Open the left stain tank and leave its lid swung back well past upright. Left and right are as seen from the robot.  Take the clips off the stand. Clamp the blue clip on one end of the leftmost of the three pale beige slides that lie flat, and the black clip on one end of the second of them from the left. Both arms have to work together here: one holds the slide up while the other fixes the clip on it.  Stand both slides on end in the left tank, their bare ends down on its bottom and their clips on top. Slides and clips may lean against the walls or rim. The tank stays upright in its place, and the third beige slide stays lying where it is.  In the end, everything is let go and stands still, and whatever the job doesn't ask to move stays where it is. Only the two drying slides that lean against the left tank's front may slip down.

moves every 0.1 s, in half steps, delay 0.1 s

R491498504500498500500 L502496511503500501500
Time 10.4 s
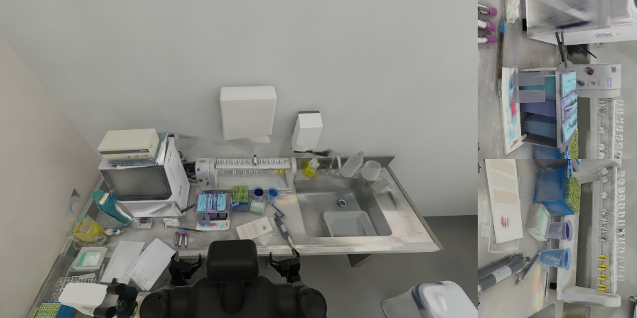C549 R549770336482529594598501518107e566725204 L435770334509528596600499491107e426726201

R481496511501494502500 L503494519503498501500
R452490525504486502460e565526531 L510488544507496500492e460540530
R430486536506478501460e581542549 L517478564512494499492e449560546
R402480545507468503460 L528472580516496502485
R393478553508468504460 L527468590517494500490
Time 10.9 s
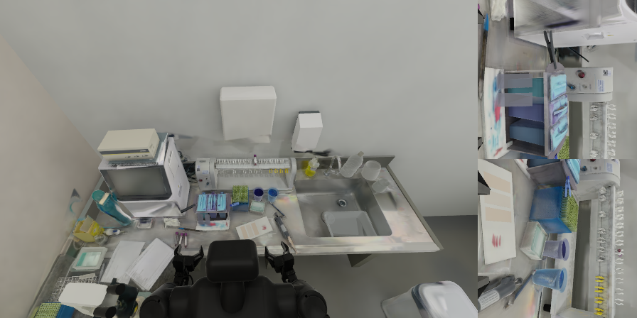C549 R538769341471528592595502530072e575731211 L437768343505523597600500495099e421734207

R388472559511466505460 L526464596519492499486e479590587
R388472559511466505460e522588604 L522464596519492499490e474582597
R387472562509466503462e513586615 L525468594517496500486
R383474563509464503475 L521470592516494502491
R385470561512466504491 L514478588512496499490e490552596
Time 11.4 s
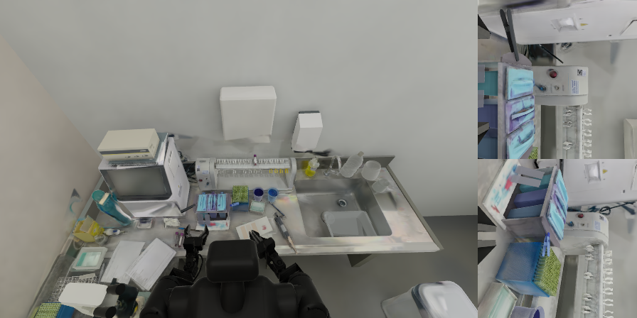C549 R509765355444522580582503557004e579752234 L442761366498510600600500502078e419754227

R388472559511466505500 L507484582507498500494e476540593
R394476558508470504500 L502488571504500502492
R400478559509476503500 L499490563503500501495
R407484556507484503500 L499494544e483512550
R415490553504488502500 L500496529e475504538
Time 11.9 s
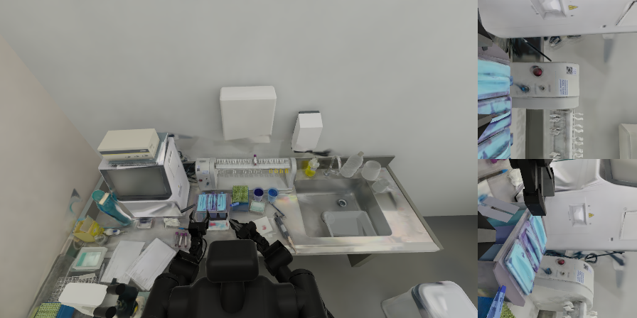C549 R482762369425515564565501576000e572765262 L443759383496506600600500504067e418763246

R427494545503494501500e470508581 L502496513
R439496539e480502570 L501498504
R458498524
R473498514 Le483496507
R487500506 Le483496507
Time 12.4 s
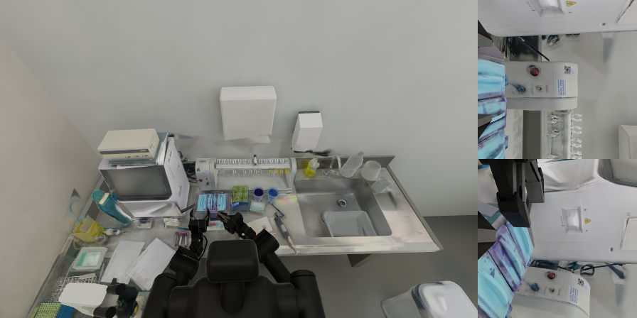C549 R468761378422514561562500579000e565767278 L443759386496505600600500504067e415763250

R495498503e509498513
Re511496512
hold
hold
hold
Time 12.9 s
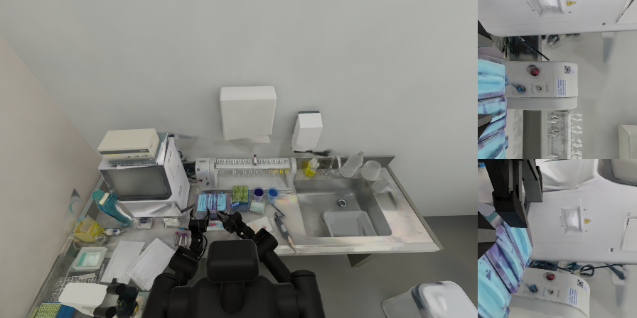C549 R467761379422514561562500579000e565766280 L443759386496505600600500504067e414763251

hold
hold
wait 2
L501500504500502500493
L498502508500502500493
L498502511500502500483
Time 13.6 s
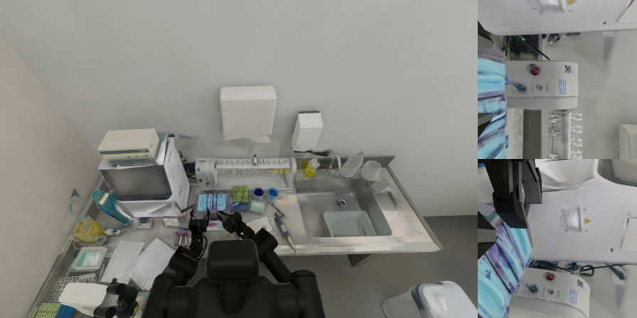C549 R467761379422514561562500579000e565766280 L444759386497506600600500503063e413763251

L497502514500502500486
L496500512500500500491
L496502512500500500484
L499504513500502500486e488500515
L499504513500502500491e487498516
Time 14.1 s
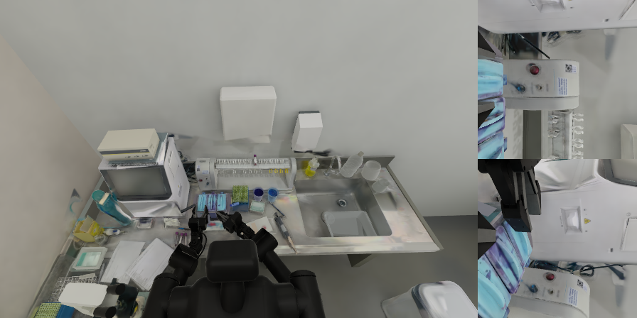C549 R467761379422514561562500579000e565766280 L443760389498506600600500502040e413763254

L499502513501502502487
L500502514500500500489
L501502512500500500493
L501502512
L500502514
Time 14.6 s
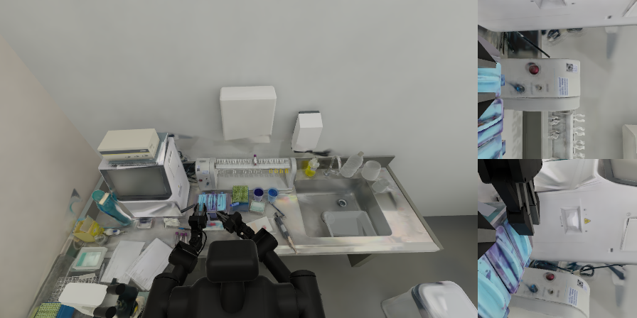C549 R467761379422514561562500579000e565766280 L443761392499506600600500501025e411763257

L501500512
L501502512
L502504513
L503502512
L502502511
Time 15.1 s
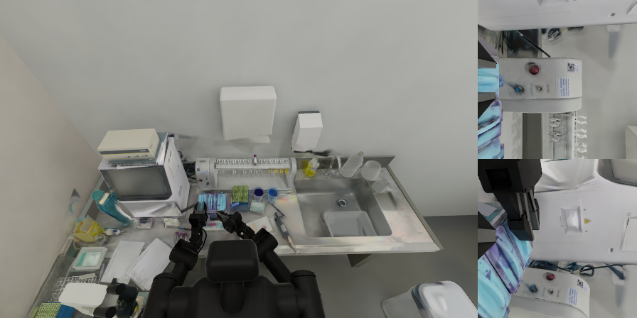C549 R467761379422514561562500579000e565766280 L443761396499506600600501501025e412764260

L502504511e493498512
L502506506e491498508
L499508503
L500510500
L500508500
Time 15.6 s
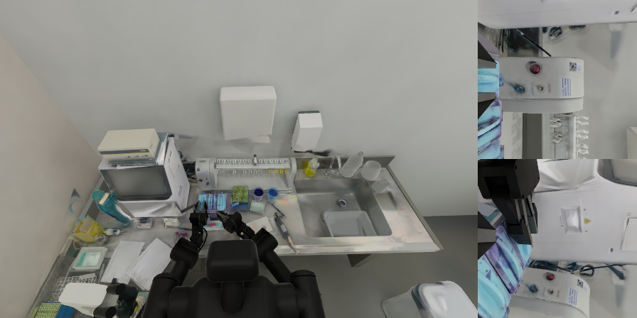C549 R467761379422514561562500579000e565766280 L443763397499505600600500501025e411764262

L500510500
L502510499
L502510499498500501482
L500500500500500500482
L500500500500500500489
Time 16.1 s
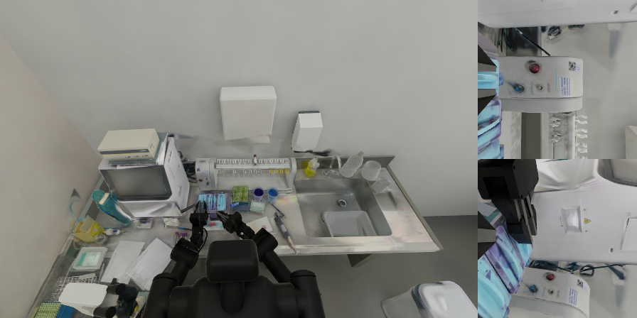C549 R467761379422514561562500579000e565766280 L443763397499504600600500501013e411764262

hold
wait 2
L500500500496500501500
L501496502490500500500
Re520494515 L499492503487500499500
Re522492519 L499488503486502500500
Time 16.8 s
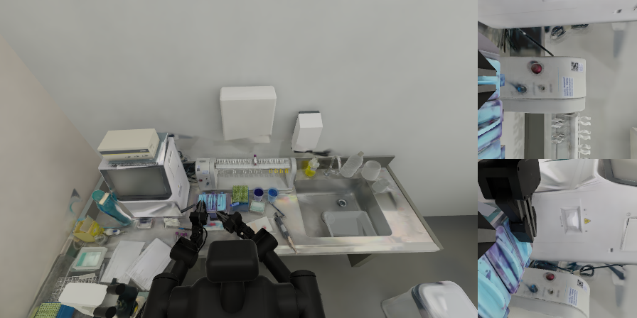C549 R467761379422514561562500578000e565766281 L443763397499509600600500501009e411764263

L501486504486502500500
L499482506486500500500
L499482506486500500500
R491502501 L500480507486500500500
R483502504e506494523 L501478509486500500500
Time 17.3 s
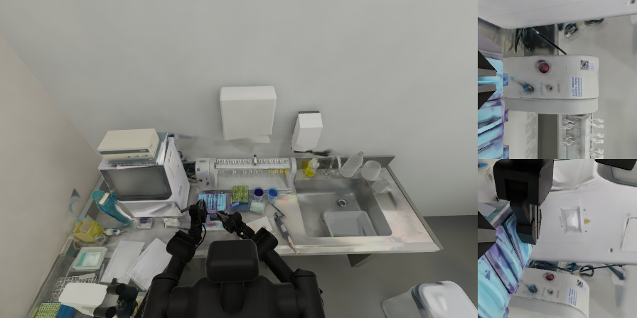C549 R466761379422514561562500579000e567766283 L443761398500524597600500500009e411764268

R465500509e493496532 L501478509486500500500
R453502513500502500500 L500478510487500499500
R446500513 L500478510487500499500
R446500513e470496537 L500478510487500499500e506494552
R450500519502502499500e476492543 L500478510488500501500e503492551
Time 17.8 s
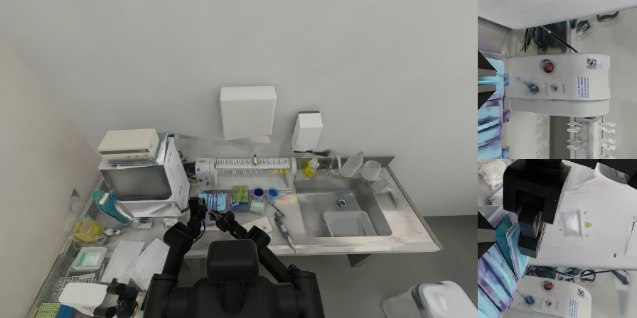C549 R456762381423514562563501578000e561765288 L443759400500538592600500500009e414764278

R456500520 L498480511489500502500
R471498510 L498482508
R480498513 L499486506499500498500
R481500518e501486540 L499492503e487492513
R481498518e506484544 L499492503498500501500e482490512
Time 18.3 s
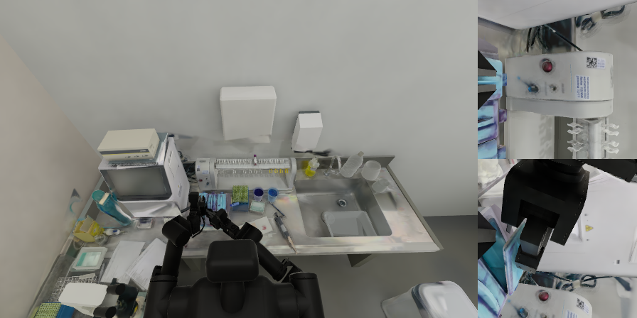C549 R448762385424514563564500577000e556764295 L443757401500545589600500500009e416763286

R487500516 L498494501
R489500512 L498494501
R489500512 L498496501
R489498512e507486532 L498496501
R493498507e514484534 Le482492502
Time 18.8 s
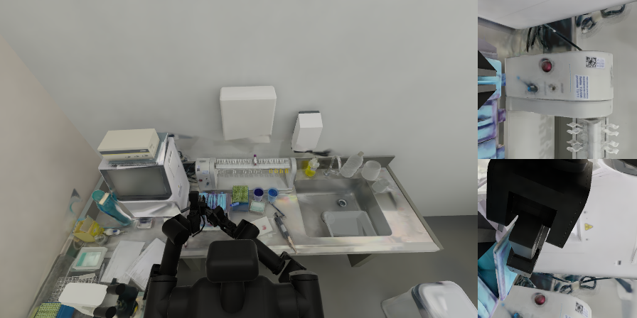C549 R444762388424514563564500577000e555762301 L443756402500546589600500500009e414762287

R497500509 Le479492502
R496502508
R496500505
Re506494513
Re508494512
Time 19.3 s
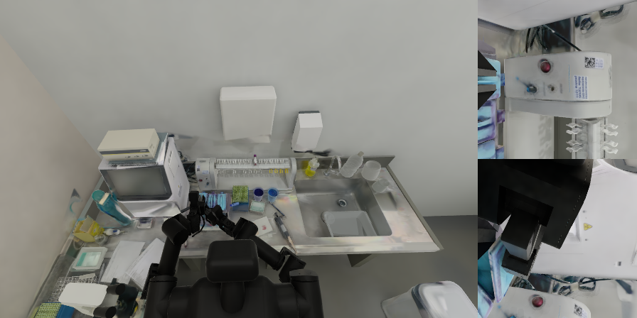C549 R443762390423514563563500577000e555760305 L443756402500545589600501500009e412761288

R505502504
R504502502
R504502502
hold
hold
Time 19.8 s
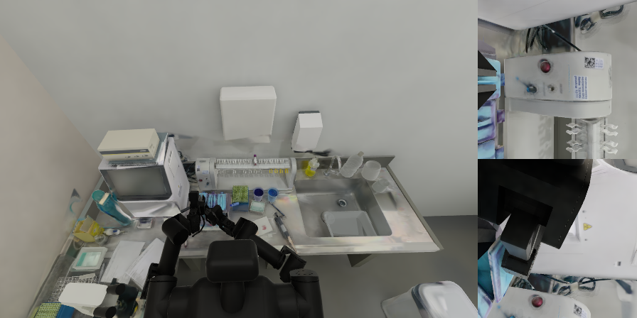C549 R443762390423514563563500577000e556759306 L443756402500546589600501500009e411761288

hold
hold
L500500500499500498522
R499498503 L500500500499500498522
L499500498500498500515
R499498503 L501500494
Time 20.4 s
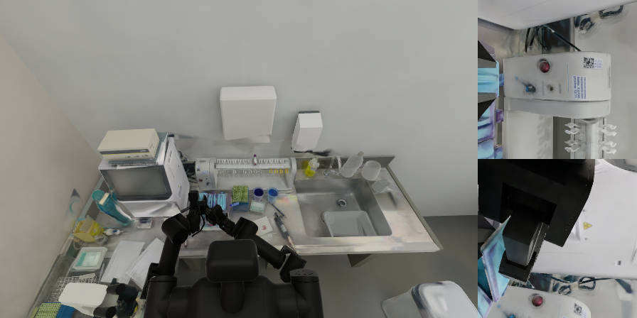C549 R443762390424514563564500577000e557759307 L443755402500545589600500501027e412762287

Re511488519 L502488474501492494500
Re515486522 L501474456502482489500
L503468440508480483500e525520452
L504466432513478479500e510516433
R499496506 L499486428524484481500
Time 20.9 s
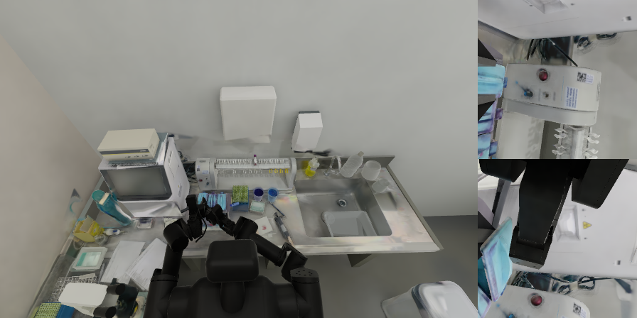C549 R443762390424514563563499577000e558757310 L442749393491541591599491514029e416764279

R501492512e509484523 L504502427537494480500
R500482524e506478534 L503524423536498482500
R500474536 L506534423535498484500
R500474550 L506534441525498488500
R501476562 L504536456513500491500e494476438
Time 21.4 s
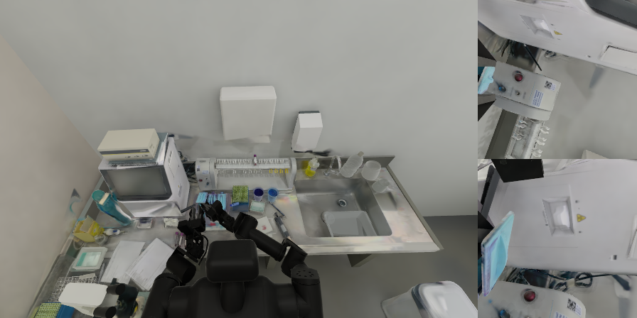C549 R443760394423514563563500577000e558754314 L441744379489509599595470513029e413762248

R502480571 L500520478505500494500e489486476
R503482575 L500514493
R503486575e481460547 L500504500
R503488575e480456545
R505488564
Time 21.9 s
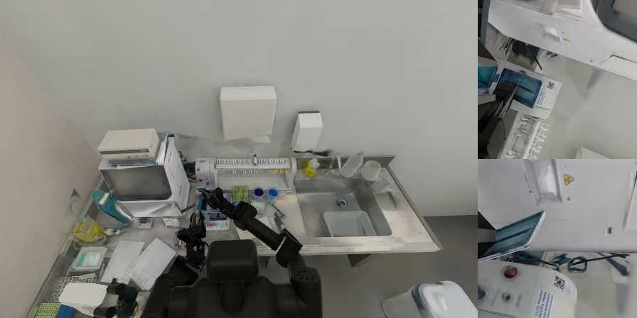C549 R443756413423514563563501577000e553747323 L442748373489503599593466511029e413759241

R507486556
R531478532
R554470512
R573474482e586498495
R579480456e601502482
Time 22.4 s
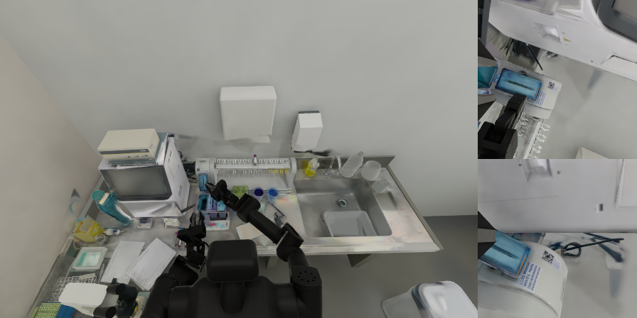C549 R450751420423514563563500578000e556743326 L442749373489503599593465511029e412759241

R581492431 Le489498505
R579496417 Le489498505
R572502424503494493500
R564506435507486488500
R548514453514472478500
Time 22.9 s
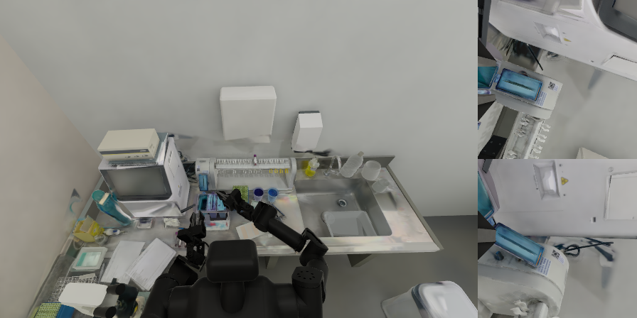C549 R468749403422515560560496580000e580743319 L442749373489504599593466511029e411759241

R534522465520460469500
R530518477524458467500
R533518480524460467500
R533520480522460468500e520464515
R533520480524460467500e513468515
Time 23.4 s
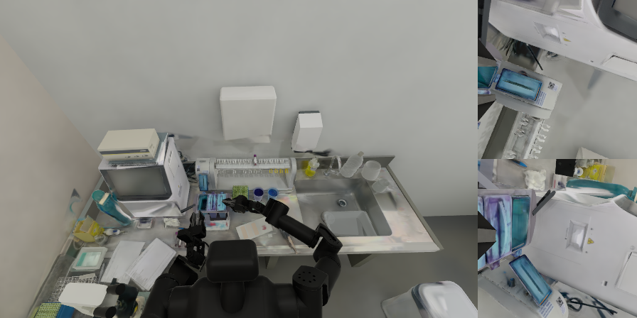C549 R476754392410530531522468592000e591734320 L442749373489503599593466511029e411759241

R530518480524460467500
R530518480524458467500
R531516481522458468500
R531516481522460468500
R528516481522458468500
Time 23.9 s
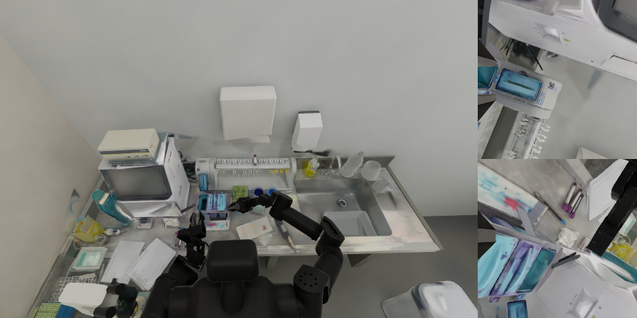C549 R483760385416554504472450582000e592726324 L442749373489503599593466511029e411759241

R526516478522456468500
R527514479523458470500
R526514478523458470500
R526516478523458470500
R526514478523456470500e477484520
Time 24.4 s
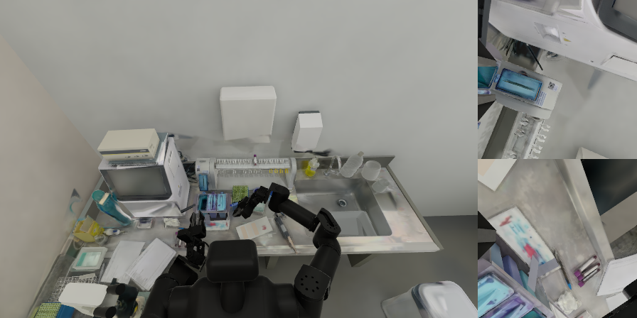C549 R490765378435575488433450555000e589720330 L442749373489503599593466511029e411759241

R528514476522456468500e476486519
R523514477522456468500
R525514476523456470500
R524514474521456471500
R525516473522456468500
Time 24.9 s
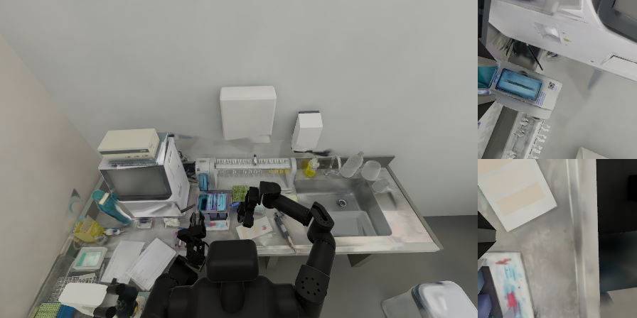C549 R498771371470595487405471507000e583716336 L442749373489503599593466511029e411759241

R525516473522454468500
R524522474517460472500
R521528478516466474500
R513544484509478484500
R505554489501490494500
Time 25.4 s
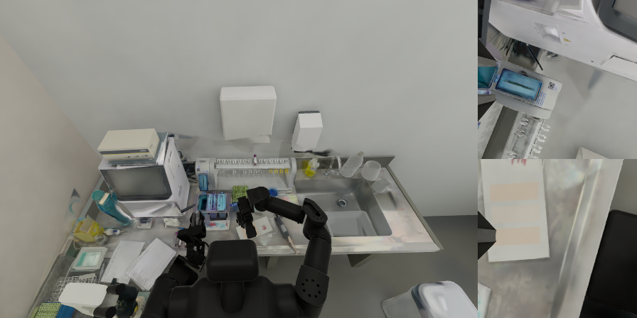C549 R504778366499600500404499471000e577713339 L442749373489503599593466511029e411759241

R506550491
R504538492
R504520495
R504506495
R502500496
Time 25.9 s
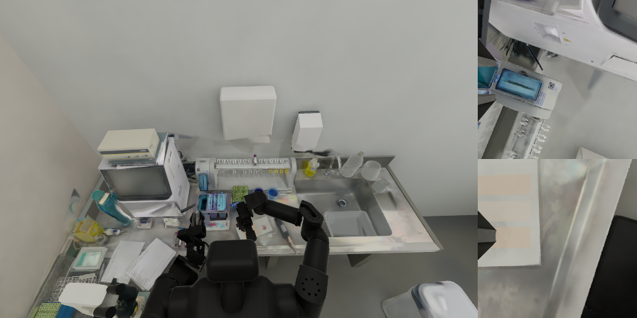C549 R504787366500600501405501469000e576716338 L442749373489503599593466511029e411759241

R502500496
R504500495
R505500497
hold
hold
hold
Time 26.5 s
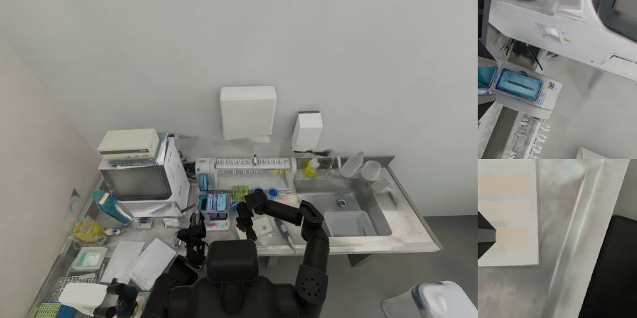C549 R504787365500600500405500468000e576716338 L442749373489503599593466511029e411759241

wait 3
R500504500
R498508501
R497514499
R496516498
R498512497
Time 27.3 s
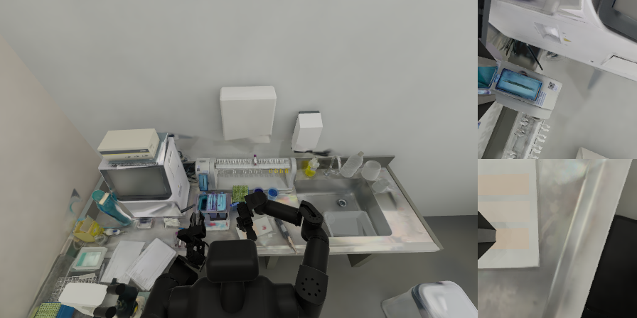C549 R504788366500600500405500469000e576717338 L442749373489503599593466511029e411759241

R496512498
R496516498
R496514498
R497514499498498501500
R497514499
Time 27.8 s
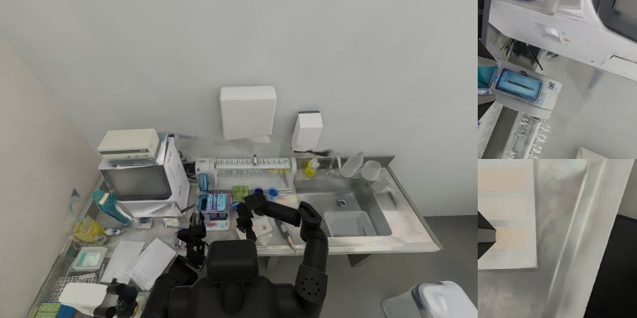C549 R504791366500600500405500469000e575718338 L442749373489503599593466511029e411759241

R499514498
R498514497
R498516497
R498510497
R498508497
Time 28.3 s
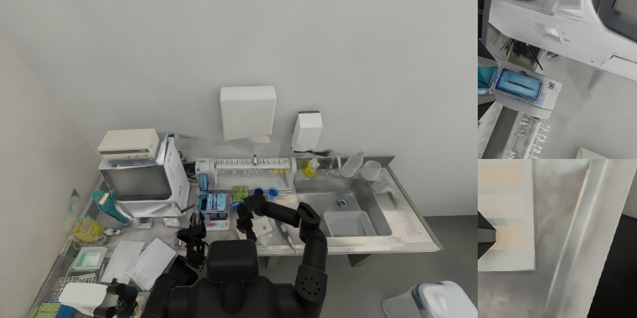C549 R504794366500600500405500468000e574719338 L442749373489503599593466511029e411759241

R496508498
R498510497
R498510497
R499510498
R500500500
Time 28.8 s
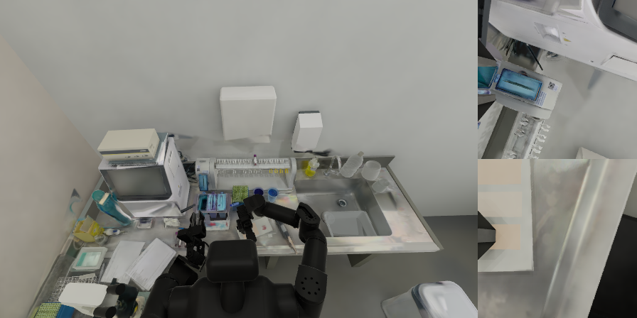C549 R504796366499600500405499468000e574720338 L442749373489503599593466511029e411759241

hold
R500500500
hold
R497500499
R493500497
R491500497
R489502495
R493502497
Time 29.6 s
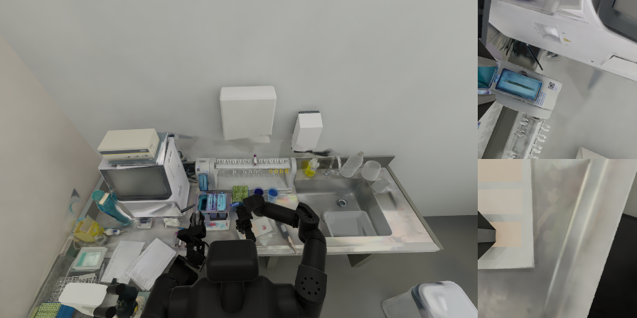C549 R503796366500600500405499468000e573720338 L442749373489503599593466511029e411759241

R496502498
hold
hold
R500500500
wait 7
R497500499
R496502498
R494502499
R493504497
R493504497
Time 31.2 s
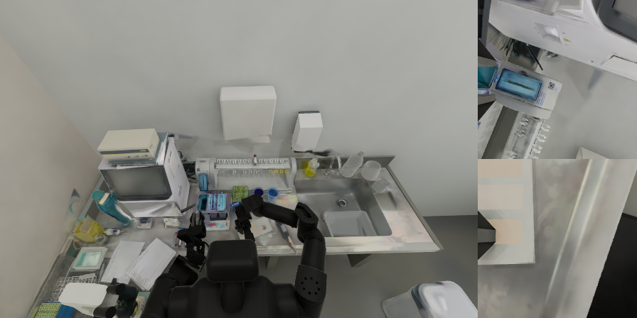C549 R502796366500600500405500468000e572720338 L442749373489503599593466511029e411759241

R495504496
R498504497
R498504497
R498504497
R498502497
R500500500
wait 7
R500496500
R500492500
R504492499502500499535
R507492500502498499535
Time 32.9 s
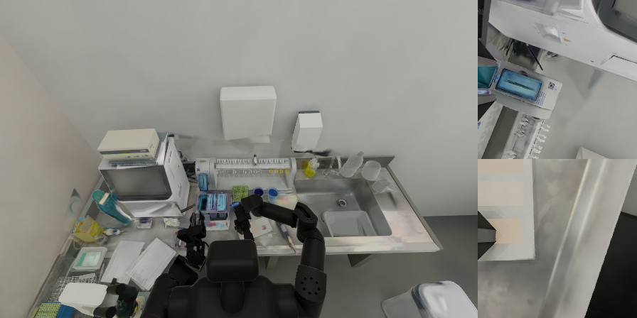C549 R501795365500600499405500468004e571720338 L442749373489503599593466511029e411759241

R506496501502498499526
R504496502502500499508
R502498503
hold
hold
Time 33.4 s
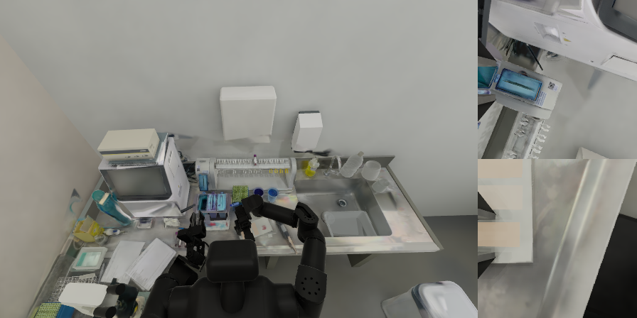C549 R502795365500600500406500467033e572720338 L442749373489503599593466511029e411759241

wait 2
R500500500
R500502500
R500506500
R500510500
R499512498
R499512496
R499512496
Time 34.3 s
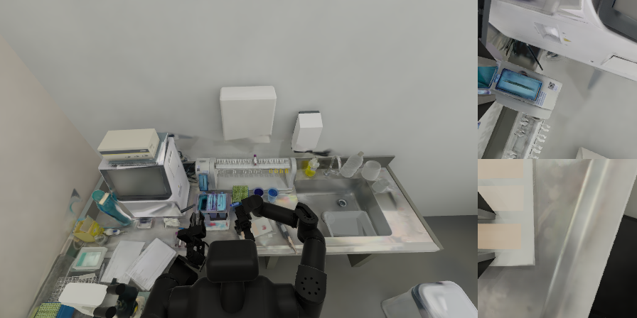C549 R502796366501600501405501468033e572720338 L442749373489503599593466511029e411759241

R498510497
R500500500
hold
hold
hold
R500502500500500500478
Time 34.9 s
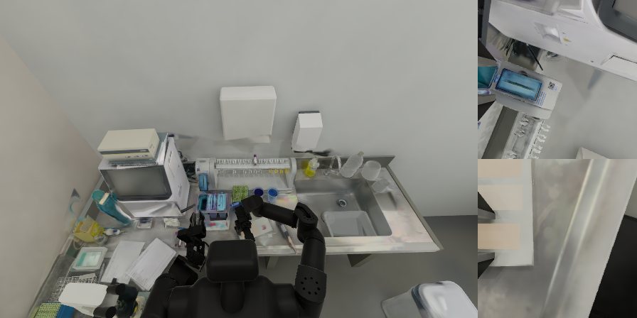C549 R502796366500600500405501467033e572720338 L442749373489503599593466511029e411759241

R500502500500500500478
R500502500500500500485
R499502498500500500488
R499502498500500500488
R499502498500500500488
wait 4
R499496498
R499488498
R500470500
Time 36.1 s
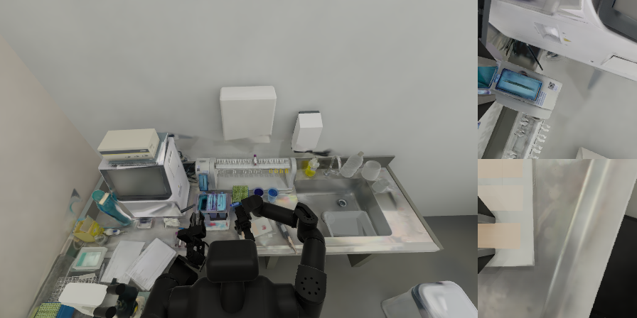C549 R502796366501600500405501467025e572720338 L442749373489503599593466511029e411759241

R499452503
R499444503497506507490
R501444502492510510490
R508448502485520517490
R508450497478528525490
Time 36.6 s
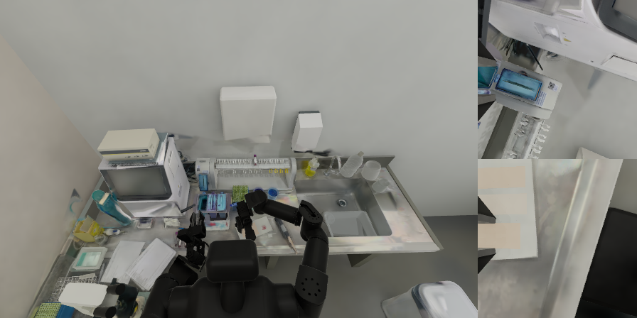C549 R502785364495600495404494473025e576716338 L442749373489503599593466511029e411759241

R514454495473532528490
R513458494471534529490
R513458494471536529490
R514458493470536530490
R514458493471534532490e551516458 L506502498501500504500
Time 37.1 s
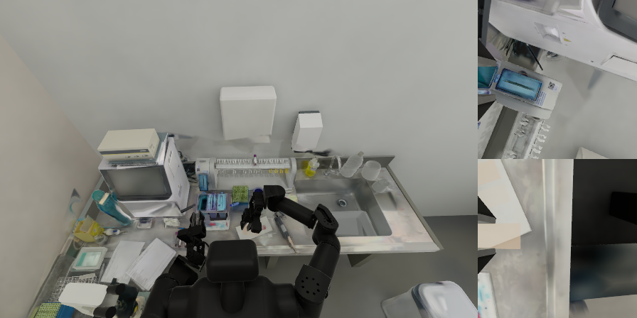C549 R504774362465590475406466507025e589716332 L442749373489503599593466511029e411759241

R514458493471534529490e550518456 L511504498501498509500
R512458489471534529490 L528512495502496518500
R513460491471534529490 L543516495504496527500
R517464496471534529490 L559522494504496531500
R516466499470534530490 L565522492505494535500
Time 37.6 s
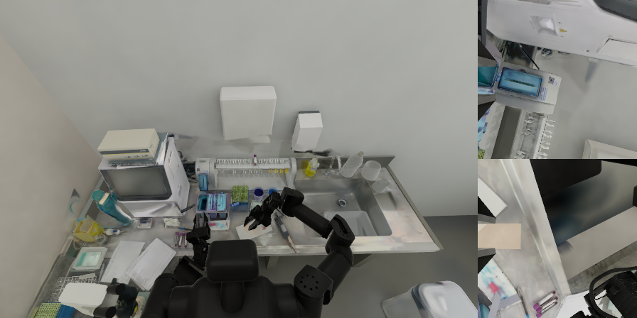C549 R507763360434568469427450546025e601719321 L448751372485498599597482514029e413760243

R517472508469534529490 L569524492503494537500
R517480515470534527490 L568522493506494537500
R517486522471534529490 L569522492506494537500
R518492526470534530490 L569526492504494538500
R519494528469534529490 L565522492505494535500e519514538
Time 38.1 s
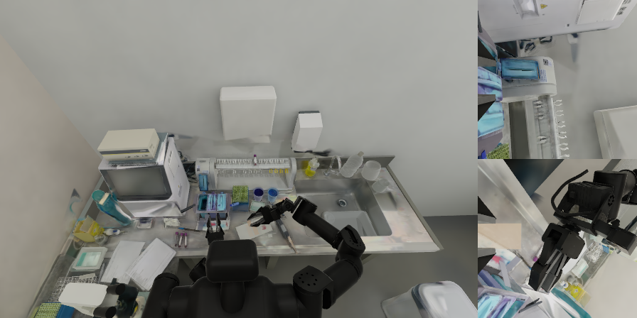C549 R511756364410538479461451578025e608721311 L464756369481487597596517521029e419764249

R518492526469534529490 L559518494504494531500e517512539
R518490526470534527490 L545508498503498522500
R517492525470532527490 L530506499502498513500
R516492523473530528490e506522469 L514502500502498506500
R513494520474528525490e506520469 L507502500e491500516
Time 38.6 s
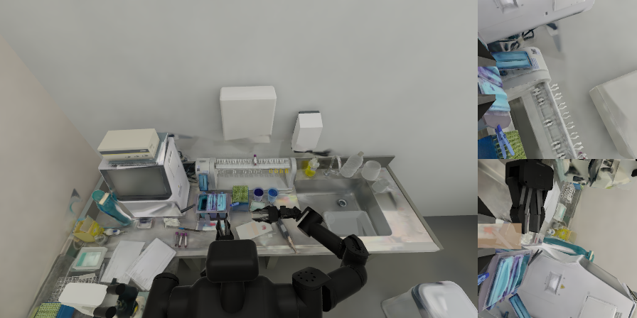C549 R515753372400509502499470596025e611724304 L474760368481480596589536526029e423766256

R509496513481520518490 Le485500517
R507496507490510510490
R503494505496504505490
R501494502
R499494503
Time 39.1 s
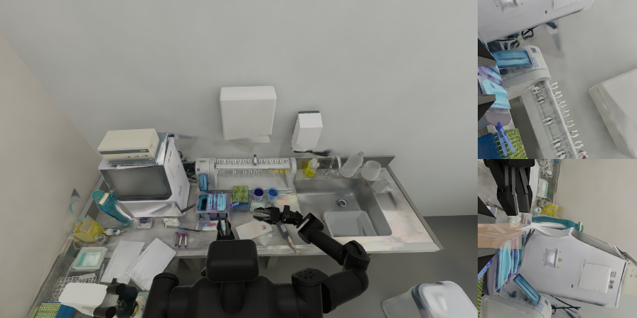C549 R517753374401499514514483598025e612727300 L475760368481480596589537526029e422766258

R499494503
R501494502
R501494502
R500496500
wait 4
L507502503501502504500e499500503
L523504509499508513500e501502509
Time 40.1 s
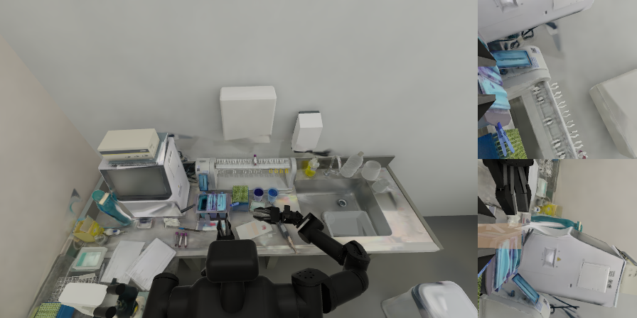C549 R517752374401499514514483597025e612727300 L475760368481479596589537526029e422766258

L545512516496514522500e505504518
L562520521495518532500e511504527
L575526524492520542500e515506536
L578534529490520550500e519506543
L575536532491518554500e521504549
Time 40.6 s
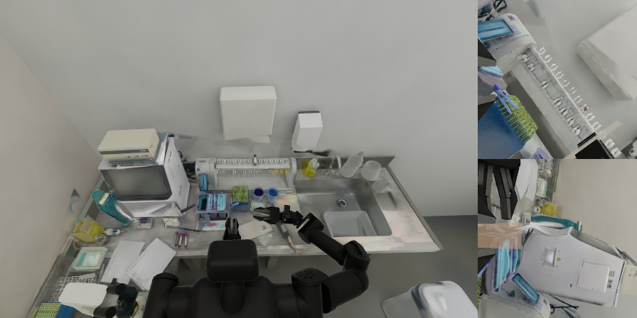C549 R517752374401499514514483597025e612727300 L489765373501482598577563510029e424767264

L561542533489514556500e522504553
L548538535489508556500e524500556
L528532537492502556500e525498558
L510518539493496553500e523496559
L491506537494488548500e523494559
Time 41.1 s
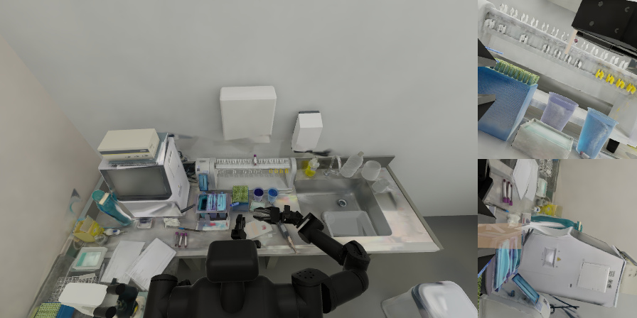C549 R517752374401499514514483597025e612727300 L500776381514498599535593497029e429768277

L482490534498484540500e523492555
L476480529500484532500e520490551
L472472524502482525500e517490546
L474466518503482519500e517490539
L481470511505486514500e514490531
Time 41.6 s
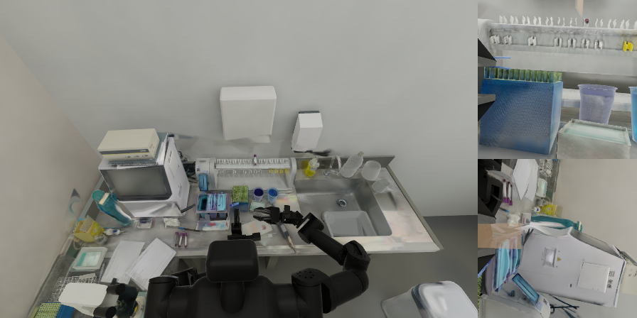C549 R517752374401499514514483597025e612727300 L493773388497503600505600497029e433766289

L486476507506490508500e510492525
L493484504502494503500e506496515
L499492503e504498507
hold
hold
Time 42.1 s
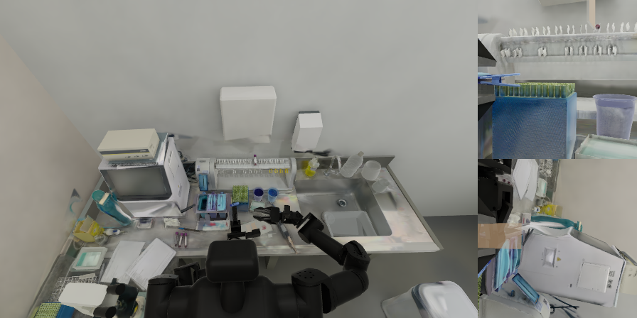C549 R517752374401499514514483597025e612727300 L490768390491500600500600500029e435764294

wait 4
L499500506
L498500511
L496498522
L496498529e508504490
L495496532e509504489
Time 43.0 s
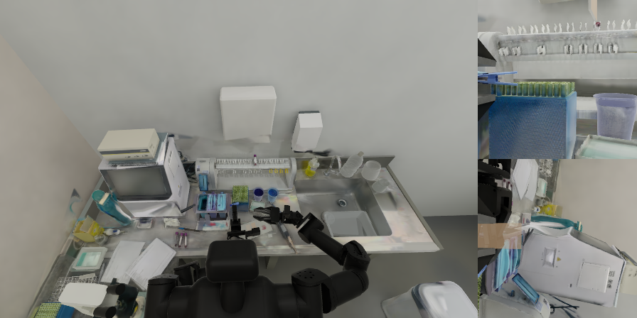C549 R517752374401499514514483597025e612727300 L490768393491500600500600500029e435764294

L492508524
L495504518
L499500513
L500498507501500502471
L499500503501500502471
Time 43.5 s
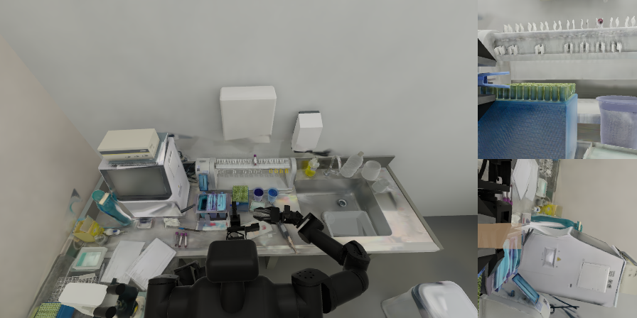C549 R517752374401499514514483597025e612727300 L489768398490500600500600500023e437764294

L500500500500500500483
L500500500500502500489
L500500500500502500489
L499500498500500500489
hold
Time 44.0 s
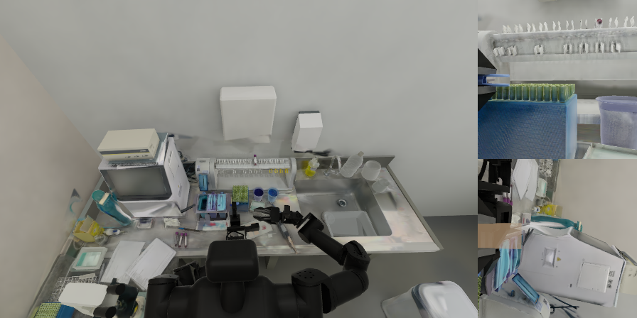C549 R517752374401499514514483597025e612727300 L489768398491500600500600500012e437764294

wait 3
L506500498
L512500497
L519486497
L524472496
L511450498500502490490e506500501
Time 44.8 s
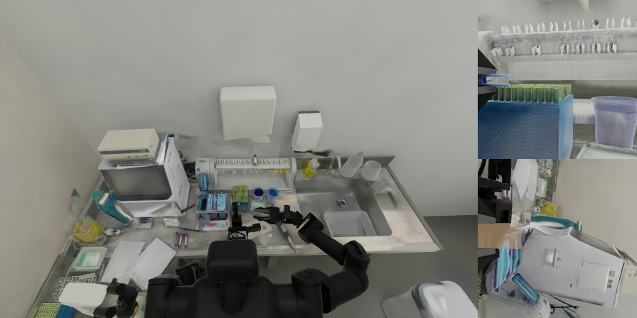C549 R517752374401499514514483597025e612727300 L492767397491500600500600500012e438764294

L494442499501502480490e491502494
L467452501499502462490
L452462501496504452490
R493500504 L441462499497504446490
R486500507 L440464497498504443490
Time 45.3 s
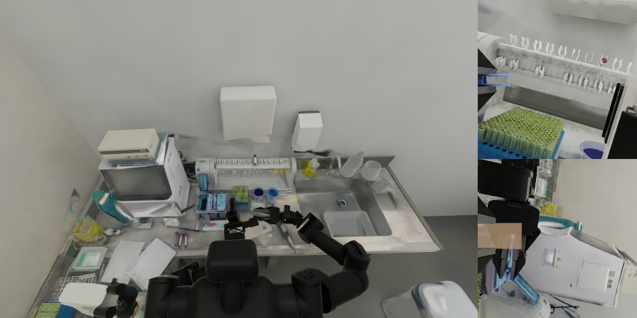C549 R517752374401499514514483597025e611727301 L487754397495504600529596498012e435765291

R457498519 L437466497498504443490
R435498529 L437468497497504446490
R417494535 L436470498497502446490e472504459
R412496538 L437468497497502446490e475502464
R409494540 L437462499498502448490
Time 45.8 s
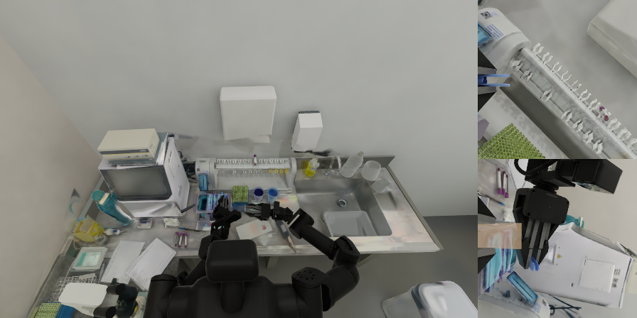C549 R503752381401499515515483597025e604732307 L475746396504508600573568492012e429767278

R409496540 L437466499498502448490
R409496537e430532540 L437468499499502445490
R411496536e428530537 L436466498498502443490e507502471
R417492530 L436468498497502446490e505500482
R422494524 L437464499499500452490
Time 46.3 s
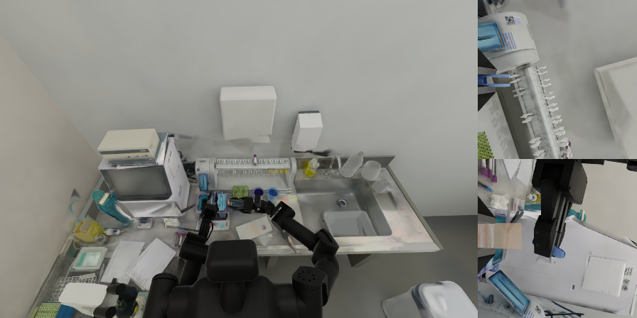C549 R480752390401499514514483597025e588738318 L461737396513506599596523486012e430768269

R429496517 L454478500498500465490
R435498511 L470486501499500477490e496500501
R451500507 L484494501499500488490e470498506
R466500504 L489496502
R484502501 L498496501
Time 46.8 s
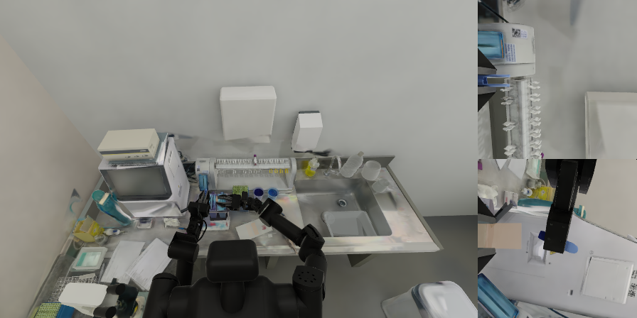C549 R465751394401498514515483597025e577740324 L453733396515504599599500485012e431768268

R493500500 Le488498503
Le488498503
hold
hold
hold
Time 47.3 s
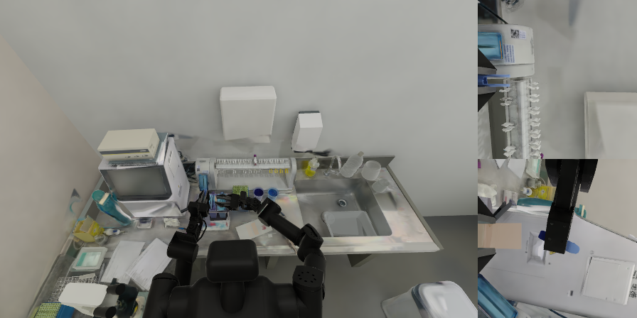C549 R464751394401499514514483597025e575740324 L453733396515503599599500485012e429768268

hold
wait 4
R491500501
R482500502498500501490
R466500504497500502490 Le467496505
R460500505496502501490 Le457494508
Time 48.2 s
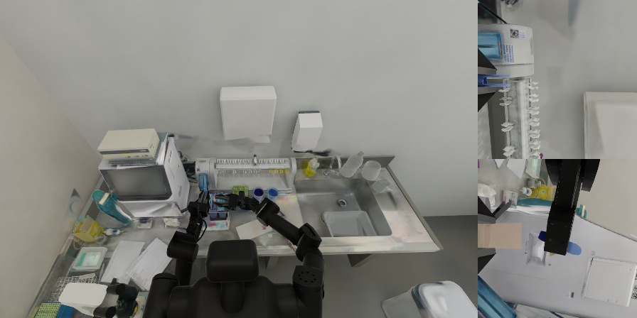C549 R461751394401499514514484598025e573740325 L453732396515503599599500485012e429768268

R472498502
R479496502
R479498505 L500502500e461492507
R482498502 Le452490508
R489500502 L498508501
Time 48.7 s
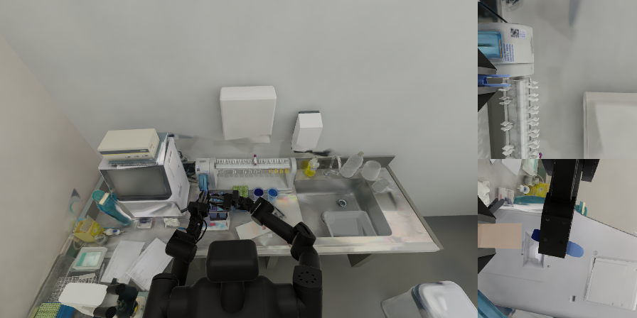C549 R454751395401499515515485598025e568741327 L453733396515503599599500485012e422767269

R494500502 L501514502
R496498501 L500516500
L499516498e460490501
L498516501e455488502
L497518502
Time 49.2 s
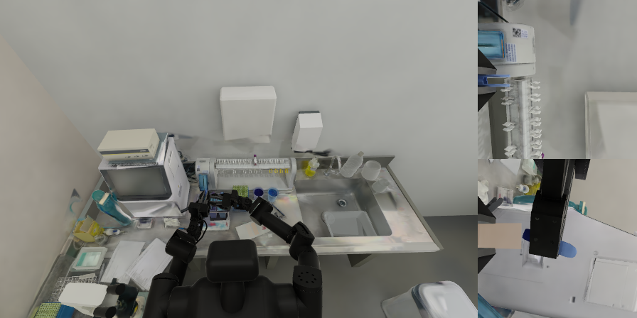C549 R453751395401499515515485598025e567741327 L454735396515503599599500485012e418766269

L498516501
L498514501
L497512499497498499514
L497506499e476492504
L499504498e476492504
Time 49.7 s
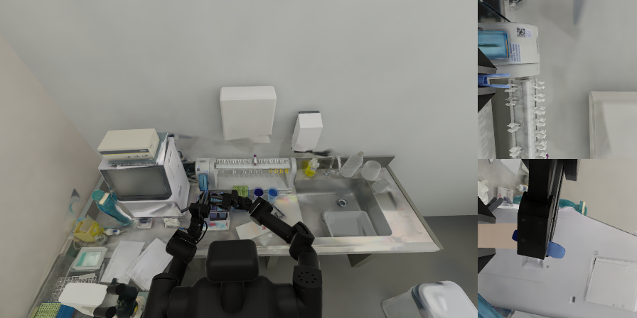C549 R453751395401499515515485598025e567741327 L454737397515503599599501485017e416766269

L497502499500500500494
L497502499499500498492
L497504499499500498494
hold
hold
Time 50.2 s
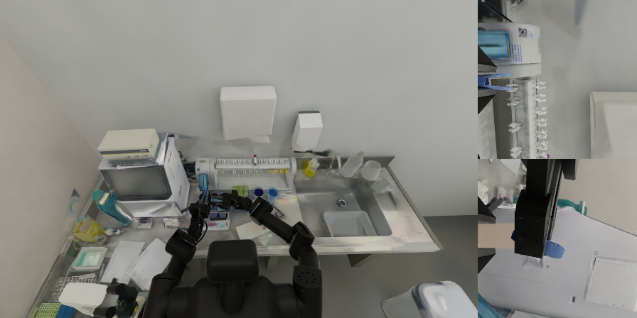C549 R453751395401499515515485598025e567741327 L454737397515503599599500485016e414765269

hold
hold
hold
hold
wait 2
R500500500498500501514
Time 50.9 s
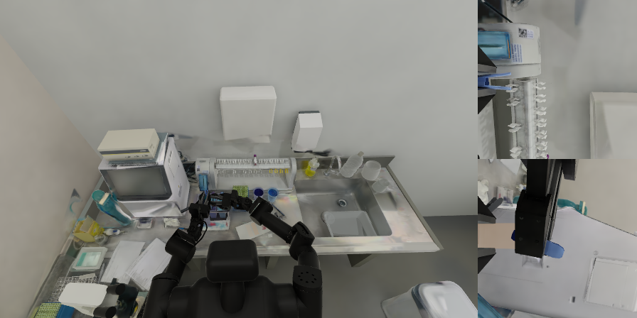C549 R453751395401499515515485598025e567741327 L453738397515503599599500485016e413765269

R500500500498500501510
R500500500500500500507
hold
hold
hold
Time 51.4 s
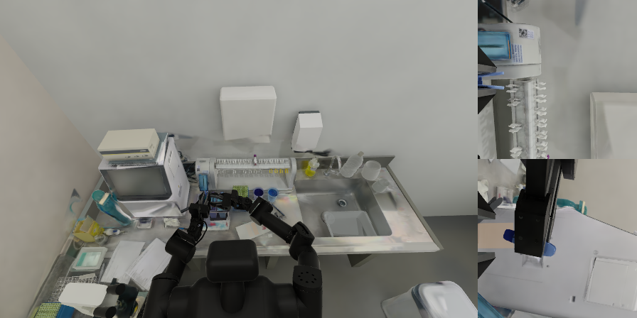C549 R453751396401499515515485598034e567741327 L453738397515503599599500485016e413765269

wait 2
R515500497
R530500494
R556502493
R569502492
R560504496
R543502495
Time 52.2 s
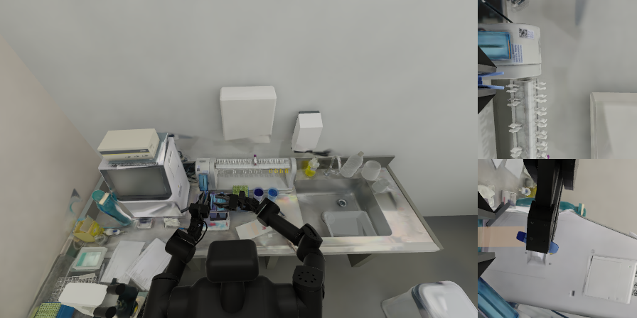C549 R464751394401499515515485598034e575740324 L453738397515503599599500485016e413765269

R521500495
R509500499
hold
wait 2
R516500492504494495500 L493502507496498501500
R529500483510488490500 L486502515491498501500
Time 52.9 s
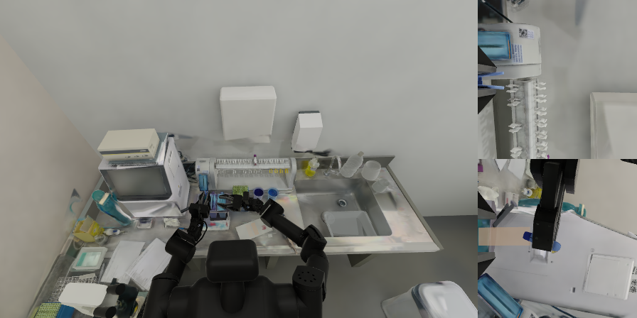C549 R468751393401499514514485598034e580739323 L453738397515504599599500485016e413765270

R556500472521478481500 L473496531485494503500
R573502458527470472500 L464496539478494503500
R582500461530470470500 L462490543479494502500
R581500459531468471500 L458490545482492502500e500484578
R583500458531468471500 L472498534488492501500e496486551
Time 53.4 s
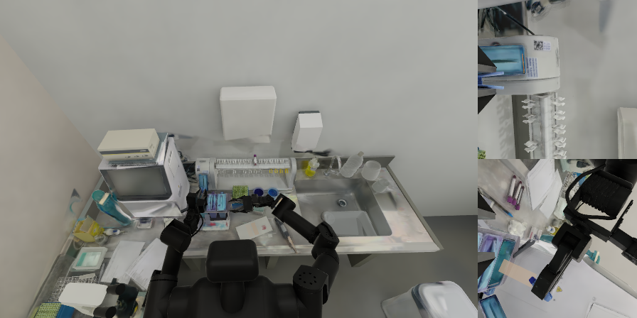C549 R484752383402519492485465592034e590732322 L447741404512523597599500488016e415764281

R584500457530468470500 L479506522494492502500
R584500457530468470500e539470486 L491532508497490502500
R584500457531468471500e535474484 L496544505498488501500
R572500463532468473465 L502568499497488499500
R560506471531468471465 L499580498499484498500
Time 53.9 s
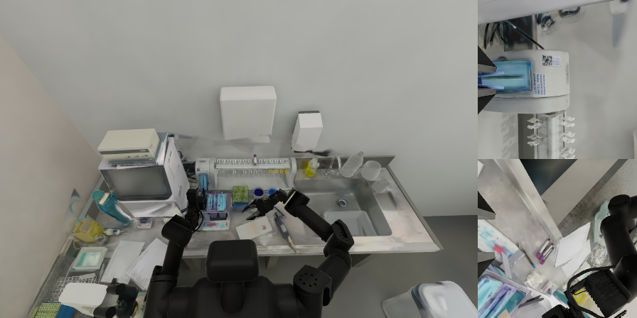C549 R506753370418550472447451569028e599723320 L442747408502526596600501497016e416764285

R531514486531468471478 L502584496496486498500
R511526495530466470500 L505578497494488499500e499504477
R497528499530466470500 L503556498497492499500e487498487
R494530502531466471500 L501542497
R494530502531464471500 L499526498
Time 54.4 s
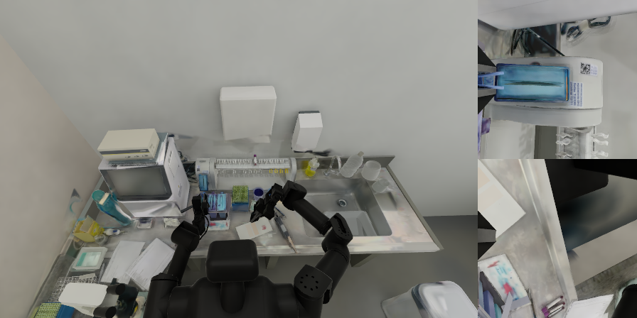C549 R513760367445578469417455534000e597719325 L443763408493527596600500508016e417765279

R494532502530464470500 L499520498
R494530502532464469500 L500510500501500502508
R494530502532464469500 L498506501499500503508e481494503
R493530500531462471500 L498504501498500501505e478492507
R493532500531462471500 L497498502
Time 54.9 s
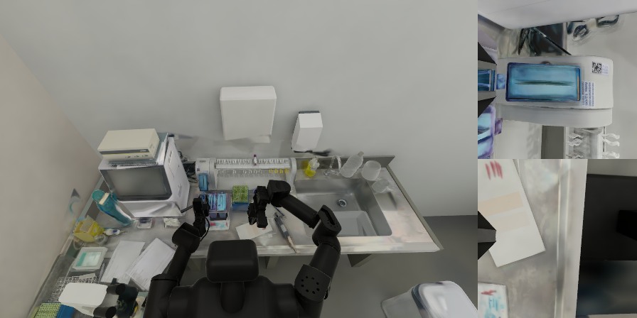C549 R513769368479596483403478493000e588717332 L443766408493528596600500508023e415765278

R493534500528468474500 L498494501
R492538498523474477500e475482520 L498490501
R496550498513484487500e483490511 L499468496
R500556500505492494500 L498450494502498496500
R502550499 L489446481508494483500
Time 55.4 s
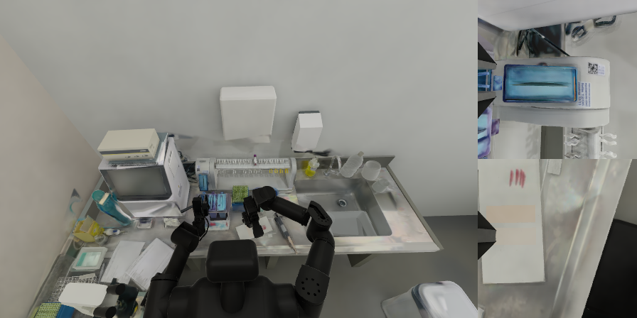C549 R512780368499600501405500469000e582715336 L442763407492528596600500508023e414764277

R499538496 L482458466511492470500e500504457
R501518497 L472478449515488458500e504506425
R501506497 L465490442516486453500
L466500436514484449506
L465498434516484448506
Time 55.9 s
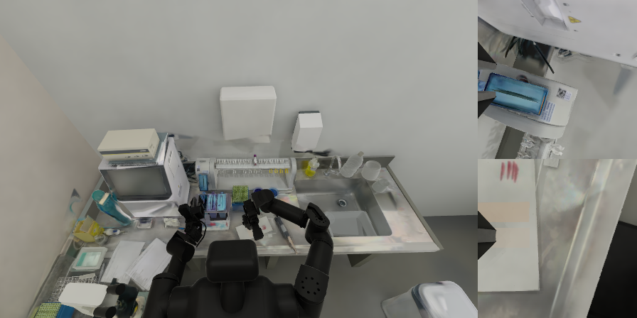C549 R512785368500600500405500469000e581718336 L437753397491517598593466514024e417766264

L468502439516484448505e517492418
L469508444515484447500e510488430
L481526457516486448500
L484540470515486447500
Re501490504 L488550475513486445500e542496474
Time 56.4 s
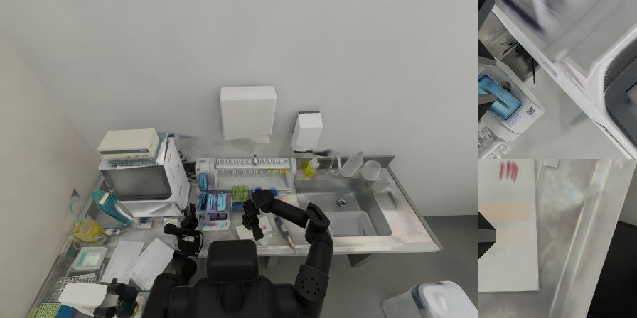C549 R512786368500600500405500469000e581718336 L429752384483505599564424514029e427765246

Re501488504 L486546476515484447500e529496483
L491548480514486449500
L491544480516486448500
L488542482514486449500e524498496
L490542485512486453500e501500502
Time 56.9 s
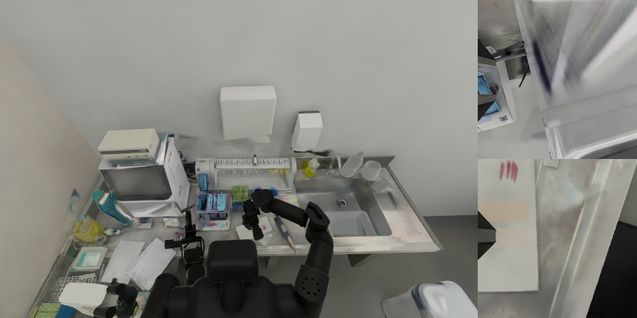C549 R512786368500600500405500469000e581717336 L425762379471500596519402505029e438764242

L493530504508494473500
L495522521504498488500
L491512523
L494510519e456508528
L496504512e454506521
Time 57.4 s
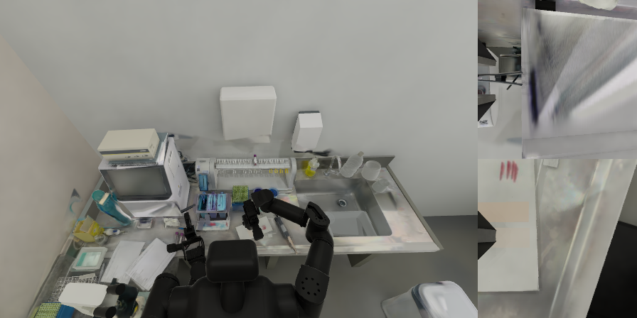C549 R512786368500600500405500469000e581717336 L422768380465500594501400500029e438765245

L506500508
L505502504
L501504502
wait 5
R498514501
R498530501
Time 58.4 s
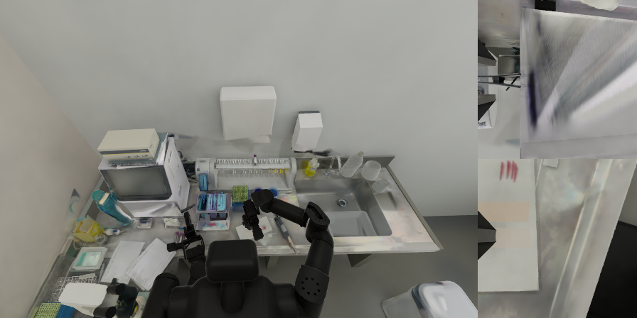C549 R512786368500600501405500469000e581717336 L422768381466500594501400500029e433766247

R499538498
R498538497
R499524498
R501518497
R500516500
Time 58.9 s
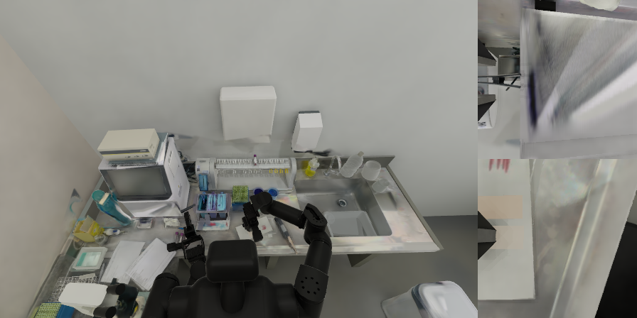C549 R512793368500600501405500469000e579719336 L422768381466500594501400500029e433766247

R501516497
R501514497
R498510497
R495506496
R492502496
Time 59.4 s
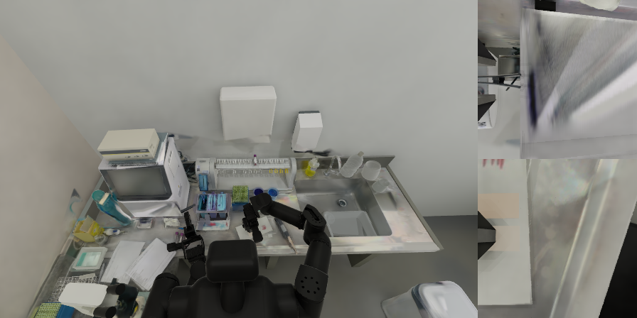C549 R512796368500600500405500469000e579720335 L422768381466500594501400500029e433766247

R491502497
R489502495
R491502494
R495500496
R498498497
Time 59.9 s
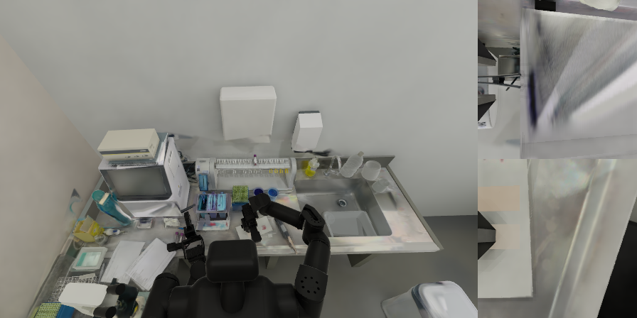C549 R510796368500600501405500469000e578721336 L422768381466500594501400500029e433766247

R499494498499500498535
R499492498499500498535
R498494501500498500526
R498498501500498500508
hold
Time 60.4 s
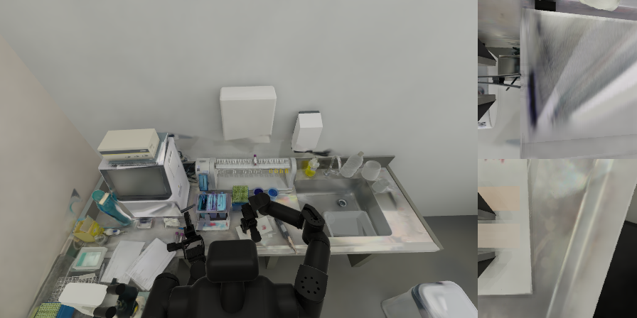C549 R510794367500600500405500469033e578720336 L422768381466500594501400500029e433766247

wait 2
R500502500
R500506500
R501510502
R502512499
R502512499
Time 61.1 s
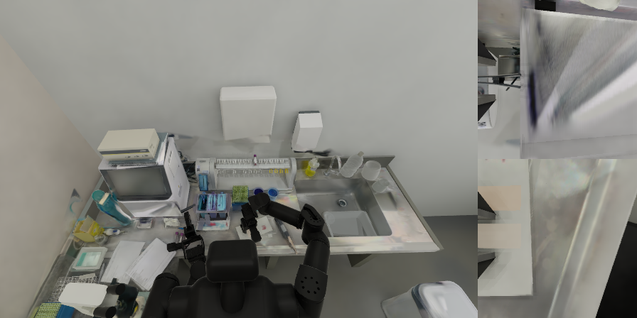C549 R510795368500600500405500468033e577720336 L422768381466500594501400500029e433766247

R501510497
R499510498
R499510498
R500500500
R500500500
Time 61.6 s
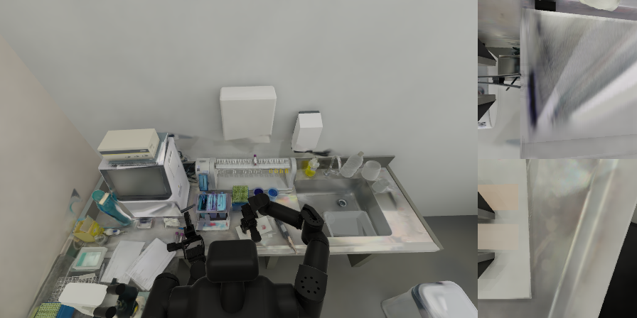C549 R510797368500600500405500468034e577721336 L422768381466500594501400500029e433766247

hold
hold
R500502500500500500478
R500502500500500500478
R502502499500500500485
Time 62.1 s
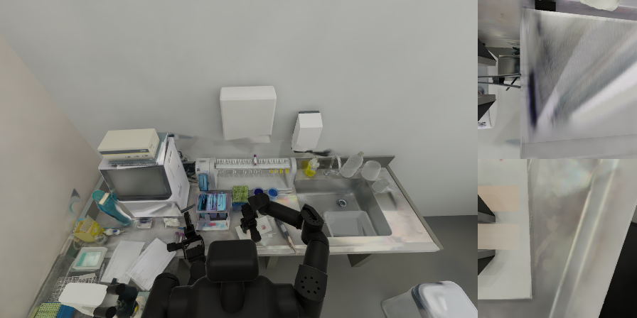C549 R510796368500600500405500468026e577721336 L422769381466500594501400500029e433766247

R501502497500500500488
R501502497500500500488
R502502499500500500488
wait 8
R502492499 L499500506
R502482499 L499500513500496500500
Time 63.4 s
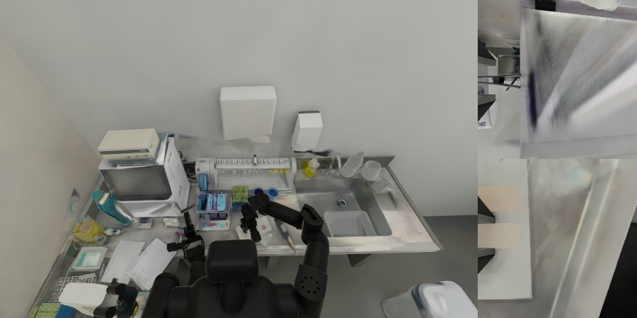C549 R510796368500600500405500468025e577721336 L422769381466500594501400500029e433766248

R500460500 L496500522
R499440503 L494500531502494499500e474508547
R499432506499504506490 L491498530e459506550
R500434507496508508490 L497492531
R503444508487520516490 L496494522
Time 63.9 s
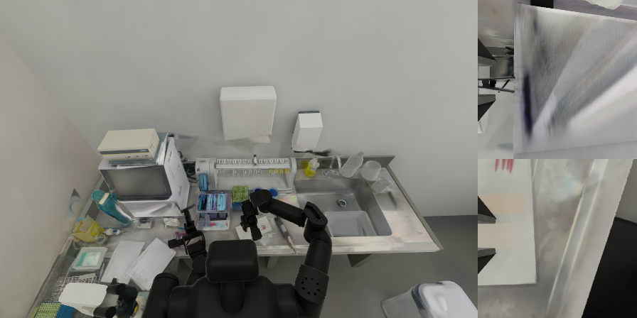C549 R510785367498600497405498470025e580717336 L420769387462500593500400500029e429767255

R502452506481528525490 L496498515e469498526
R506458508476534529490 L497500507500500500471e460496523
R505460504471536532490 L503494505501502502471
R505462504469538533490 L504496502500502500483
R506462505471540532490 L501498502500500500489
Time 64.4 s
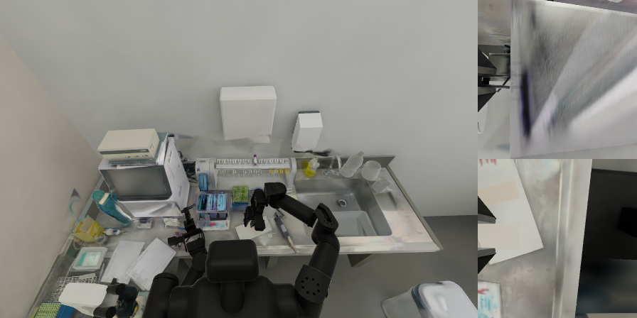C549 R509773367471593479405470499025e588715333 L420769390462500593500400500012e423767260

R505462504471538532490 L500498500500500500489e475496512
R507462503471536532490 L500498500500500500489e470494516
R507462503471538532490 L500494500501500502490
R508462502471538532490e540520456 L491498494500496500490
R506464501471536532490e537520455 L480500485500490500490
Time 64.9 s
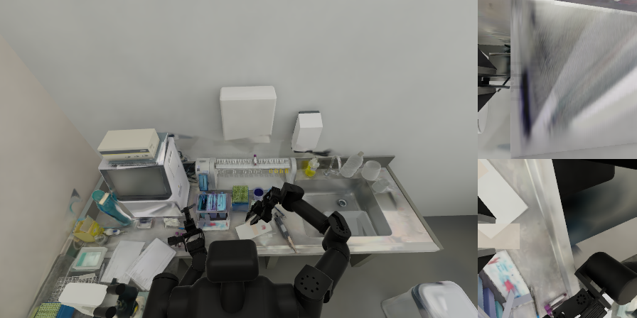C549 R509763367436572472424449542025e598718325 L419769390462500593501400500012e420767262

R501464502469536533490 L471502479500486500490
R485470513471536532490 L472486480499488498490e481496511
R468478524473534531490 L476470482499488498490e471494515
R443486534471532529490 L501444497
R427492545471532529490 L521436505
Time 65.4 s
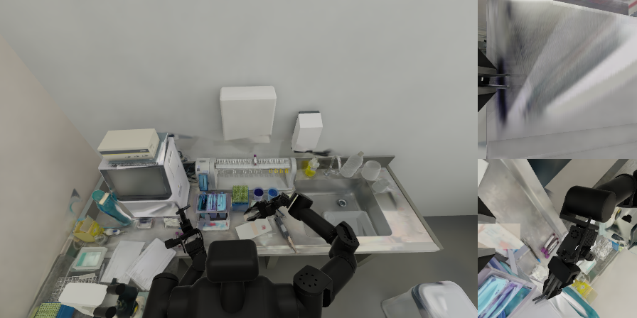C549 R504755372411542482460448576025e603723317 L414764385453501588501400501012e420766263

R421492547473530531490 L539434515
R423494547474530530490 L555440521
R422494548473532528490 L564444527
R420492550471532529490e444556499 L565446528e523500566
R421492547474530530490e437560497 L563448525e517496568
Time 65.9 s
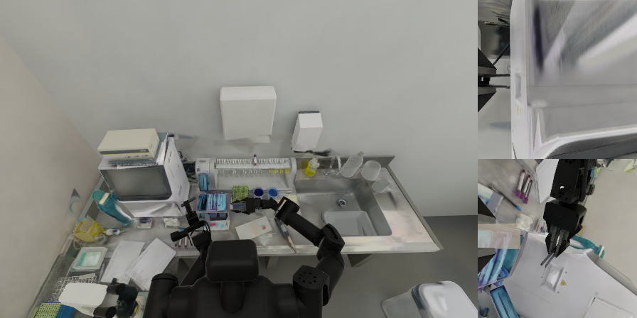C549 R484753385401515504498464593025e593733319 L425749390452501588501400502012e426768272

R425490546474530530490 L561444526
R445494533481522522490 L544460518
R463494520488514515490 L530476511
R485496513493506507490 L515492504e483492531
R496496505 L506500501e474492525
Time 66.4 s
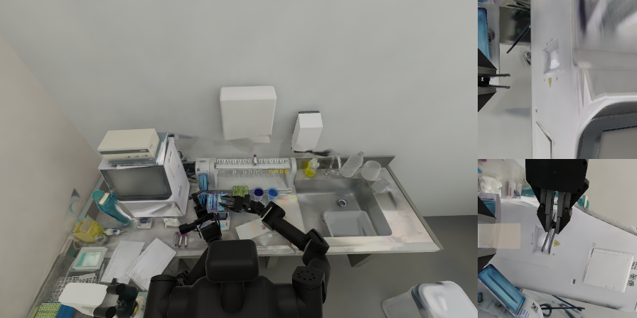C549 R470752394403498523523482596025e581743319 L436739394452501588500400501012e432767283

R503496505 L501496502
R502496503
R502496503
R501496502 L499504498
hold
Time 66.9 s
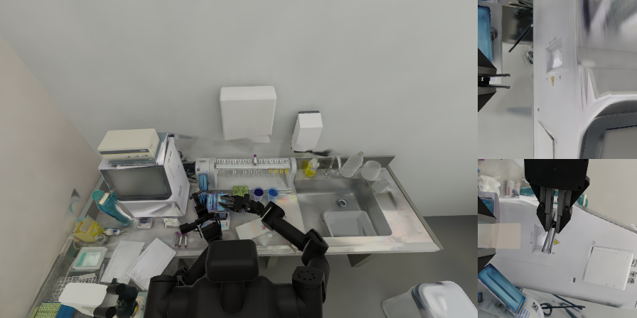C549 R470752394403498523523483596025e580743319 L437738394453500588501400500012e430766285

hold
hold
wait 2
L500496500e499500498
L504486502503502505490e499500498
L506468505507504510490e499500498
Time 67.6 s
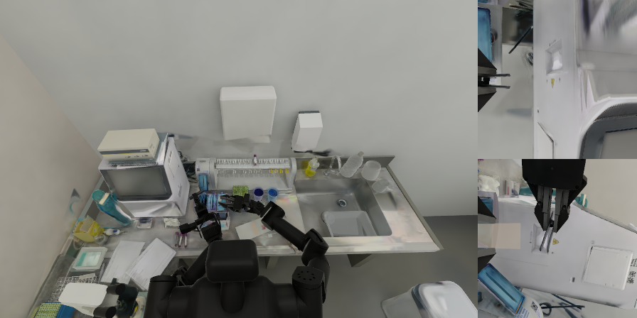C549 R470751394403498523523483596025e580743319 L437738394453500588501400500012e429766285

L506454505508504516490e498500497
L508442504512506521490e498502494
L513434505514508524490e498502494
L517428503514508527490e498502494
L520422501514508531490e500502493
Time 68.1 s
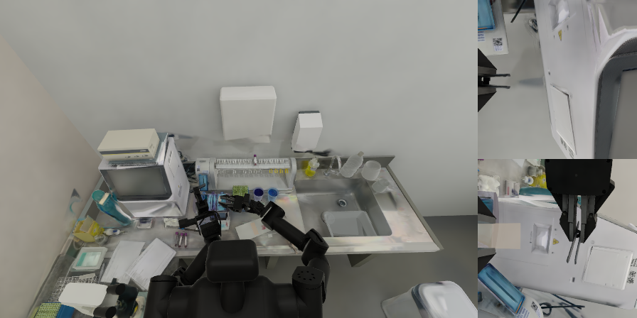C549 R470751394403498523523483596025e580743319 L441724396460483590519402490012e429766285

L525418498515508536490e500502493
L529422497514508539490e500502493
L534426496514508541490e500502493
L535432495512508543490e500502490
L536442492509508545490e499502488
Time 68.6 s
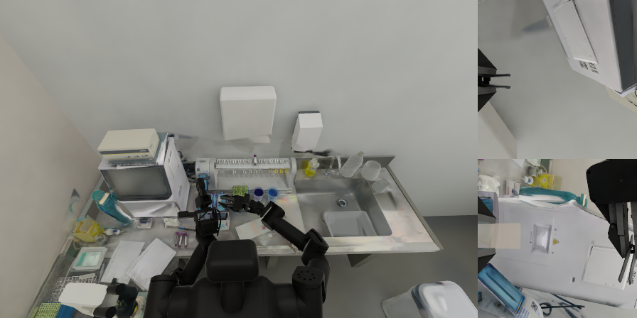C549 R470751394403498523523483596025e580743319 L450704396479460589552418475012e428767283

L536454492508506548490e499502488
L535468495505506547490e499502488
L530484499500506546490e499502488
L524496500497504546490e498502487
L517510500493502546490e498502487
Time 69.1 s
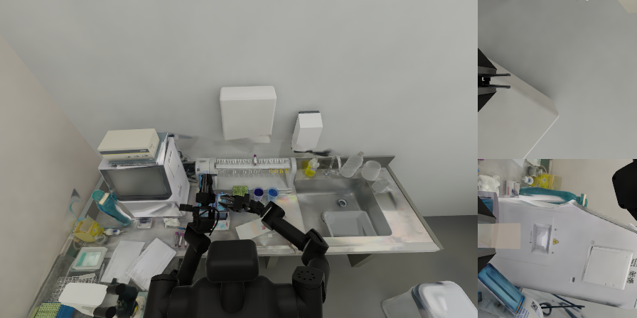C549 R470751394403498523523483596025e580743319 L460695396506453588580450467012e427767281

L509522503489502544490e498502487
L498532504488502539490e498502487
L491542504484500537490e498502487
L482550505482498534490e499502488
L474550501481498530490e499502488
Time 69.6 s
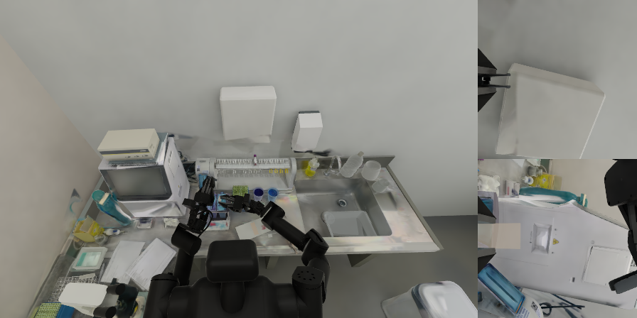C549 R470751394403498523523483596025e580743319 L462704398524470592593481469012e426767278

L468554500479496526490e499502488
L466550496480496521490e498500489
L464548493481496518490e499500491
L466544492481496515490e499500491
L467536491485496510490e500500493
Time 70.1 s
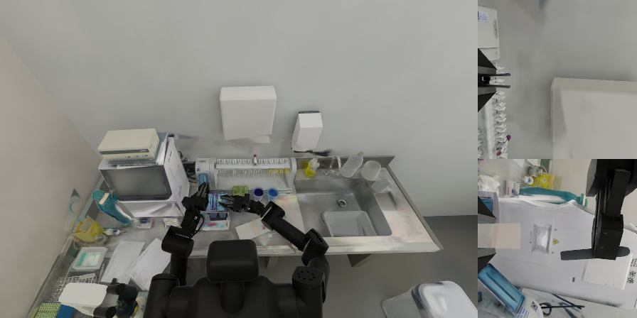C549 R470751394403498523523483596025e580743319 L455719397526494596596496474012e426767276

L473528492488496508490e502500492
L480522492490496507490e501500494
L489510495495498503490e502500496
L495502496e502500496
hold
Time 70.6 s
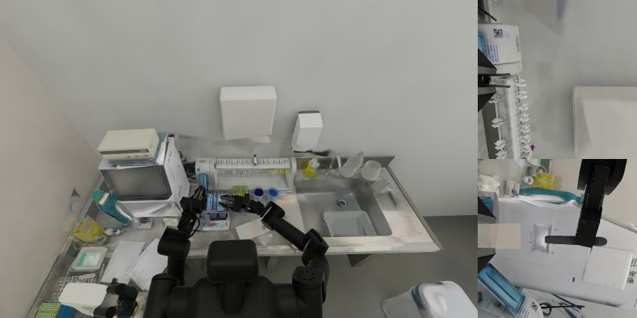C549 R470751394403498523523483596025e580743319 L450724396524503597597500476012e426767275

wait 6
R492500503
R483500504
R468500507
R456500510498500501490 Le461492500
R451500509 Le452490501
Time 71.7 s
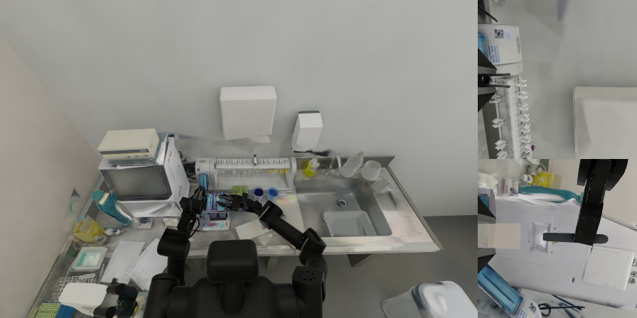C549 R466751396403497523523483596025e577743321 L450724396524503597597499476012e425767275

R452500508497500499490 L497504502
R453500510
R455498509497500499490
R472500505 Le461490503
R478500503 Le455488502
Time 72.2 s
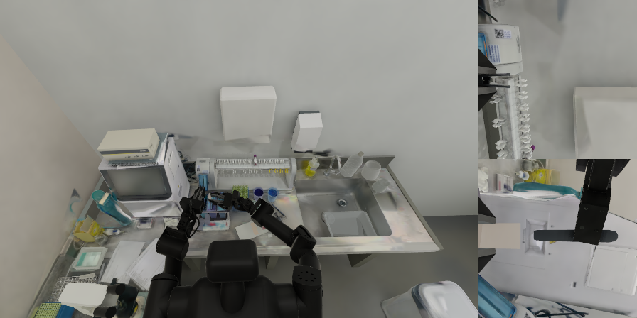C549 R455751398403498523523485596025e568743324 L450724396524503597597500476012e421767275

R476504507
R477502501 L500504500
R486502500 L501506502
R494502502 L501514502e470492491
R497502499 L501520502e466490489
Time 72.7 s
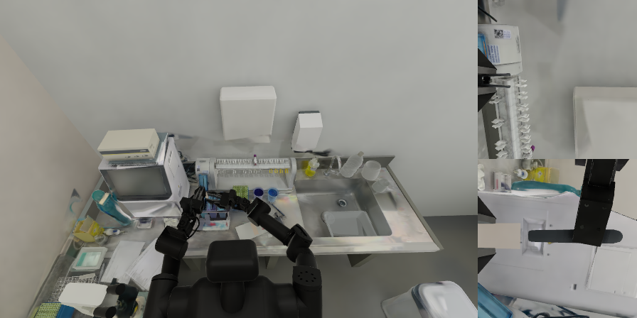C549 R451751399403498523523486596025e564743326 L450725396524503597597500476012e416765274

L498518501
R496502498 L500516500
L500516500
L498518501
L498516501e474492494
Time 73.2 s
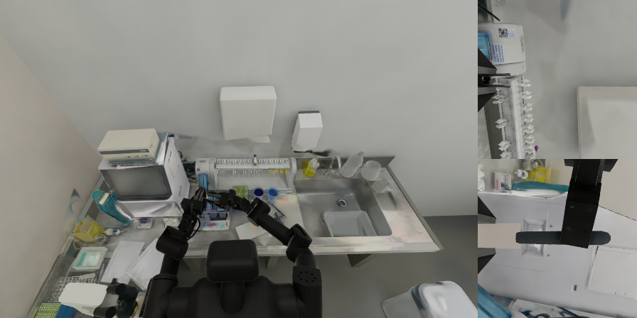C549 R451751399403498523523486596025e564743326 L450728397524503597597501476012e413765273

L497514499e472490495
L499512498497500499514
L499508498
L497504499
L497502499499498498492
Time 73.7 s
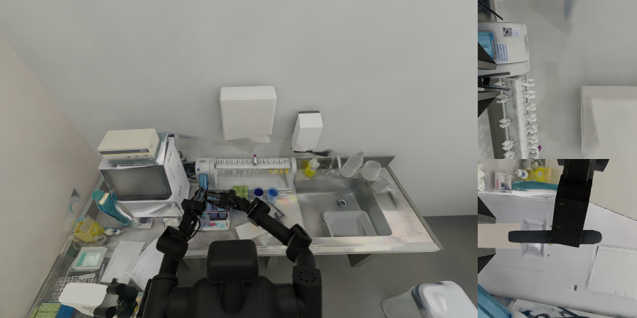C549 R451751399403498523523486596025e564743326 L450730397524503597597501476023e411764272

L497502499499498498490
L499502498499500498493
hold
hold
hold
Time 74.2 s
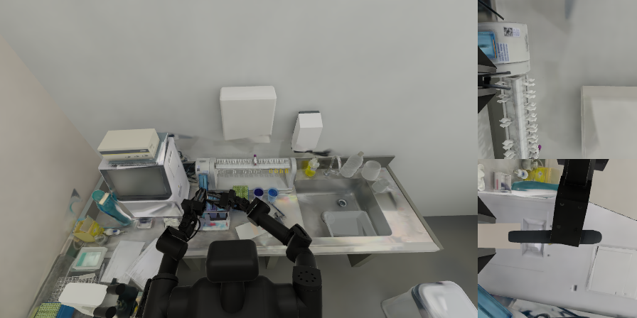C549 R450751399403498523523486596025e564743326 L450730397524504597597500476015e411764272

hold
hold
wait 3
R500500500498500501514
R500500500498500501510
R500500500500500500507
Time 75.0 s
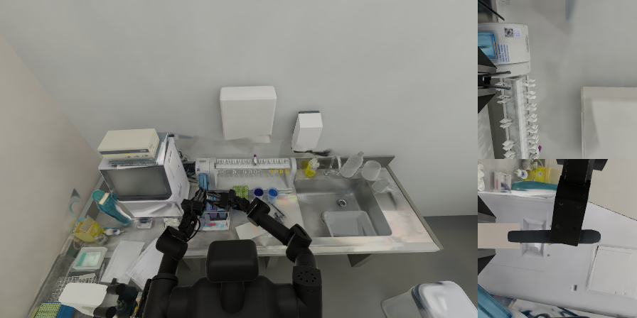C549 R450751399403498523523486596030e564743326 L450730397524504597597500476015e410764272

hold
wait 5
R517500496
R532500493
R555504489
R566504484
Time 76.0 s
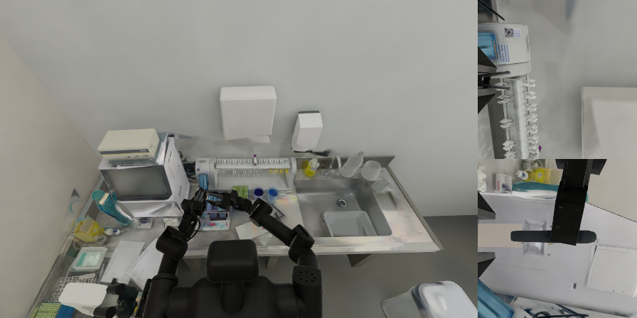C549 R455751398403498523523486596034e567743324 L450730397524504597597500476015e410764272

R559504487
R542502491
R520500494
R508500497
hold
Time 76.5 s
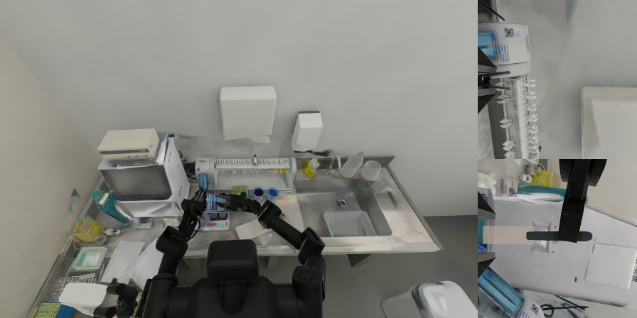C549 R465751396403498523523486596034e577743321 L450730397524504597597500476015e410764272

hold
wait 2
R506500498 L493502497497498502500
R512500497 L487506495494496502500
R525502495500500500509 L474506491488492503500
R533502492500500500509 L464510486481490503500
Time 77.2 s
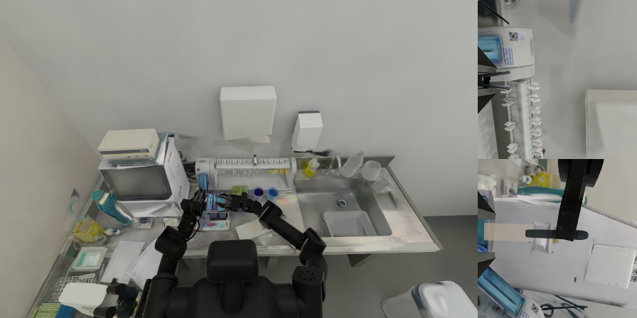C549 R467751395403498523523486596035e578743320 L448732396522509597598500478015e410764272

R539502493500500500513 L472506490487490502500
R538500491500500500509 L479508495494492502500
R538502491500500500513 L495528496497494499500e494498480
R538502489500500500509 L499540498500492500500e493498468
R529502493500500500507 L503566498497488499500
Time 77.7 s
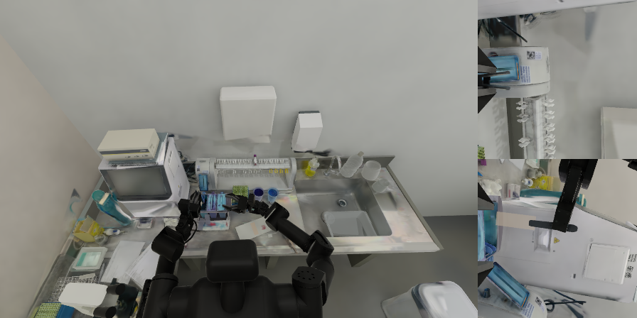C549 R476751393403498523523486596054e585742317 L442736394514516598599500486015e411764271

R518500495 L503576498497486499500
R508500497 L507586496494486499500
L505586497496484501500
L508578497497486499500
L508572497496490498500e505500482
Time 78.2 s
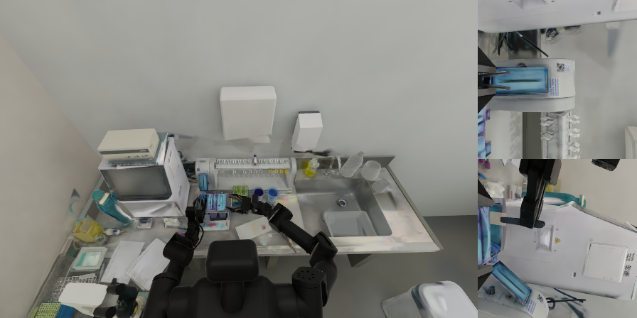C549 R480752392403498523523486596058e588742315 L442753394500516599600501500015e414765263

L505554497499494498500e492496491
L503542498
L502530499
L502522499
L502512499
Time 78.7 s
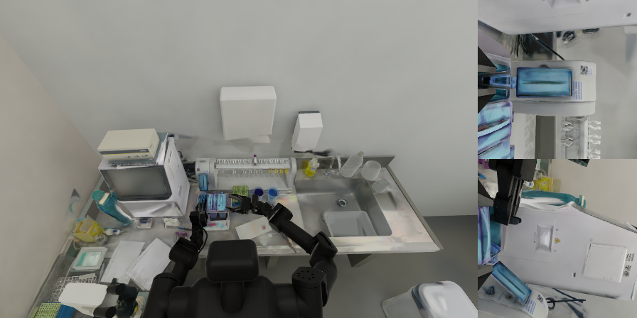C549 R480752392403498523523486596058e588742315 L443763394496517599600500504015e414765260

L502508499e486496505
L500502500498500501512e485496506
L498500501498500501512
L501498502500500500508
hold
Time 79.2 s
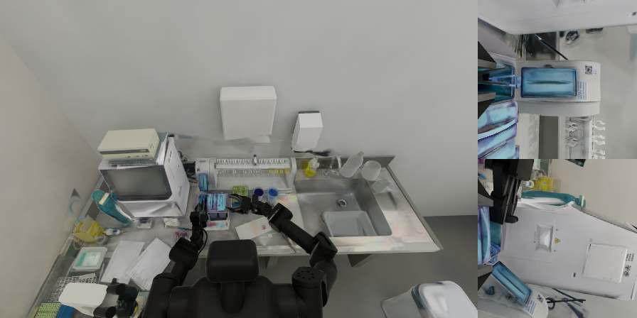C549 R480752392403498523523486596058e588742315 L443765394496518598600500504024e413764260

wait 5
L501500494
L500498490
L502498474
L500496461
L499490452499500496507
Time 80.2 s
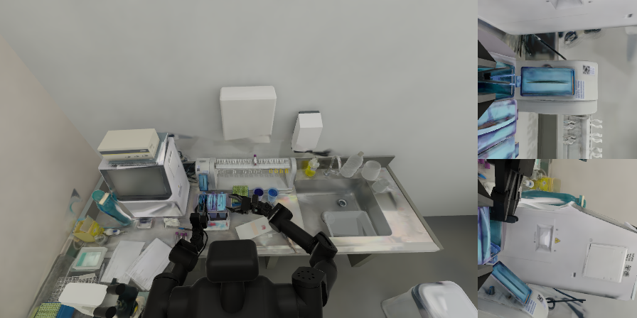C549 R480752392403498523523486596058e588742315 L443764391496517598600500504026e413764257

L500484450500498493507
L502474446500496486524
L502466443499496477521
L498470455501498480521
L497480468501498487511e494488470
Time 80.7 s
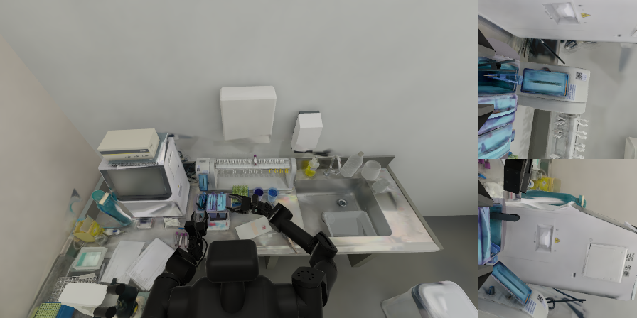C549 R480752392403498523523486596058e588742315 L444757378496517598599487506052e413761246

L499494484498498494506e491492487
L501498494
hold
hold
hold
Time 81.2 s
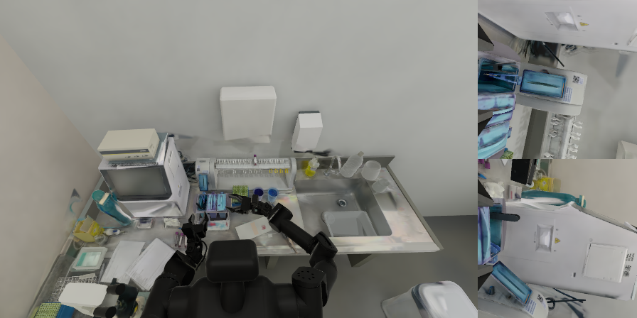C549 R480752392403498523523486596058e588742315 L443755375495518598598483508060e413760243

hold
hold
hold
hold
hold
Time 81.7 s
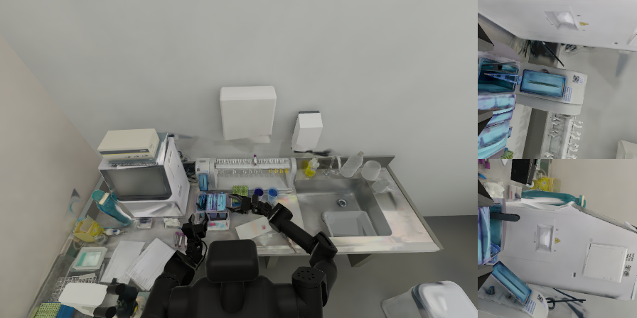C549 R480752392403498523523486596058e588742315 L443755375496518598598483508060e412760243

hold
hold
hold
hold
hold
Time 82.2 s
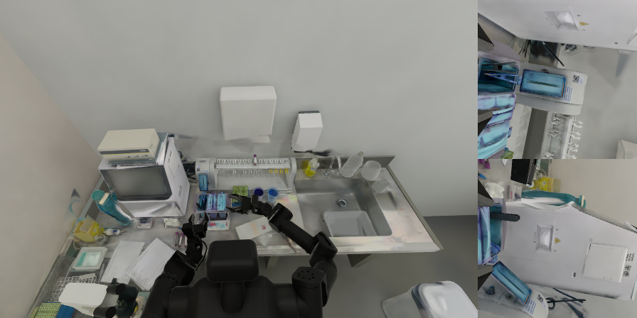C549 R480752392403498523523486596058e588742315 L443755375496518598598483507060e412760243

done
